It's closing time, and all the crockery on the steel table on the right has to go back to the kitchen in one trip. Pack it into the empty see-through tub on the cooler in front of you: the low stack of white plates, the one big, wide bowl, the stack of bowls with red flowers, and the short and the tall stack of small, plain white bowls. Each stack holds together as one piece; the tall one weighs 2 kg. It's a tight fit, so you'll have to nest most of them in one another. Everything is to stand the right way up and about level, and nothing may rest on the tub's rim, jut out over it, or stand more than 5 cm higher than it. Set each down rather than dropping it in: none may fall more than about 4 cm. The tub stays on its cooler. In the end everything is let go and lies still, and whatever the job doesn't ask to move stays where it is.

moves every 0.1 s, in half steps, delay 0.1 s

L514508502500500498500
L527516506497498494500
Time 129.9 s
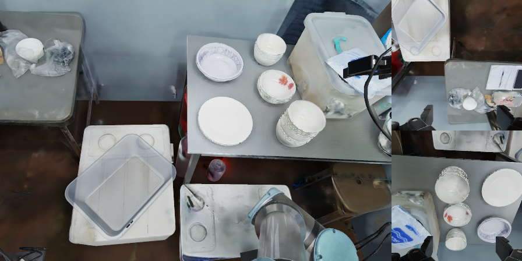C560 R612601353499588548400502494087 L381602335497588547400501491087

L561536514494498489500
L588552520494496483500
L623574527491494477493
L650590533490494471493
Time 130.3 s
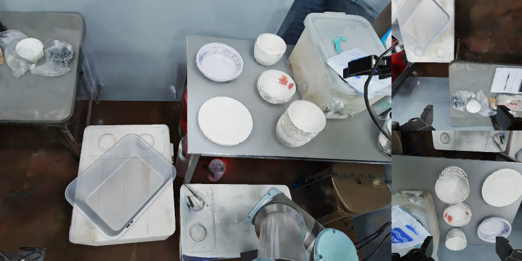C560 R612601353499588548400502494087 L385605336499589546401504491087

L669602537487494467489
L681608539487494465489
L687612538487494463490
L691614538487494463492
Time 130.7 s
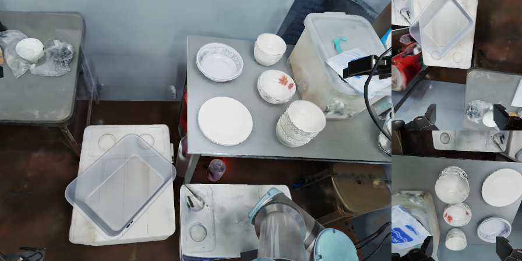C560 R612601353499588548400502494087 L406617341510590542402517487079

L693614537487496463491
L693614537487496463492
L693614537489496463491
L693614537488498461493
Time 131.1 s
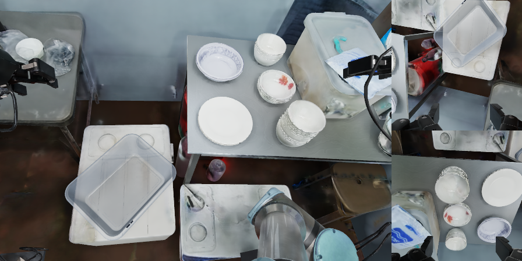C560 R612601353499588548400502494087 L429631346523590538406531484071

L693614537490498461491
L691614538490498461493
L691614538491500463491
L691614538491500463492
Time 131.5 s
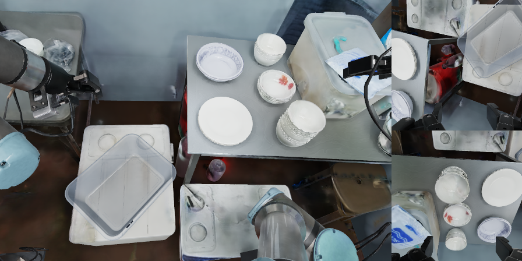C560 R612601353499588548400502494087 L452644351537586534413545481064

L691614538493500463491
L691614538493500463493
L691614538495502462491
L691614538495502462493
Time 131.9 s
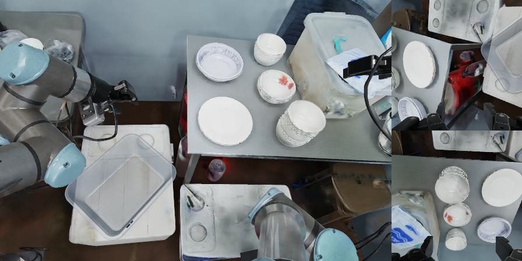C560 R612601353499588548400502494087 L475658357550580532421557480056

L691614538495502462491
L691612540497504462493
L691612540497504462491
L689612538499504462493
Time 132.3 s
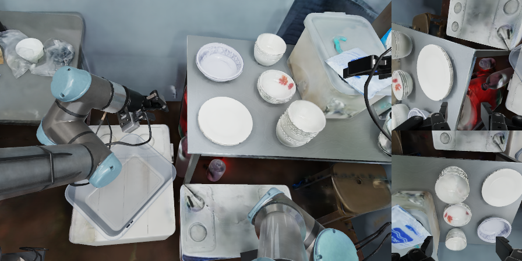C560 R612601353499588548400502494087 L498671361562572530430569479049

L672602534499504466493
L658594530500504470494
L625576525501504476495
L596558519499502482500
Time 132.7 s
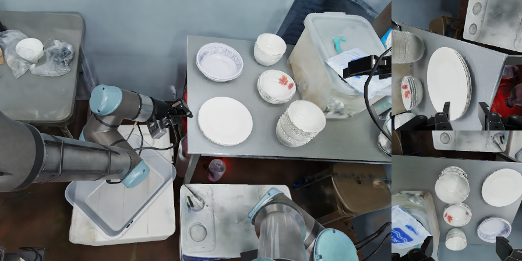C560 R612601353499588548400502494087 L519684366573563528441578480042

L562538511500502488500
L537524507501502492500
L521512503
L512506502
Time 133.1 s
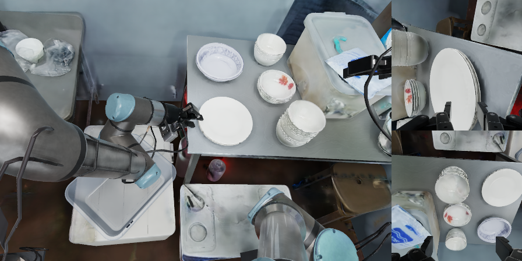C560 R612601353499588548400502494087 L528689368576558528445581480040

L506504501
L504502499
hold
hold
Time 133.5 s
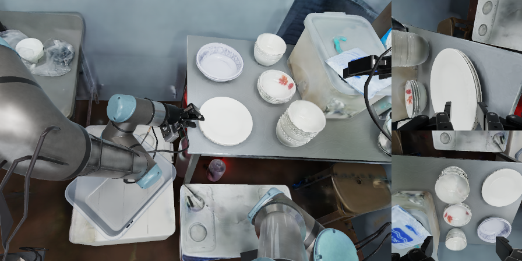C560 R612601353499588548400502494087 L529690368577557528446582481040

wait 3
L504512501
L507526503
L513544504
L517558506
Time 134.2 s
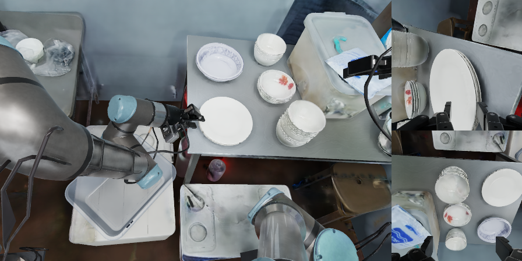C560 R612601353499588548400502494087 L530691368577557527446582481039

L515558506
L513552504
L508542503
L504534501
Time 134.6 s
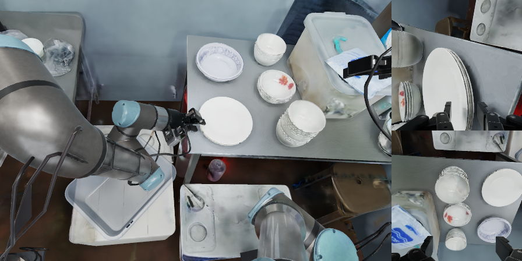C560 R612601353499588548400502494087 L531697368577557527446582481039

L502526502
L502522502
L500514502
L500510502
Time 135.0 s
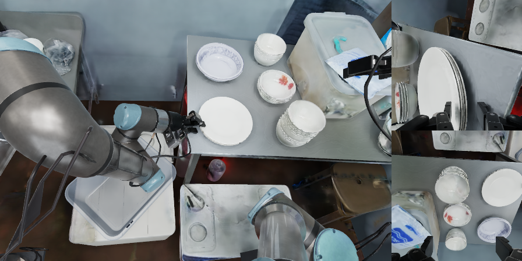C560 R612601353499588548400502494087 L532701369577557527446582481039

L500506500
L500506500
L498506500
L498506500
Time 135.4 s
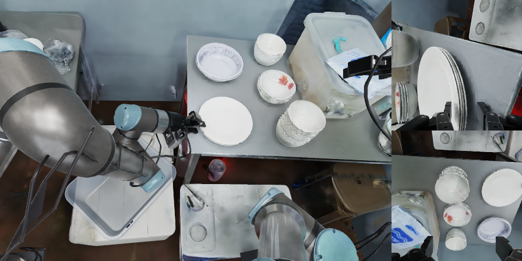C560 R612601353499588548400502494087 L532701369578557528446582481039

L498506500
L498506500
L506504501
L513504504
L521504507
L528504510
L530506512
L530506512
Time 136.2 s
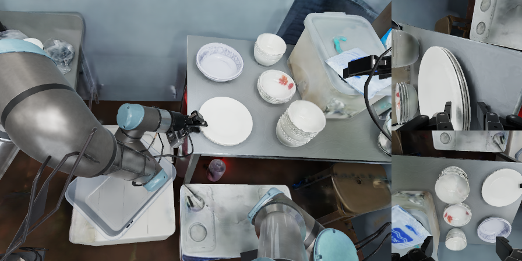C560 R612601353499588548400502494087 L535701370578557528446582481039

L521504509
L515504506
L508502503498498502460
L504500501498498502460
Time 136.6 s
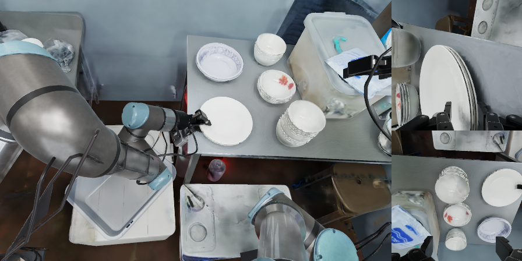C560 R612601353499588548400502494087 L538701371578557528446582481039

L500500500498498502460
hold
L500496500500500500470
L500496500500500500477
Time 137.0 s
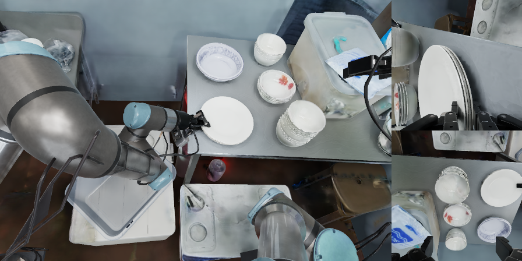C560 R612601353499588548400502494087 L538702371577558528446582480022

L500496500500500500477
L500498500500500500478
hold
hold
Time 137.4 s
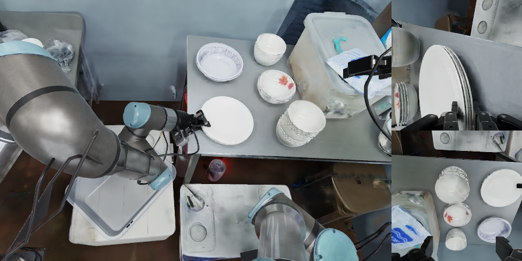C560 R612601353499588548400502494087 L538701371577558528446582480022

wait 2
L489488495
L479476491
L453448482
L430424476
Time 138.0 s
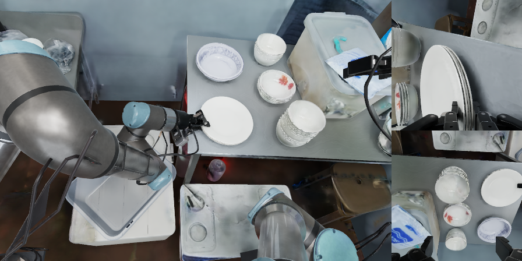C560 R612601353499588548400502494087 L538701370577558528446582480021

L398396464
L374378455500498502480
L353370446498498502481
L338368440498498502482
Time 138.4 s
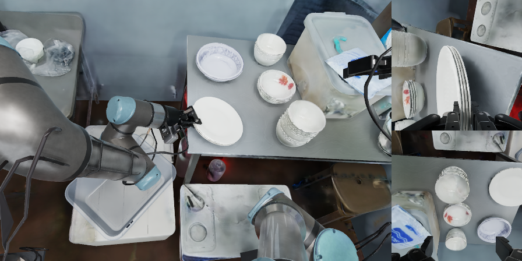C560 R612601353499588548400502494087 L528691367577558528446581480017

L323384432499498504482
L312402428499496504490
L303442423499494506490
L299478421497494508490
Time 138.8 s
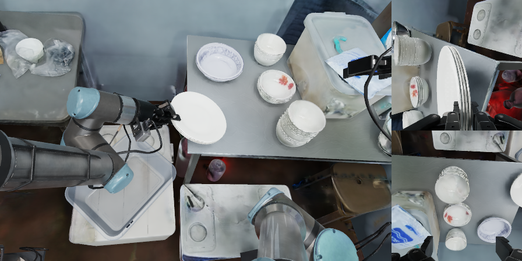C560 R612601353499588548400502494087 L509676360575559528444580479017

L303530423497492508490
L312570426497492508490
L329610433497494508490
L344636439497494507490
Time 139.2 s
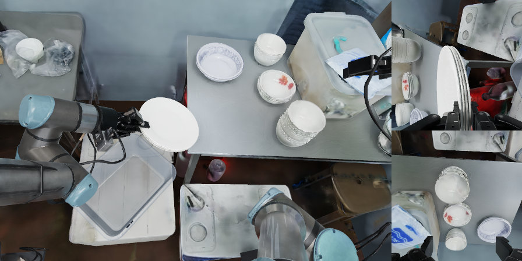C560 R612601353499588548400502494087 L482677349572563529442578476017

L363662447497496507490
L378678451499496506490
L393690457
L406698461499496504490
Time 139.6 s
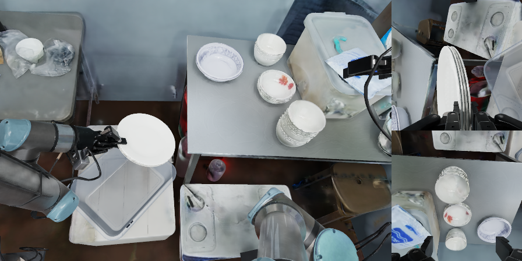C560 R612601353499588548400502494087 L465695343569565530440576474017

L416704465
L425710466
L436696473
L446682475
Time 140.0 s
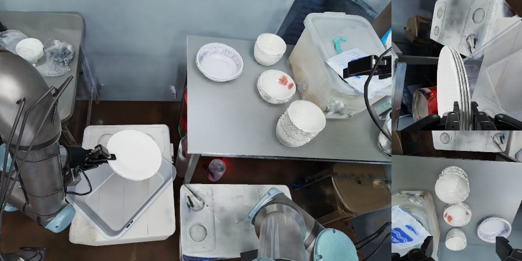C560 R612601353499588548400502494087 L454720339568567530439574472017

L457644480
L467612484
L479572491
L487544494
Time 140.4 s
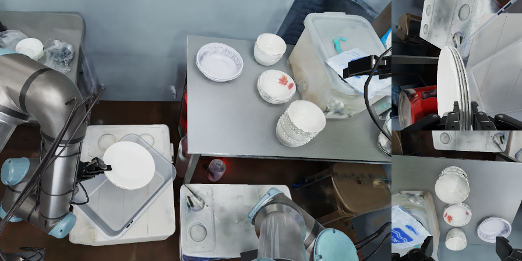C560 R612601353499588548400502494087 L449738336568567530439574472017

L493524497
L498512498
L500506500
hold
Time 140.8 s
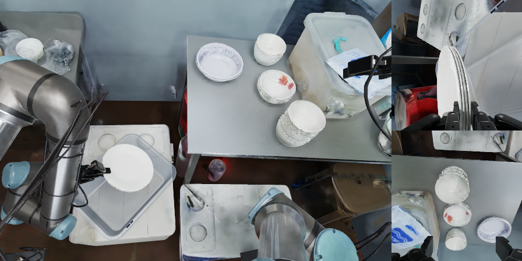C560 R612601353499588548400502494087 L448742336568567530439574472017

hold
hold
hold
hold
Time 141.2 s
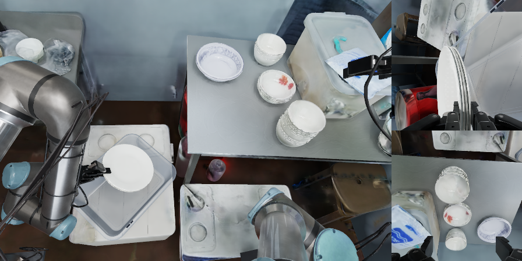C560 R612601353499588548400502494087 L448743336568567531439575472017

hold
L500514502
L500530502
L503566504
L505598503
L507628505
L509650505
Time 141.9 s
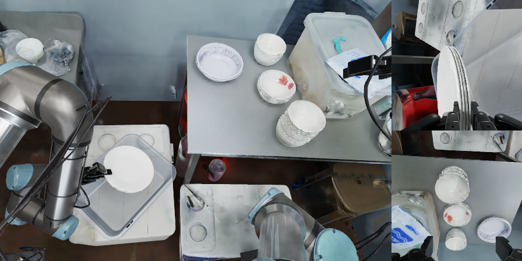C560 R612601353499588548400502494087 L448749336568567531439575472017

L511656505
L509656505
L508634503
L507614503
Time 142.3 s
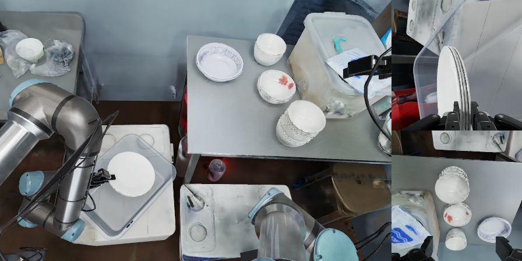C560 R612601353499588548400502494087 L449767337568567531439575472017

L504592501
L502576500
L498564498
L493556495498500502490
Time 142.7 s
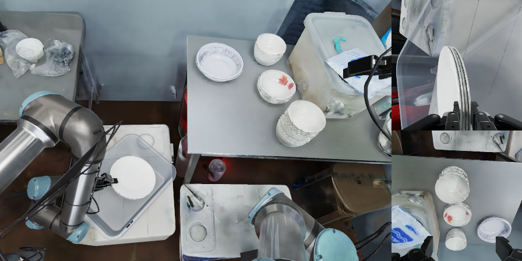C560 R612601353499588548400502494087 L450779338568566531440575472017

L498548498495500511514
L502544500492500517500
L504548501491500521515
L506554501489500524515
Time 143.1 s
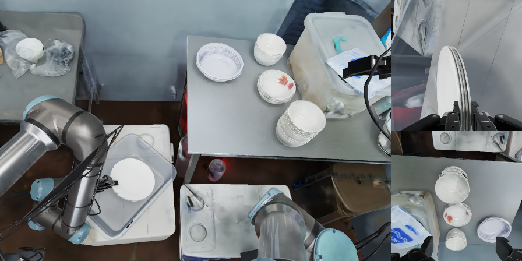C560 R612601353499588548400502494087 L449786337566569530437572471018

L504558501488500526521
L502558502488500526508
L502554502489500524511
L500546502491500520511
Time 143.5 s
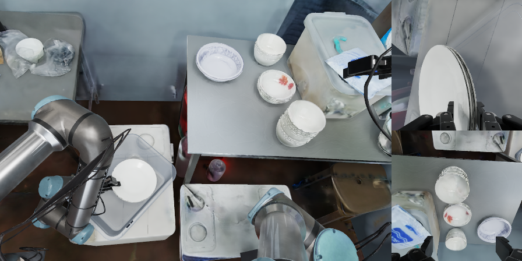C560 R612601353499588548400502494087 L450792337558577526430564468034

L500540500494500515507
L500534500495500511500
L500524500497500507500
L500518498
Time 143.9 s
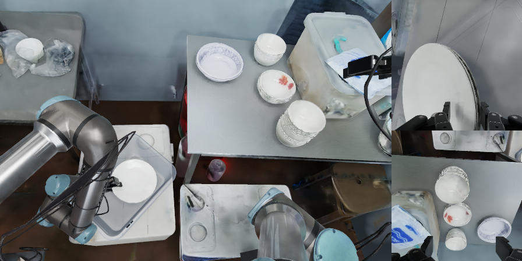C560 R612601353499588548400502494087 L450797338553581524426559467043

L500512498
L500508498
L500506498
L500504498
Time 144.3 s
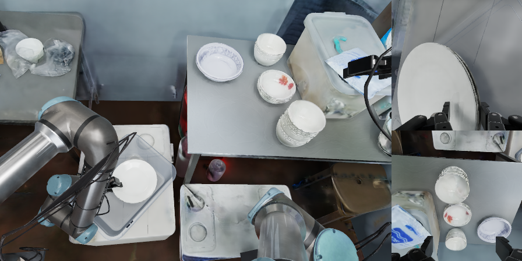C560 R612601353499588548400502494087 L450799338552582524426558466043

hold
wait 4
R491508509498500498500 L489496495
R480518519 L479492491
R459540540493498493495 L472480488
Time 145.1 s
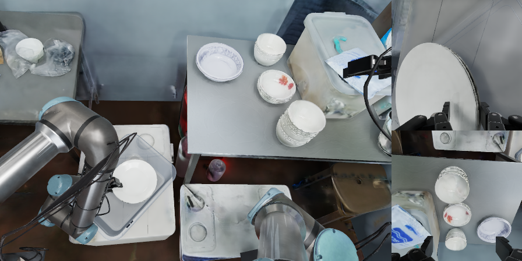C560 R612601353499588548400502494087 L450799337552582523425557466043

R438558559491496491495 L468468486
R413582583486494486490 L471436492500504502500
R393598600484494484490 L476406499501508504500
R379612614483494480488 L478366503499512506500
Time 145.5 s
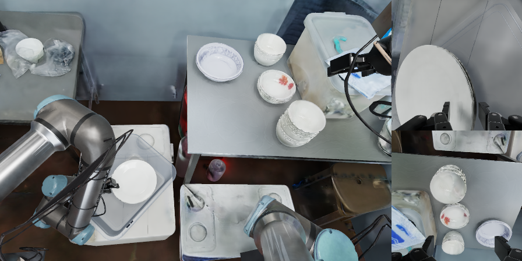C560 R605607360501589545400505492084 L446796336552582523425557466043

R368618622483494480490 L478336505497516507500
R362622625483494478488 L471312506497518508500
R360624625483496478490 L461298508495518509500
R360624627483496478488 L444294506495518511500
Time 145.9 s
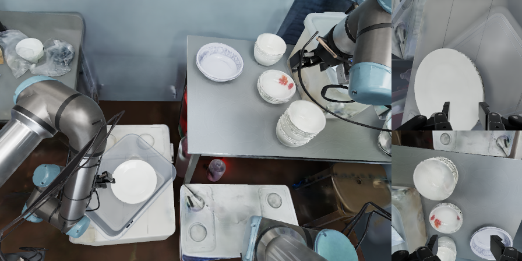C560 R591621374508592538401513489074 L443778337551584519421554470043

R360624627482496476490 L430294506496518513500
R360626627482496476488 L412302506496518515500
R360626627482496476490 L396308505496518517500
R360626627482496476488 L381316505496518517500
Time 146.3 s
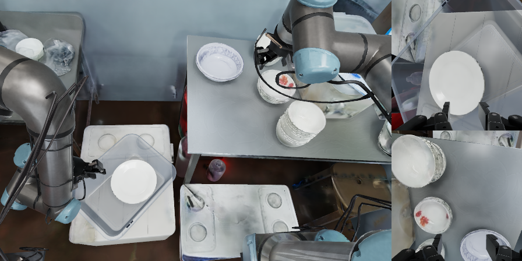C560 R574636390516594531403521486064 L436753338547587514417549475043

R361626629483496478490 L369322504497516519500
R361626629483498478488 L363328503497516519500
R360626627482498476490 L359330504497516519500
R362628627482498476488 L357330504495516519500
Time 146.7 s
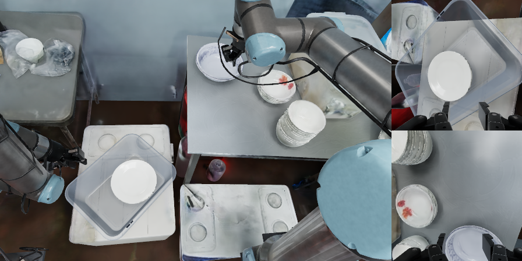C560 R558650405524594524406529483054 L421732340541591509411542481043

R362628627482498476490 L357330506497516519500
R364628626484500476488 L357330506497514519500
R364626624484500476490 L357332506497514519500
R375616615487500478490 L370346506499512518500
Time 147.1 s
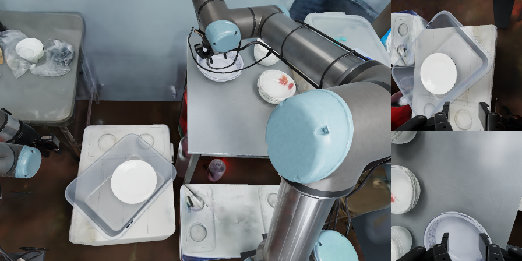C560 R541665421533593518409536480045 L404712341534594505407535486043

R387606603487500480492 L382360507498512516500
R411586581490500485493 L408388503500510514500
R432566562492500489495 L428412502499508510500
R455544539495500493500 L454442501501506506500
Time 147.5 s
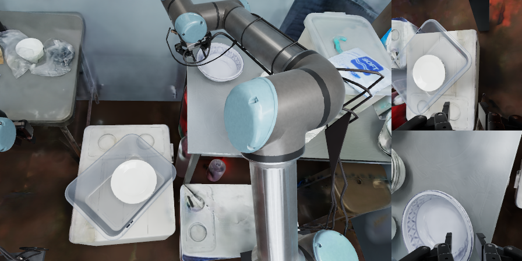C560 R528678434541590513412543478037 L390696341528596502404528490043

R473528522 L472464502
R486516512 L484480502
R493510505 L492488501
R496506503 L494494501
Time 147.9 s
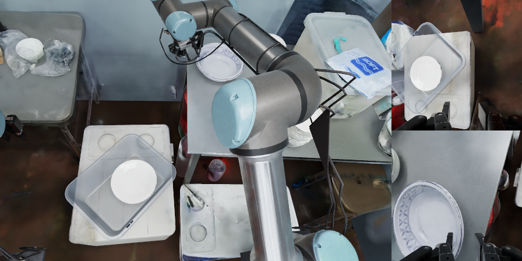C560 R523682437543590511413544477034 L386690342526597502404526492043

L496496501
L498496500
hold
hold
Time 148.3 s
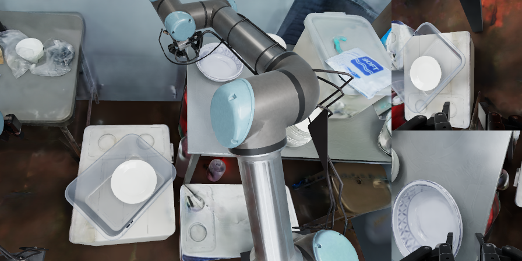C560 R523682438543590511413545477034 L385690342526597502404526492043

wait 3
R509512505
R515526508
R526546512
R534564513
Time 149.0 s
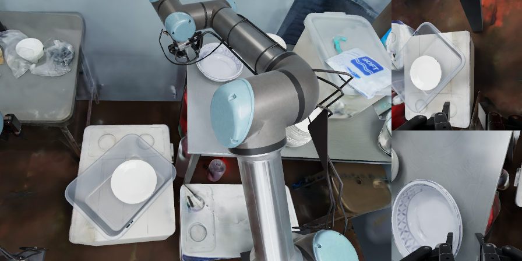C560 R523684438543590511413545477034 L385690342526597502404526492043

R538574515
R540582512
R538576511
R534568509
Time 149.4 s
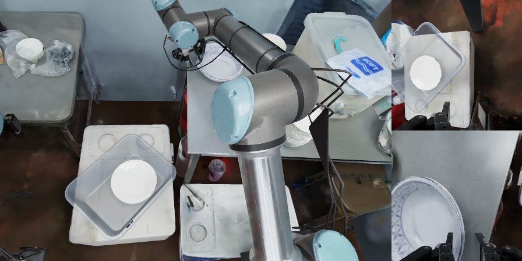C560 R527690439543590511413545477034 L385690342526597502404526492043

R525548507
R517530504
R510514503500500500466
R506504501500500500466
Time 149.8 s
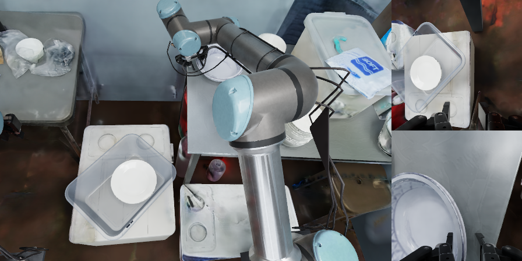C560 R531698440543590511413545477034 L385690342526597502404526492043

R504500501500500500466
hold
R500496500500500500476
R500496500500500500491
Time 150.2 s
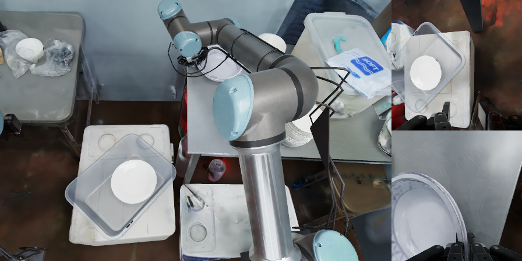C560 R531699440543590511413545477010 L385690342526597502404526492043

R500496500500500500490
R500496500500500500490
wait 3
R493484493
R486472486
R468450462
R449432441
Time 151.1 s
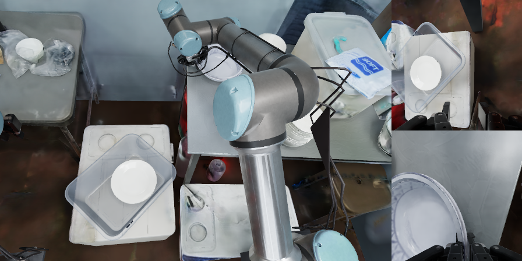C560 R531697440543590511414545477010 L385690342526597502404526492043

R424428406502498500490
R402428379
R384444355502496498490
R374458340
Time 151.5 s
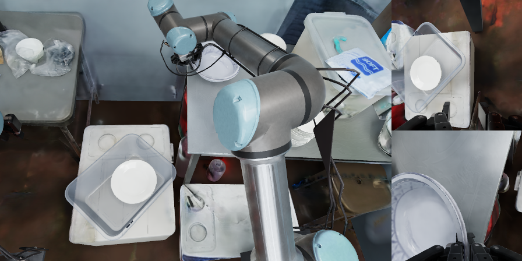C560 R523689430543589512414545477010 L385690342526597502404526492043

R367476331500494498490
R364490327500494498490
R364504323500494498490
R362512324500494498490
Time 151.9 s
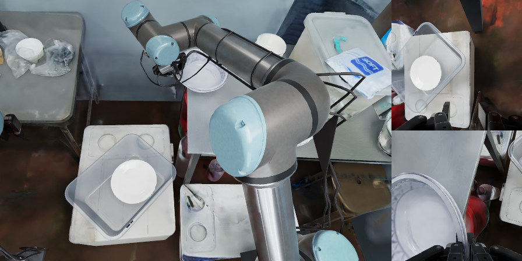C560 R507685410544589512415545475010 L385690342526597502404526492043

R364524323502494498490
R364532325502494498490
R366548327502494498490
R367560329502494498490
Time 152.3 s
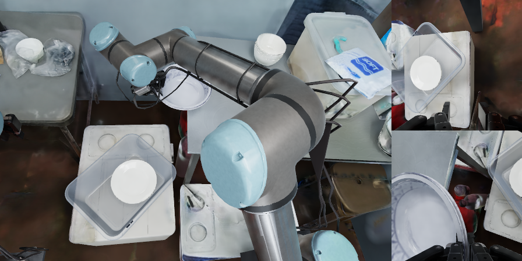C560 R493687392544589514415546473010 L385690342526597502404526492043

R371578334500494498490
R376598338
R383618347500494498490
R388632354
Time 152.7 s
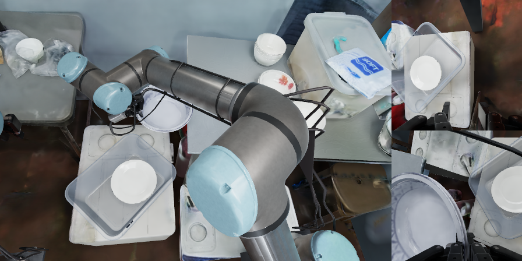C560 R475695370544588515417547471010 L385690342526597502404526492043

R396650367
R404664376500496500490
R416680391
R423690402500496500490
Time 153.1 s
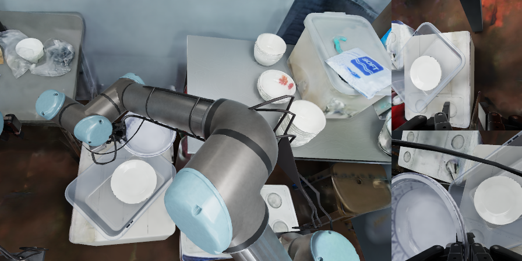C560 R462712353544588516417547470010 L385690342526597502404526492043

R435700414
R445706425
R455694440
R465680450502498498490
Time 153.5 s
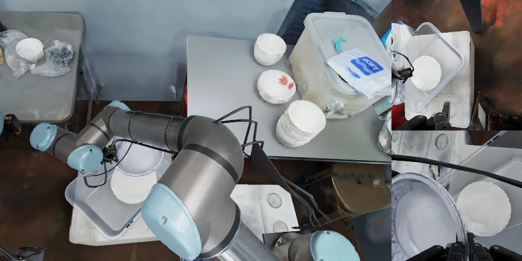C560 R454735343544588517418547469010 L385690342526597502404526492043

R475646463
R482614472
R489576481
R494548489
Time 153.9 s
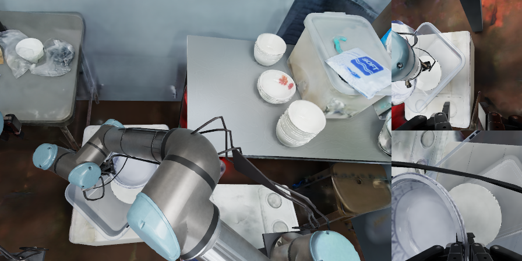C560 R450753338545588517418548468010 L385690342526597502404526492043

R497528492
R499516496
R500510498
hold
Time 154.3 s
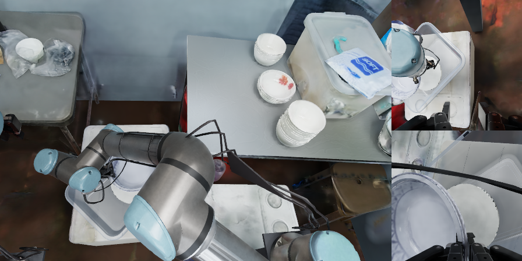C560 R449757337545588518418548468010 L385690342526597502404526492043

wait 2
R500496502
R500496500
R500496500
R500496500
R500496500
R500496500
hold
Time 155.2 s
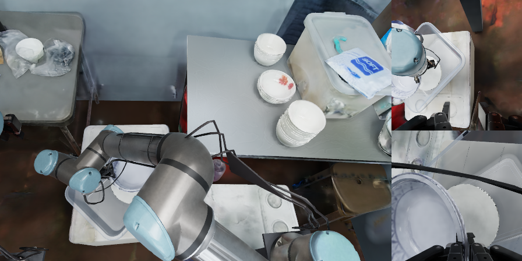C560 R449758337545588518418548468010 L385690342526597502404526492043

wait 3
R500516502
R500532502
R503568504
R505602505
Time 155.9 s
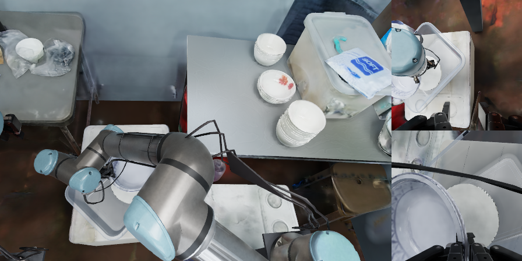C560 R449758337545588518418548468010 L385690342526597502404526492043

R505630505
R505646507
R505644505
R505634505
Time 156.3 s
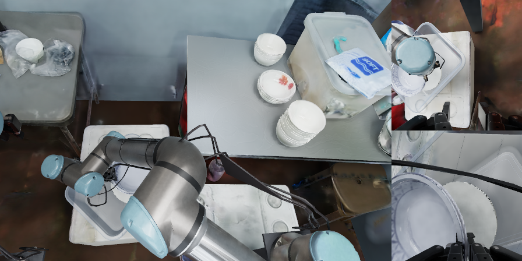C560 R450772338545588518418548468010 L385690342526597502404526492043

R505616503
R504602501
R504580499
R502562500
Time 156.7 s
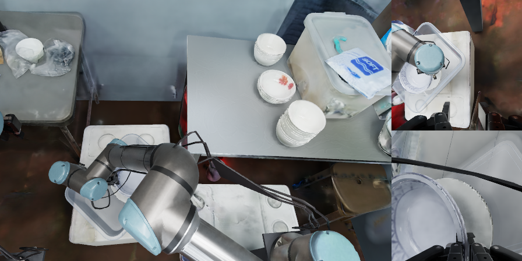C560 R450786338545588518418548468010 L385690342526597502404526492043

R502542500
R502528500
R502520500500500500514
R502514500
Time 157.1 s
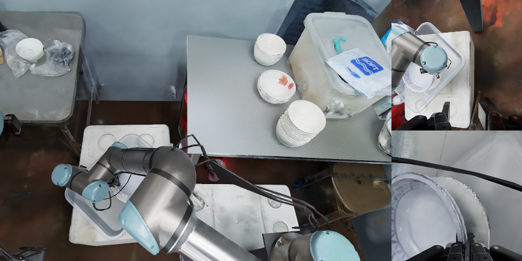C560 R450791338545588518418548468010 L385690342526597502404526492043

R502510500500500500516
R502504500500500500516
R504502499500500500514
hold
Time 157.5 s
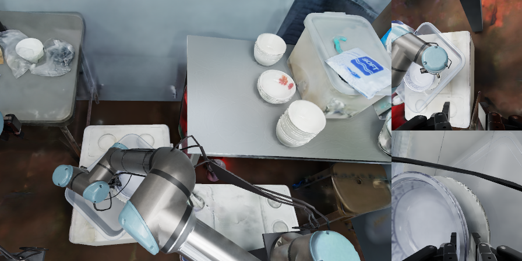C560 R450793338545588518418548468024 L385690342526597502404526492043

hold
hold
R500496500
R498494500
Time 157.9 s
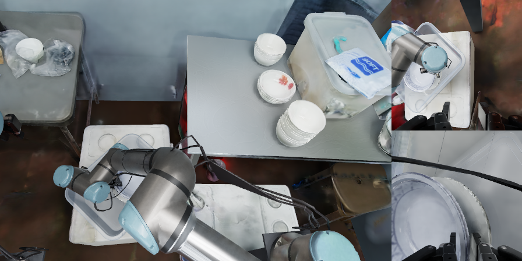C560 R451793338545588518418548468026 L385690342526597502404526492043

R496494503
R496494503
R496496503
R498498500
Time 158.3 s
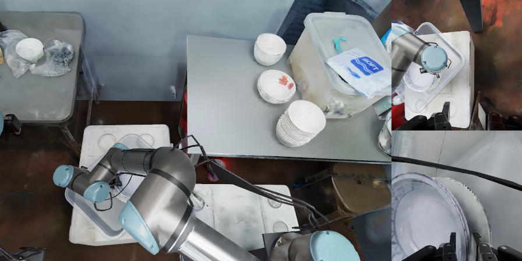C560 R451793338545588518418548468026 L385690342526597502404526492043

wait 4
R493488497
R487474494
R472442488
R457412482
R477380493
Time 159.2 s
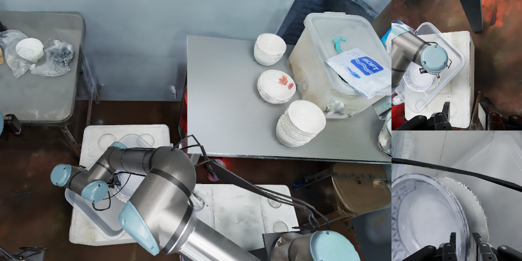C560 R449789338545588518418548468026 L385690342526597502404526492043

R501356504
R537336519498500500505
R567322531498500500505
R589316544498500500507
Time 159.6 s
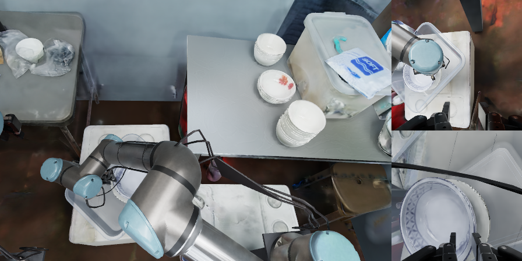C560 R448773338545588517418548468026 L385690342526597502404526492043

R602314550500498500507
R615316556500498500507
R622320560
R630326562500500500505
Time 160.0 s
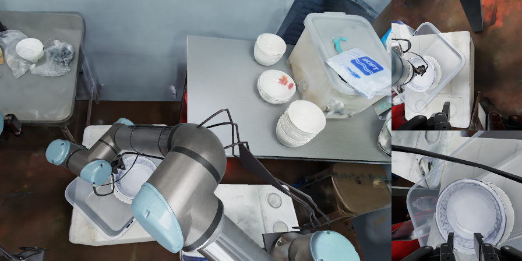C560 R459750344544588517418547468032 L385690342526597502404526492043

R637332565
R643340569
R650346572
R656354577500498500500
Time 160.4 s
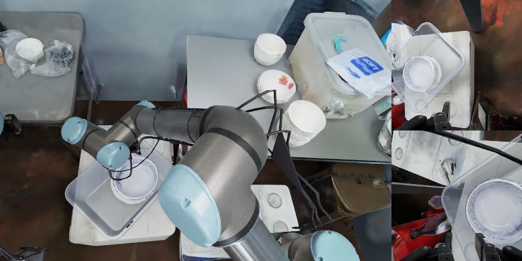C560 R472732351544588517418547468036 L385690342526597502404526492043

R663362578
R669372581
R673380582
R678388586500498502500
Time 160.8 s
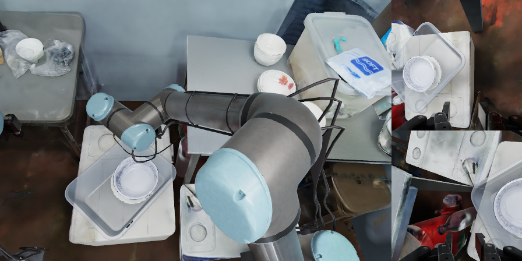C560 R494712362544588517418547467036 L385690342526597502404526492043

R682396587
R687406591
R689412592
R691420592
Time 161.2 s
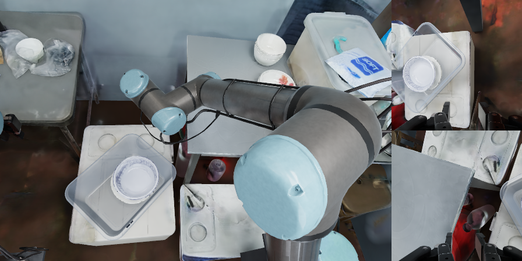C560 R515699372543589518418546467036 L385690342526597502404526492043

R693424594
R695430594
R697436595498498500500
R699442595
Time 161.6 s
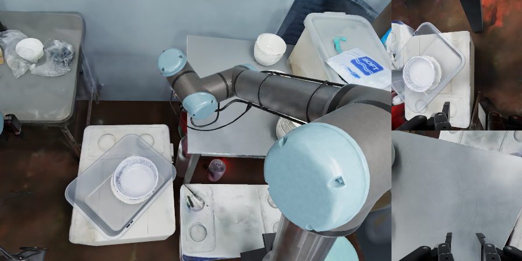C560 R538690384543589518418546467036 L385690342526597502404526492043

R700448597
R700458597
R700464597
R684474589
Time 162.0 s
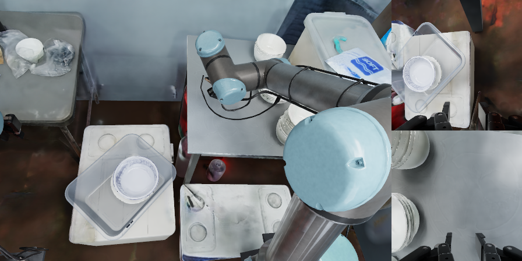C560 R562683396542589517418546466036 L385690342526597502404526492043

R669482581
R635488566
R604494550
R569502533
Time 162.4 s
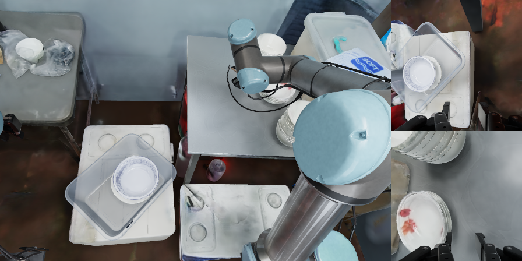C560 R582680406542589517418546466036 L385690342526597502404526492043

R541504518
R521504509
R511504505
R504504501
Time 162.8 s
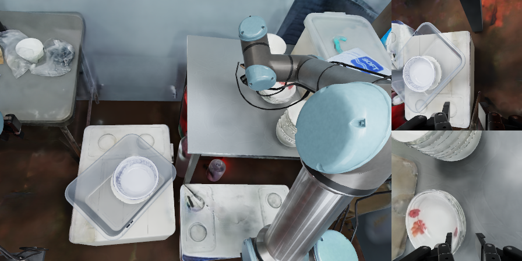C560 R588680409542589517418546466036 L385690342526597502404526492043

R502504502
hold
hold
hold
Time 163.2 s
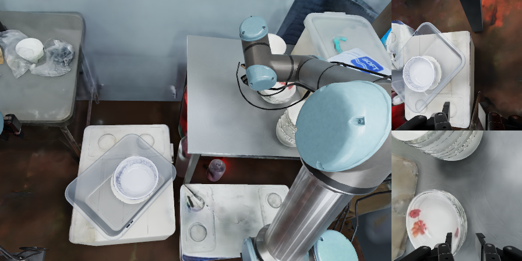C560 R589680409542589517418546465036 L385690342526597502404526492043

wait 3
R504512501
R510524503
R521544507
R529560508
R534570511
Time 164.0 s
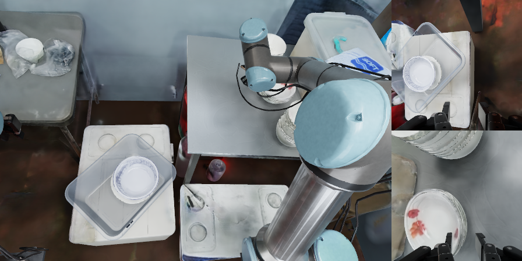C560 R590683410542589517418546466036 L385690342526597502404526492043

R536576513
R534570511
R530562510
R523544505
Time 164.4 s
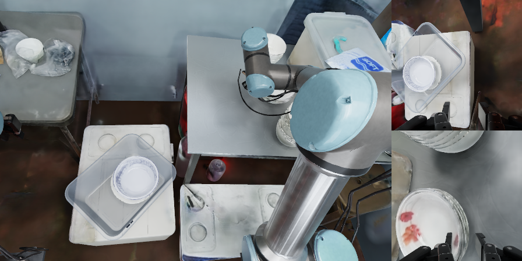C560 R594691412542589517418546466036 L385690342526597502404526492043

R514528502
R508512501500500502464
R506504499500500502464
R504500499500500502464
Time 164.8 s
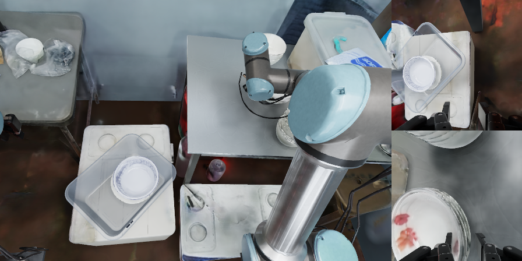C560 R596695412542589517418546466036 L385690342526597502404526492043

hold
R502498500500500500473
R502498500500500500485
R502498500500500500485
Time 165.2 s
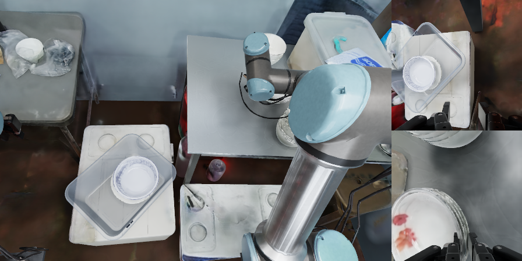C560 R596695412542589517418545465016 L385690342526597502404526492043

R502498500500500500485
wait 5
R491486495
R482474490
R456452478
R430432465
R393424446
R361422431502500498490
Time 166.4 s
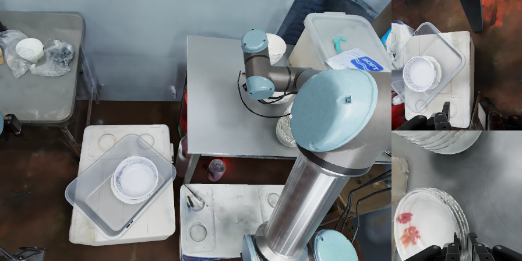C560 R592691410541589517418545465016 L385690342526597502404526492043

R337434418
R319448408
R311466404502502498490
R306480400
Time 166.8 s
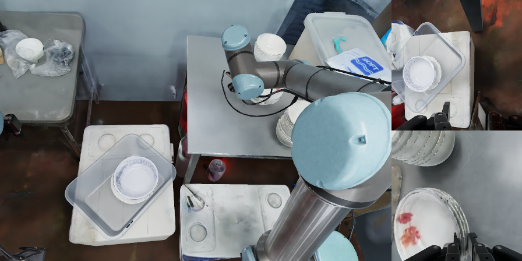C560 R576683402542589517418545465016 L385690342526597502404526492043

R304494399
R302504399502502498490
R302510397
R302516397501500496490
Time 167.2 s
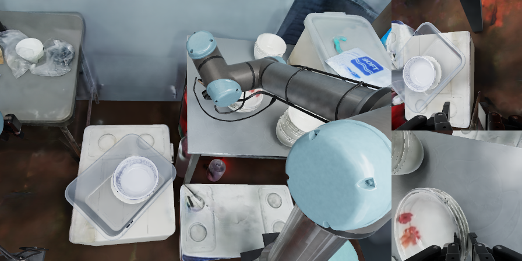C560 R549681388543589517418546466016 L385690342526597502404526492043

R302518397
R302520397
R302524397501502496490
R302530397
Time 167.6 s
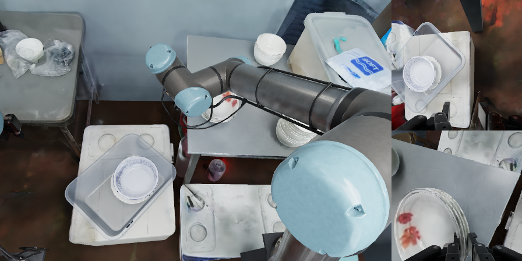C560 R526683376544588518418547467016 L385690342526597502404526492043

R304544397
R306554398
R312574401
R317588403
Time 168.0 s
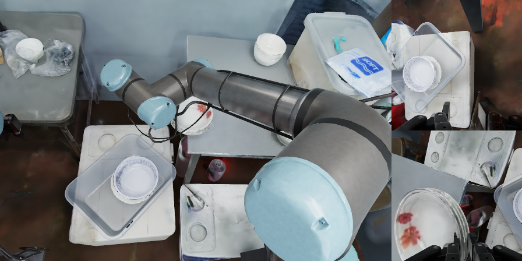C560 R505687365545588518419548467016 L385690342526597502404526492043

R325608408502500498490
R334624412
R349644418
R360660425
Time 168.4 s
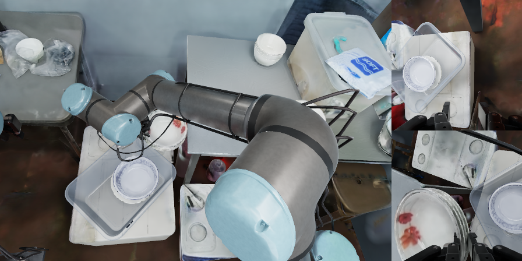C560 R481699353545587518419549468016 L385690342526597502404526492043

R377676433
R389688441500502498490
R406698449
R417706455
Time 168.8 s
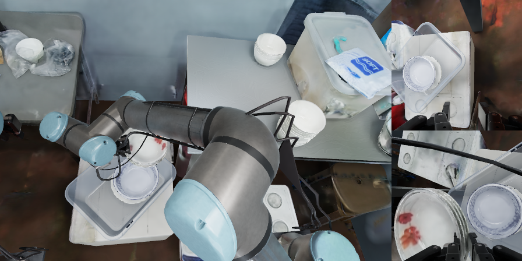C560 R465719345546587518419549468016 L385690342526597502404526492043

R434694463
R445680469
R460644477
R471614484
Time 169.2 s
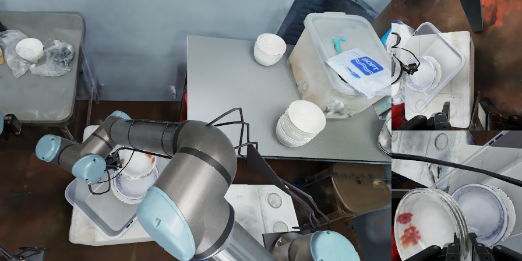C560 R456742341547587518419550468016 L385690342526597502404526492043

R482576488
R491546493
R495526495
R497514496
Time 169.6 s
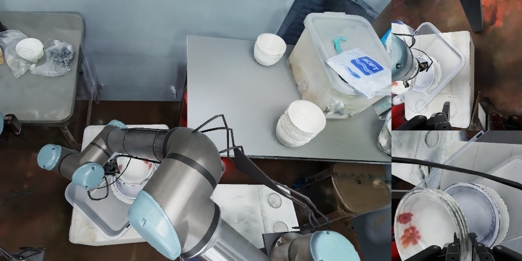C560 R454752339547587518419550469016 L385690342526597502404526492043

R497508496
R498506498
R500504498
hold
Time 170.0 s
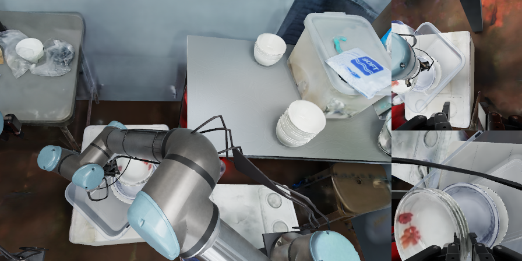C560 R454754339547587518419550469016 L385690342526597502404526492043

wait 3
R500514502
R502528502
R503562504
R503590508
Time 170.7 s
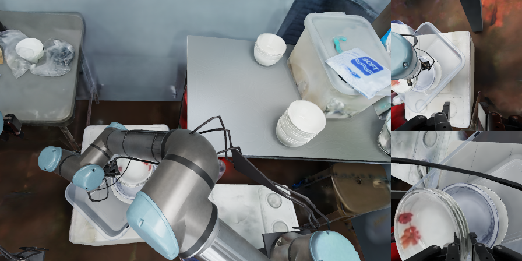C560 R454756339547587518419550468016 L385690342526597502404526492043

R503614510
R506630511
R505626509
R503618508
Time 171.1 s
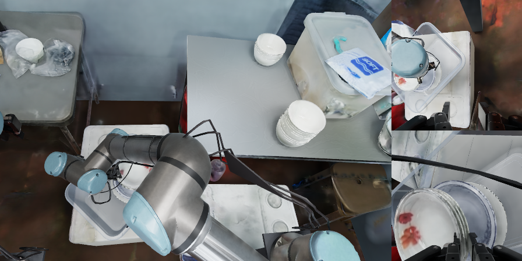C560 R454768339547587517419550468016 L385690342526597502404526492043

R503602506
R501588506
R501568504
R501550504
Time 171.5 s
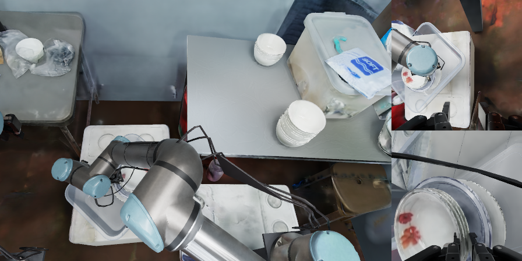C560 R454781340547587517419550468016 L385690342526597502404526492043

R501532504
R501520504
R501512504502500500514
R501508504
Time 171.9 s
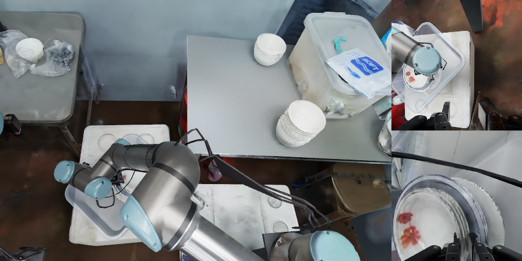C560 R454786340547587518419550468016 L385690342526597502404526492043

R505504503502500500512
R507500503500500500512
R507500503500500500511
R506500501
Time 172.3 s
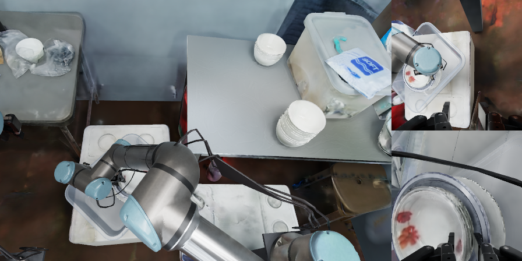C560 R455786340547587518419550469029 L385690342526597502404526492043

hold
R500496502
R500496502
R500496502
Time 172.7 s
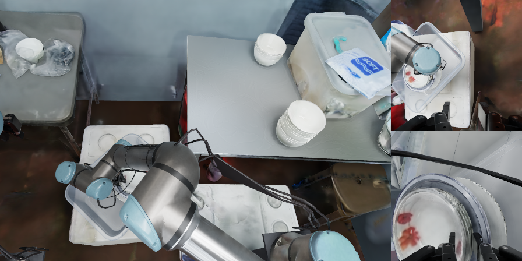C560 R455787340547587518419550469028 L385690342526597502404526492043

R500496502
R500496502
hold
hold
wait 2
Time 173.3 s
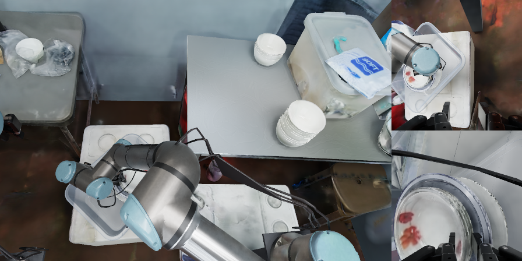C560 R455786340547587518419550469028 L385690342526597502404526492043

hold
R492488497
R485474494
R470442490
R458414486
R478382501
R502356516
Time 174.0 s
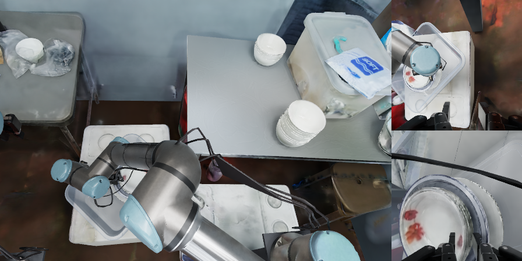C560 R453780340547587518419550469028 L385690342526597502404526492043

R533336536498500502504
R558324550
R576318564499500504506
R587318572499500504506
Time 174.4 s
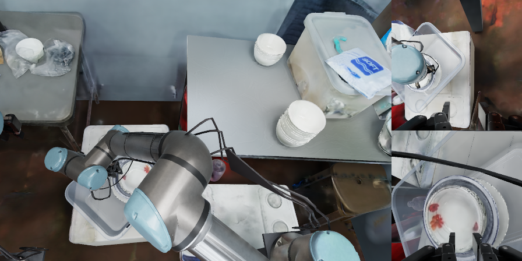C560 R455761343546587518419549469029 L385690342526597502404526492043

R596320579499500506506
R603326584499498506500
R610332591497498507505
R617340597497498507500
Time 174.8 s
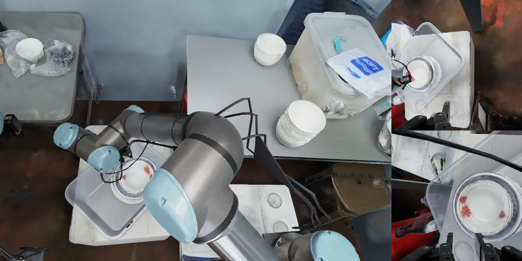C560 R464742351544588517418547468034 L385690342526597502404526492043

R623350602497500507500
R630358607497500507500
R637368612497500507500
R642378617497500507500
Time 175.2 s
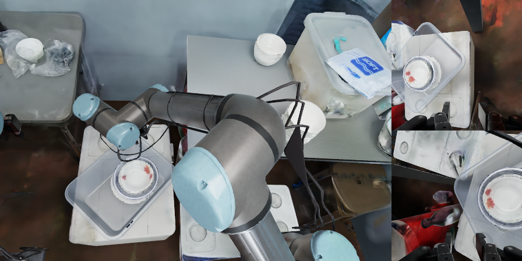C560 R478723363541590516417545467038 L385690342526597502404526492043

R646390621497498507500
R649398624497498507500
R654410630497498507500
R656420631497500508500
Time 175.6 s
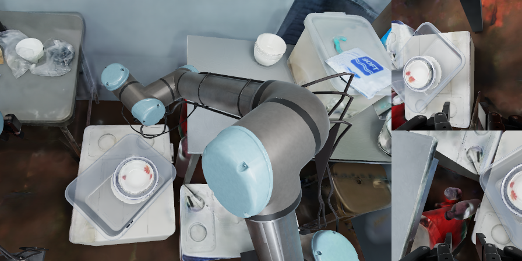C560 R497707380539591515415541466038 L385690342526597502404526492043

R661430635497500508500
R663440636497500508500
R665444638497500508500
R665448638497498508500
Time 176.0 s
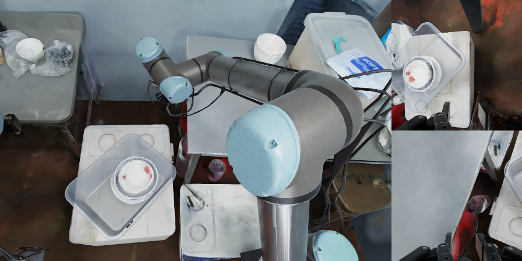C560 R516698396535592514414538466038 L385690342526597502404526492043

R665450638497498508500
R663448640497498508500
R665450640497500508500
R665450640497500508500
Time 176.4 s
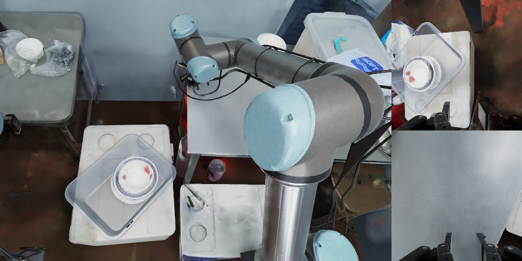C560 R536692413532594513413535465038 L385690342526597502404526492043

R665452640497500507500
R665454640497500507500
R665456640495498507500
R665456640495498509500
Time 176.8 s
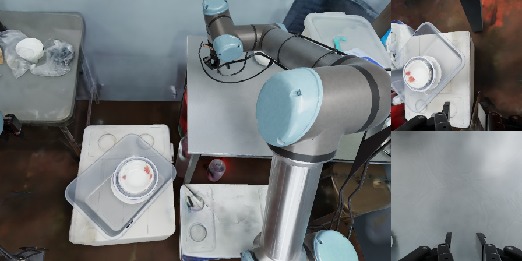C560 R556685430529595512412531464038 L385690342526597502404526492043

R665456638495498509500
R663456636495498509500
R651460624495500509500
R637464614495500509500
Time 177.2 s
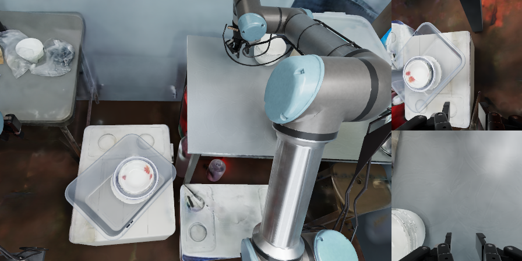C560 R575679447526596511411528463038 L385690342526597502404526492043

R608474590495500509500
R582482567495500509500
R553492543497500507500
R530498526
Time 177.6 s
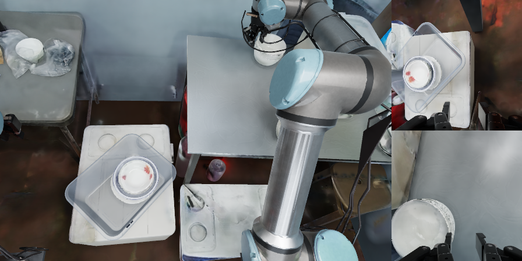C560 R589674459522597509410524463038 L385690342526597502404526492043

R516502514
R507504507
R503506504
R500506500
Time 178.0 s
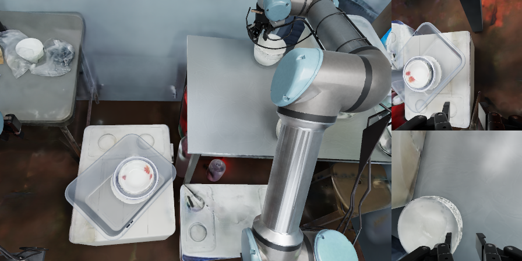C560 R592674461521597509410523463038 L385690342526597502404526492043

R500506500
R500506500
hold
hold
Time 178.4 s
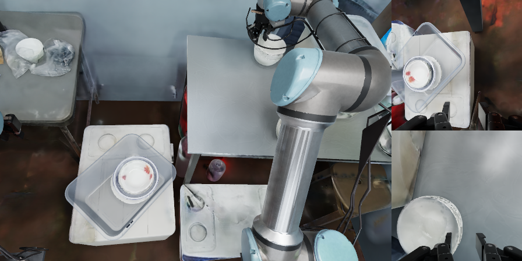C560 R592674461521597508410522463038 L385690342526597502404526492043

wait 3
R504512501
R507526505
R513548508
R516566510
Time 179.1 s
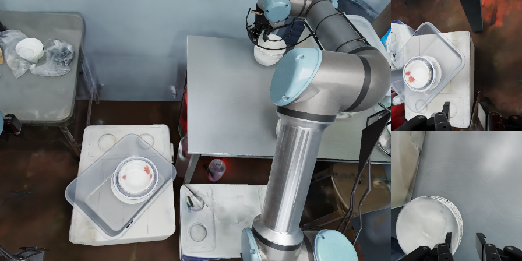C560 R592676462521597509410522463038 L385690342526597502404526492043

R518580510
R520586509
R517580508
R515572506
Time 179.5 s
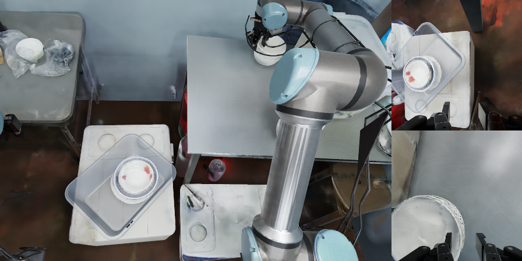C560 R595684463521597509410522463038 L385690342526597502404526492043

R510550503
R506532501
R504516499500500500463
R502506500500500500463
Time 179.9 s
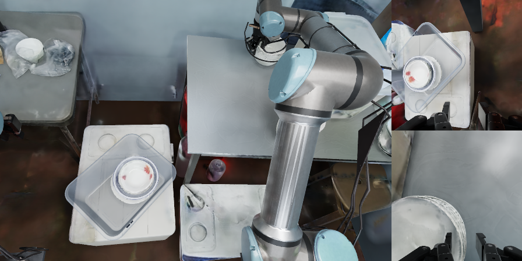C560 R596691464521597509410522463038 L385690342526597502404526492043

R502502500500500500463
hold
R500500500500500500472
R500500500500500500487
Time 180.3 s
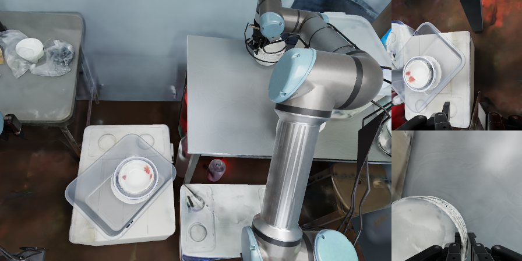C560 R596691464521597509410522463013 L385690342526597502404526492043

R500500500500500500488
R493488493500500500488
R486474486
R463450467
R440428448
R408416422
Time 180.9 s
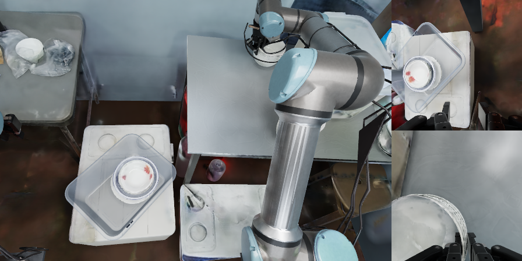C560 R594690462520598508410522463012 L385690342526597502404526492043

R385412401
R364426380
R350438368
R341456359502500498490
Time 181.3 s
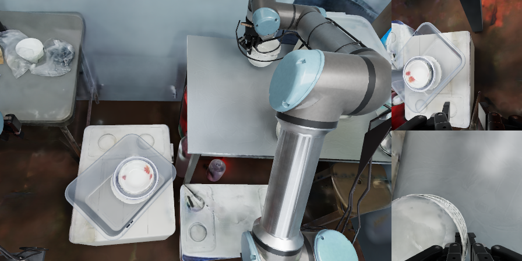C560 R582681451520598508410522462012 L385690342526597502404526492043

R336470356
R334484354
R334492354
R334500354504502497490
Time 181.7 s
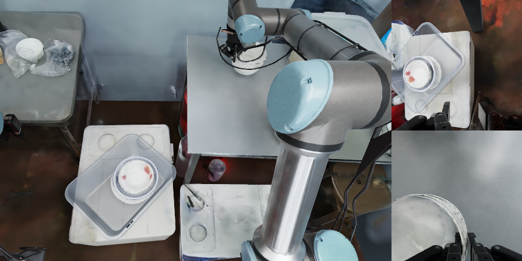C560 R564678435521597508410522462012 L385690342526597502404526492043

R334502354
R334506354
R334506352
R334506352
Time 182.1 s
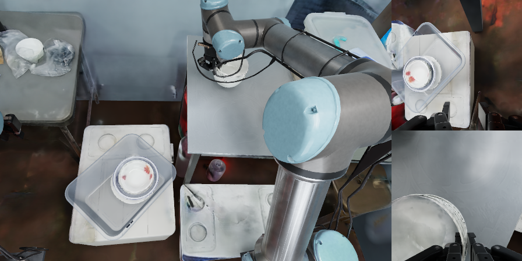C560 R542679415522597508410523463012 L385690342526597502404526492043

R334508352
R334508352
R334508352
R334512352502502498490
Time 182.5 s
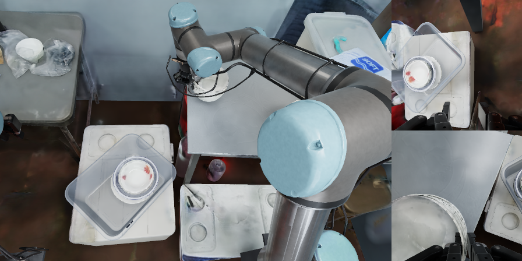C560 R524681400522597508410524463012 L385690342526597502404526492043

R334516352
R336530354
R338544355
R343562361
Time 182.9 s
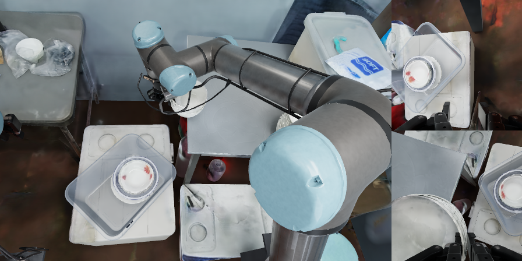C560 R501684380523597508410524464012 L385690342526597502404526492043

R345578364
R352598371
R357614377
R369634387502500500490
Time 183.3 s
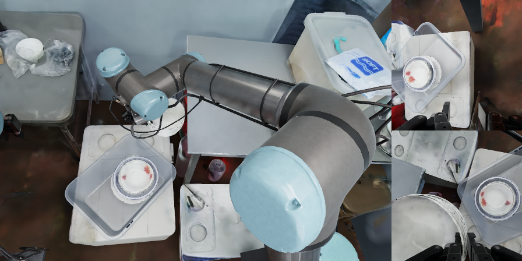C560 R483693363523597508410525464012 L385690342526597502404526492043

R380650396
R394666408
R403680417
R417690429
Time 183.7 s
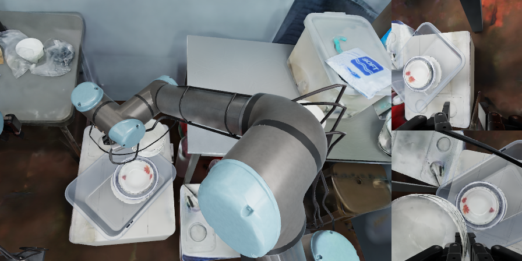C560 R470708352524597509410525464012 L385690342526597502404526492043

R429696437502502500490
R442684450
R452672460
R466636471
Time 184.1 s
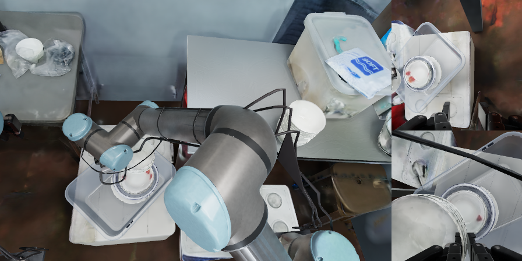C560 R460734343524597509410526465012 L385690342526597502404526492043

R473606480
R482568486
R487538494
R492518497
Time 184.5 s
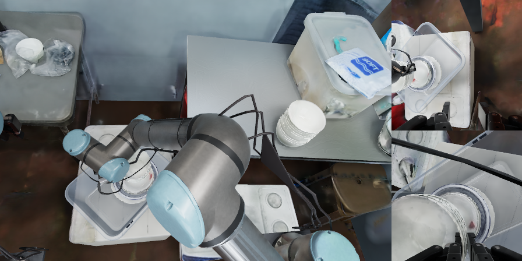C560 R457749340524597509410526465012 L385690342526597502404526492043

R494506499
R496502501
R496498501
R496498501
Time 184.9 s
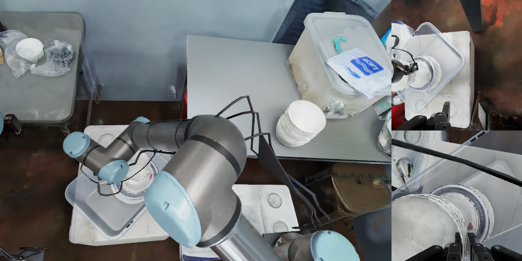C560 R456750339524597509410526465012 L385690342526597502404526492043

R496498501
hold
hold
hold
R502516502
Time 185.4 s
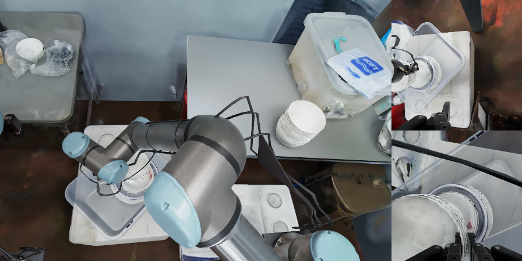C560 R455750339524597509410526465012 L385690342526597502404526492043

R505532503
R507566507
R507594509
R508608511
R507614509
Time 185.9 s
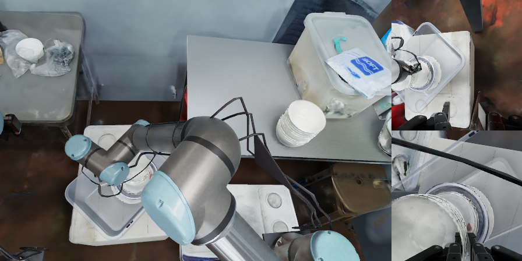C560 R456755339524597509410526465012 L385690342526597502404526492043

R507606507
R505596505
R505576503
R502558502
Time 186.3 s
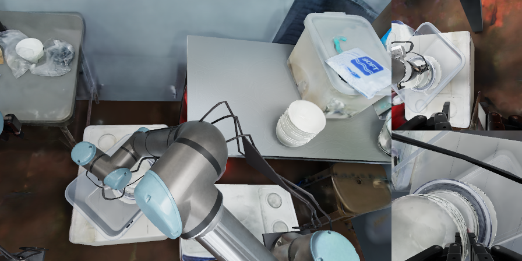C560 R456770340524597509410526465012 L385690342526597502404526492043

R502538502
R502524502
R502514502500500498514
R502510502
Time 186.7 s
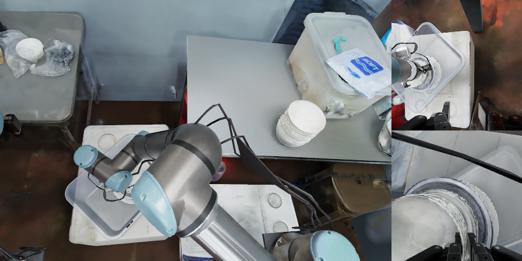C560 R456775341524597509410526465012 L385690342526597502404526492043

R504506499500500500516
R506504499500500498516
R506504497500500500515
R504500497
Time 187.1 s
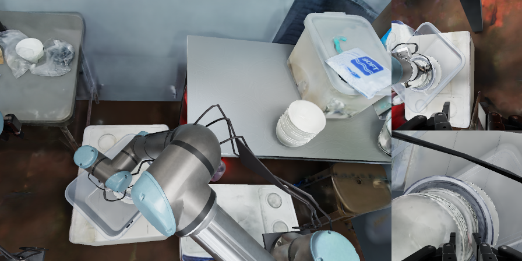C560 R456776341524597510410526465027 L385690342526597502404526492043

hold
hold
hold
hold
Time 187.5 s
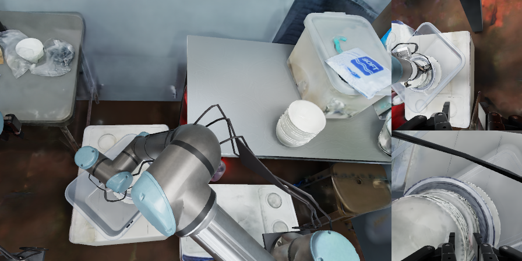C560 R457776341524597510410526465028 L385690342526597502404526492043

R498496502
R496496503
R498498502
hold
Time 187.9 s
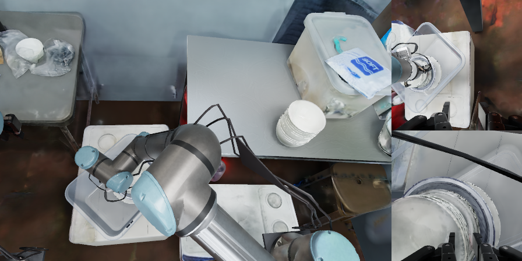C560 R457776341524597510410526465028 L385690342526597502404526492043

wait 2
R496484499
R492468497
R483434492
R476406489
R488378488498494498500
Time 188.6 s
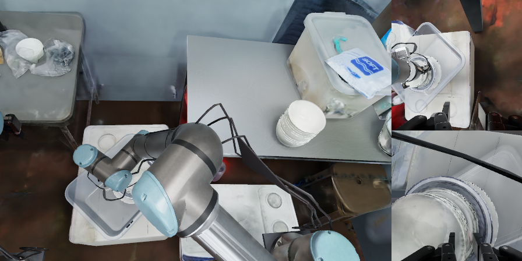C560 R456772341524597510410526466028 L385690342526597502404526492043

R503356490498486498500
R537338493498474498506
R566324497500464500506
R597320500500456500509
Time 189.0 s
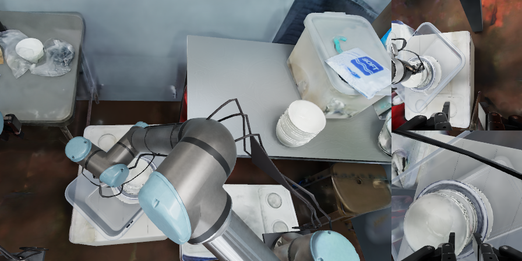C560 R456756340523597510412526461028 L385690342526597502404526492043

R618320505500452500509
R636328507500448500508
R648334507500446500505
R661344508500446500505
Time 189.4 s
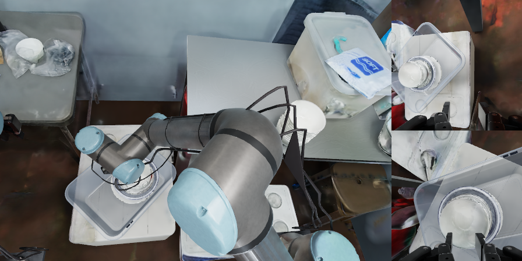C560 R468734341521597515421525444037 L385690342526597502404526492043

R669352506500446500500
R677362507500444500500
R683370508500444500500
R689380508500444500500
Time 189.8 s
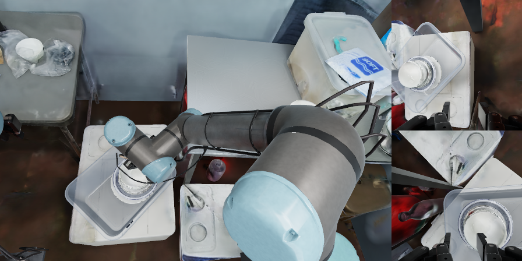C560 R488715342516597519436525428040 L385690342526597502404526492043

R691386507498444500500
R695394507498446500500
R699400508498446500500
R701404508498446500500
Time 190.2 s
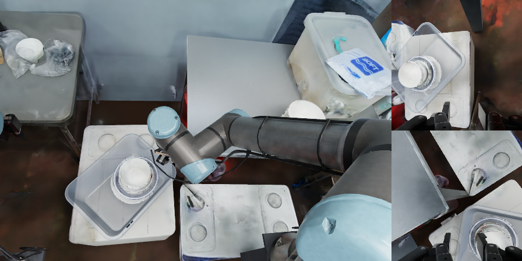C560 R508702343512597521452524416041 L385690342526597502404526492043

R703406508500446500500
R703408506500446500500
R703410506500446498500
R703410506500444498500
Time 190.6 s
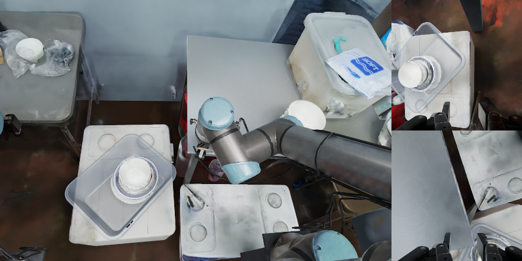C560 R532689345506597523472524407041 L385690342526597502404526492043

R703410506498444498500
R703414506498446500500
R703416506498446500500
R705420505498448500500
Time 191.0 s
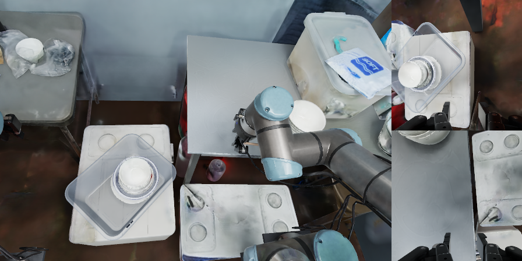C560 R560677347501597523497523403041 L385690342526597502404526492043

R707424505500450500500
R709432505500452500500
R713436506500454500500
R713446506500458500500
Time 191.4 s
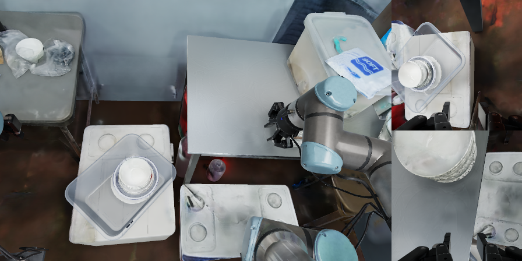C560 R585667348496597522517523404041 L385690342526597502404526492043

R715454508500460500500
R699468506500466500500
R683478506500472500500
R646488504500478500500
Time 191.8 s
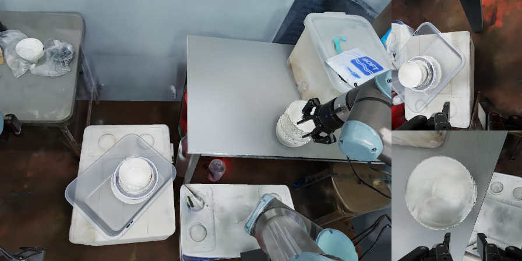C560 R608662349493597522532523408041 L385690342526597502404526492043

R613494502498484500500
R575498501498490500500
R544500500
R522502501
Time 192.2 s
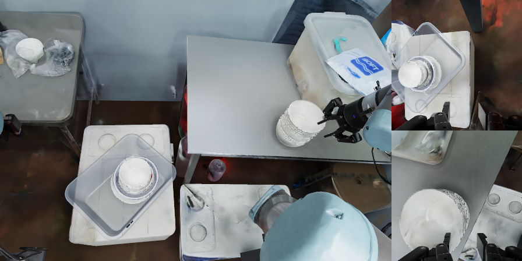C560 R625660350491597521540523411041 L385690342526597502404526492043

R510502501
R504502499
hold
hold
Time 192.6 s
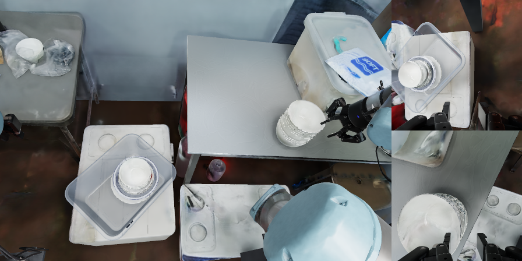C560 R627660350491597520541522412041 L385690342526597502404526492043

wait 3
R498516502
R499532506
R497556510
R494574515
R492586517
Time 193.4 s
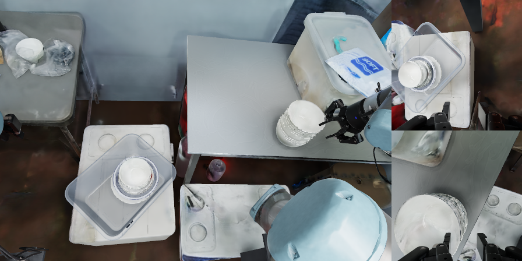C560 R628663350491598520541522411041 L385690342526597502404526492043

R490592518
R490586518
R492578515
R493554511
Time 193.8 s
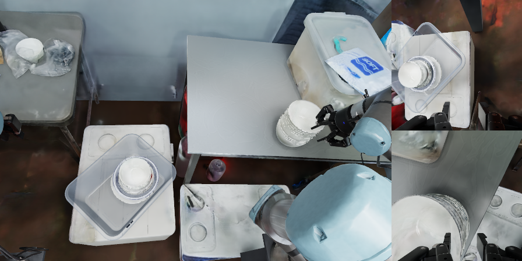C560 R627674353491598520541522411041 L385690342526597502404526492043

R495534507
R496516503500500500460
R498506500500500500460
R498496500500500500460
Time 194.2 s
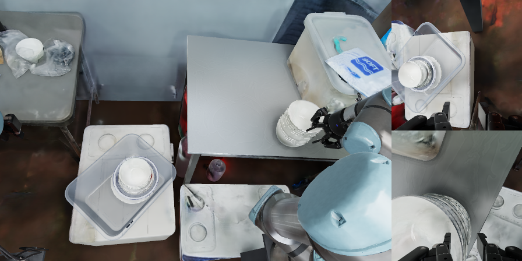C560 R626679354491598520541522411041 L385690342526597502404526492043

R498492500
R498492500500500500469
R500492500500500500484
R500494500502500500484
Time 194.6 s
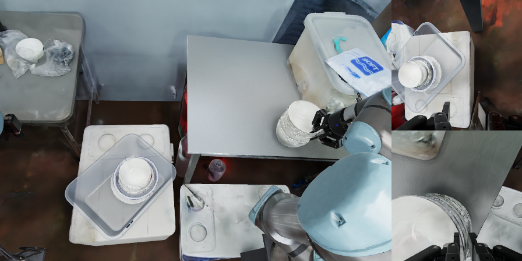C560 R626678354490598520541522411016 L385690342526597502404526492043

R500494500502500500484
R500496502
hold
hold
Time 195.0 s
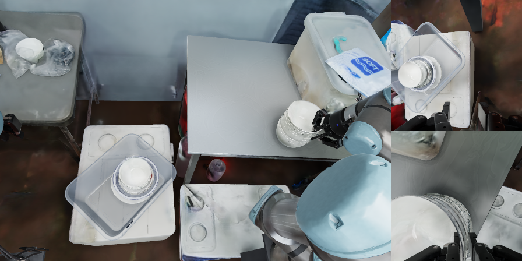C560 R626678354490597520541522411016 L385690342526597502404526492043

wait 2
R494488499
R485478496
R464460491
R448442489
R415430482
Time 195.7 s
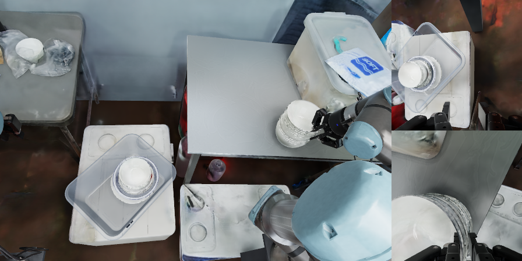C560 R624676353490597520541523411016 L385690342526597502404526492043

R385426476
R348432467
R321440461
R300456456
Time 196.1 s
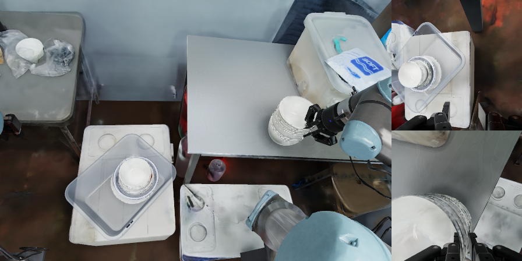C560 R611668350490597520541523411016 L385690342526597502404526492043

R287470451502498500490
R280488446
R276498447
R276506447
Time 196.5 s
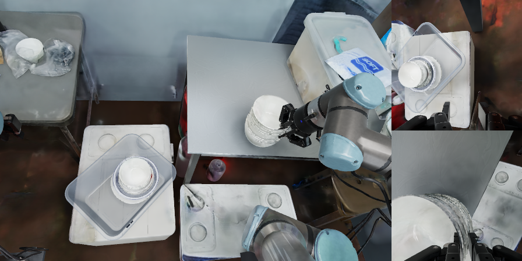C560 R586664345490597520541523412016 L385690342526597502404526492043

R276510447504500501490
R274514447
R274516447
R274516447
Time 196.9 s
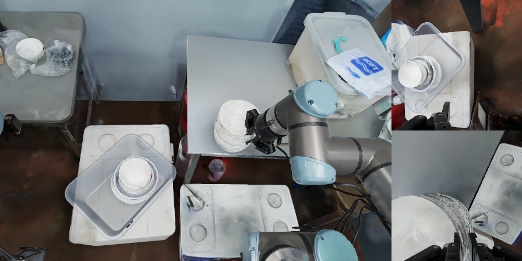C560 R559665339490597521541523412016 L385690342526597502404526492043

R273514449
R273520449502498502490
R273526449
R275538449
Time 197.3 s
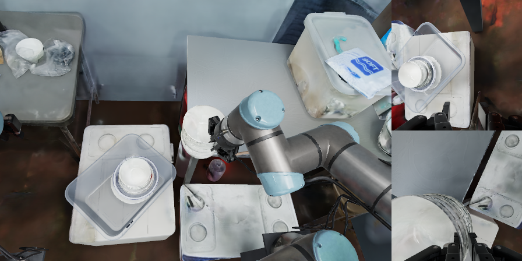C560 R532668332490597521541524412016 L385690342526597502404526492043

R277548451
R281564450504498501490
R283576452
R291594453
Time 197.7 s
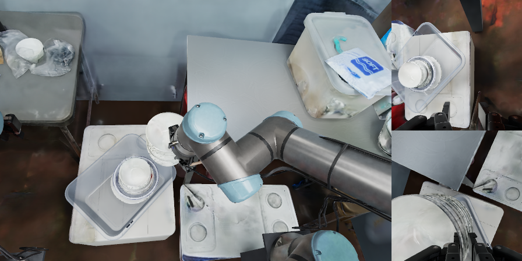C560 R506673327489597522542524413016 L385690342526597502404526492043

R298608454
R308624457
R316636459
R327650462
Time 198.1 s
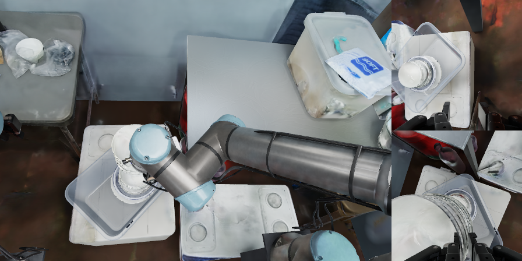C560 R481686321489597522542525413016 L385690342526597502404526492043

R337662464
R350672467
R360680469
R377676473
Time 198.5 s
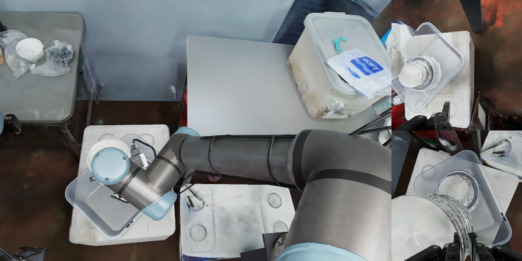C560 R462705317489597523542525413016 L385690342526597502404526492043

R390670477504500501490
R408648481
R423628485
R442598488
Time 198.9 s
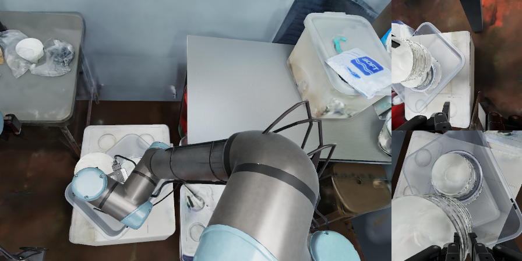C560 R449723314489597523542526413016 L385690342526597502404526492043

R454574492
R469546496
R480526499
R488512500
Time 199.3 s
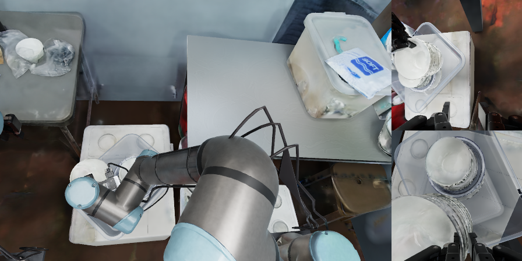C560 R443735312489597524542526413016 L385690342526597502404526492043

R492506501
R494502503
R496500503
hold
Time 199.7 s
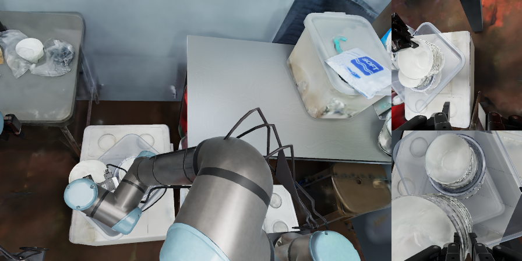C560 R442737312488596524542527413016 L385690342526597502404526492043

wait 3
R500516498
R496532499
R492572497
R485608496
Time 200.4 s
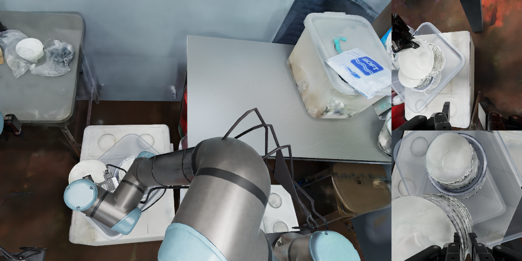C560 R441738312488596524542527413016 L385690342526597502404526492043

R481640495
R477662495
R481656495
R485646496
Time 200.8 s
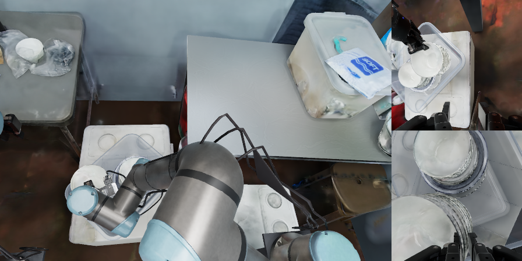C560 R439753312488596524542527413016 L385690342526597502404526492043

R492626497
R496610499
R498586498
R500564500
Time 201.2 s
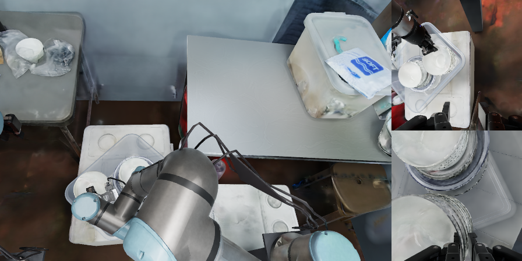C560 R437769312488596524542527413016 L385690342526597502404526492043

R500542500
R500526500
R500516500500500500514
R502510500
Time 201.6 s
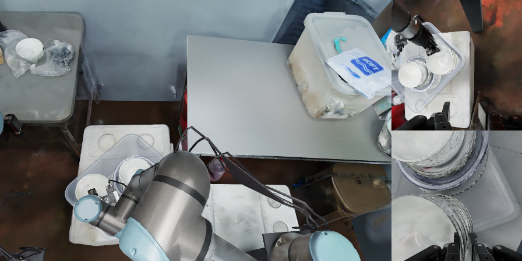C560 R437775312488596524542527413016 L385690342526597502404526492043

R500506500500500500516
R500504500500500500516
R500502500500500500516
R506506497
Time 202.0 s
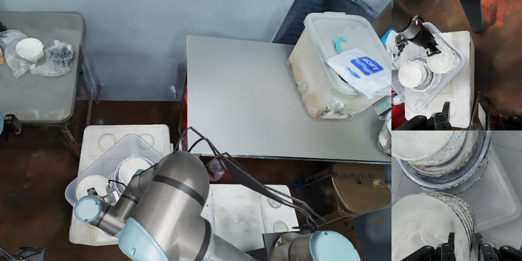C560 R437775312487596525542528414030 L385690342526597502404526492043

R506506497
R506506497
R506506497
R504504497
R502502498
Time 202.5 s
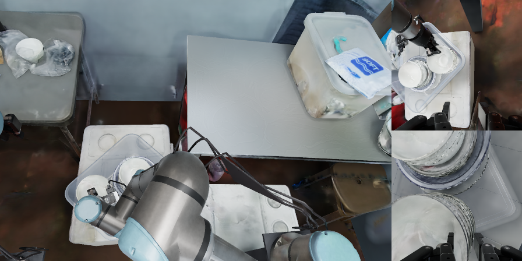C560 R437776312488596525542527414032 L385690342526597502404526492043

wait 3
R502484498
R503470493
R506438487
R507406479
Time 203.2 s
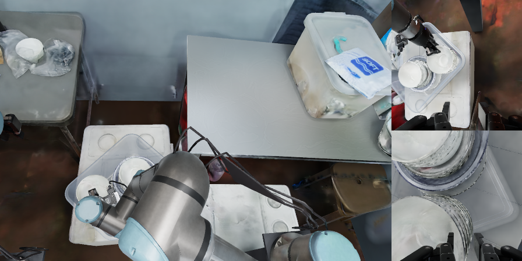C560 R438776311489596524542527413032 L385690342526597502404526492043

R509380477
R509360477
R506338483500500500507
R505320489500500500507
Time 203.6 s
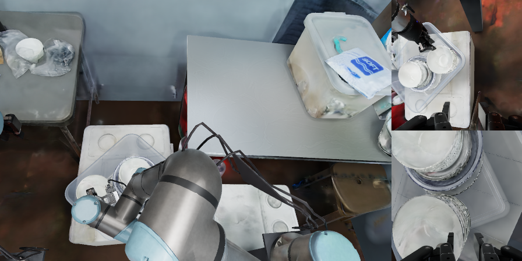C560 R439765309488596524542527413032 L385690342526597502404526492043

R501324494500500500511
R499332496500500500511
R500364498500500500508
R500392498500500500505
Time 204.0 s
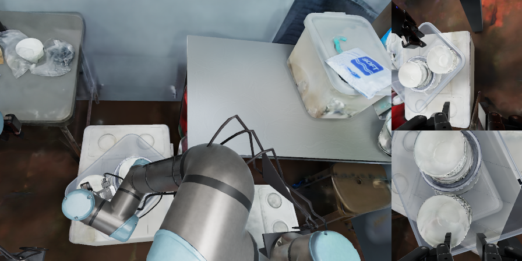C560 R439745308489596524542527413039 L385690342526597502404526492043

R500428500
R498456500
R498474500
R498484500
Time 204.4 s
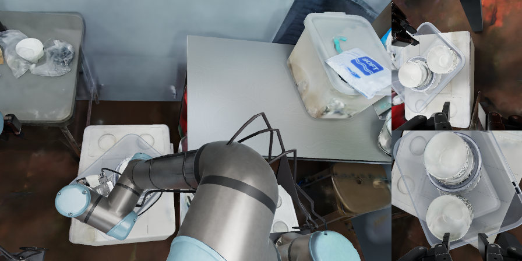C560 R440733307489596524542526413044 L385690342526597502404526492043

R498490500
R498492500
R498494500
hold
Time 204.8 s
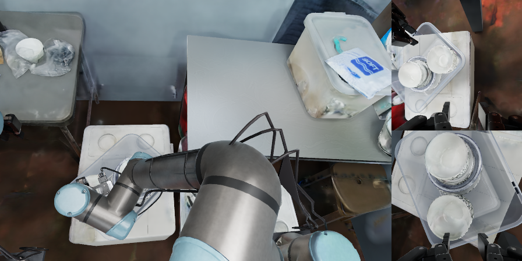C560 R439732307489596524542526413044 L385690342526597502404526492043

hold
hold
hold
hold
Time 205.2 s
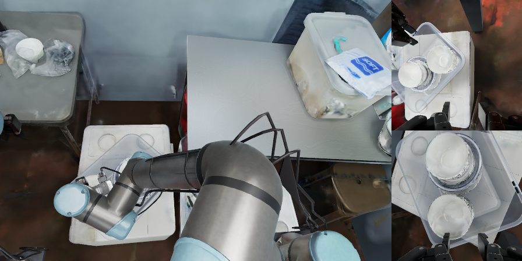C560 R439731307489596524542527413044 L385690342526597502404526492043

hold
hold
hold
hold
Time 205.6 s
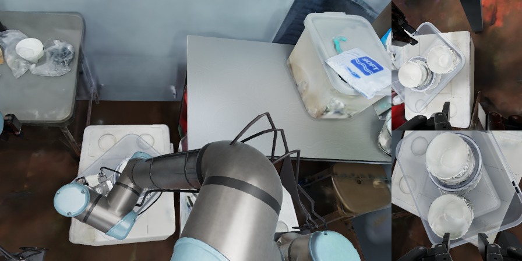C560 R439731307489596524542527413044 L385690342526597502404526492043

hold
hold
hold
hold
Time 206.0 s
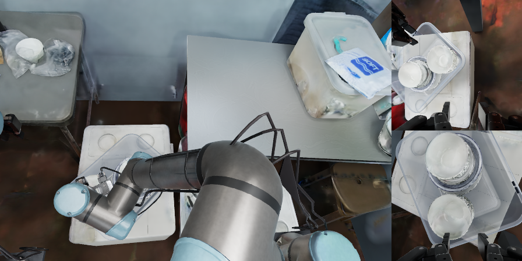C560 R439731307489596524542527413044 L385690342526597502404526492043

hold
hold
hold
hold
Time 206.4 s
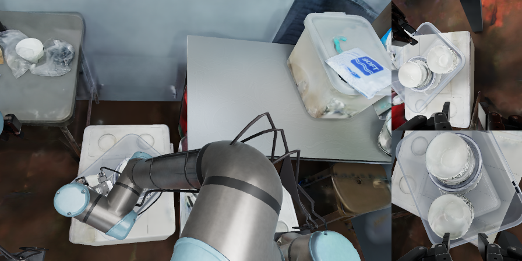C560 R439731307489596524542527413044 L385690342526597502404526492043

done
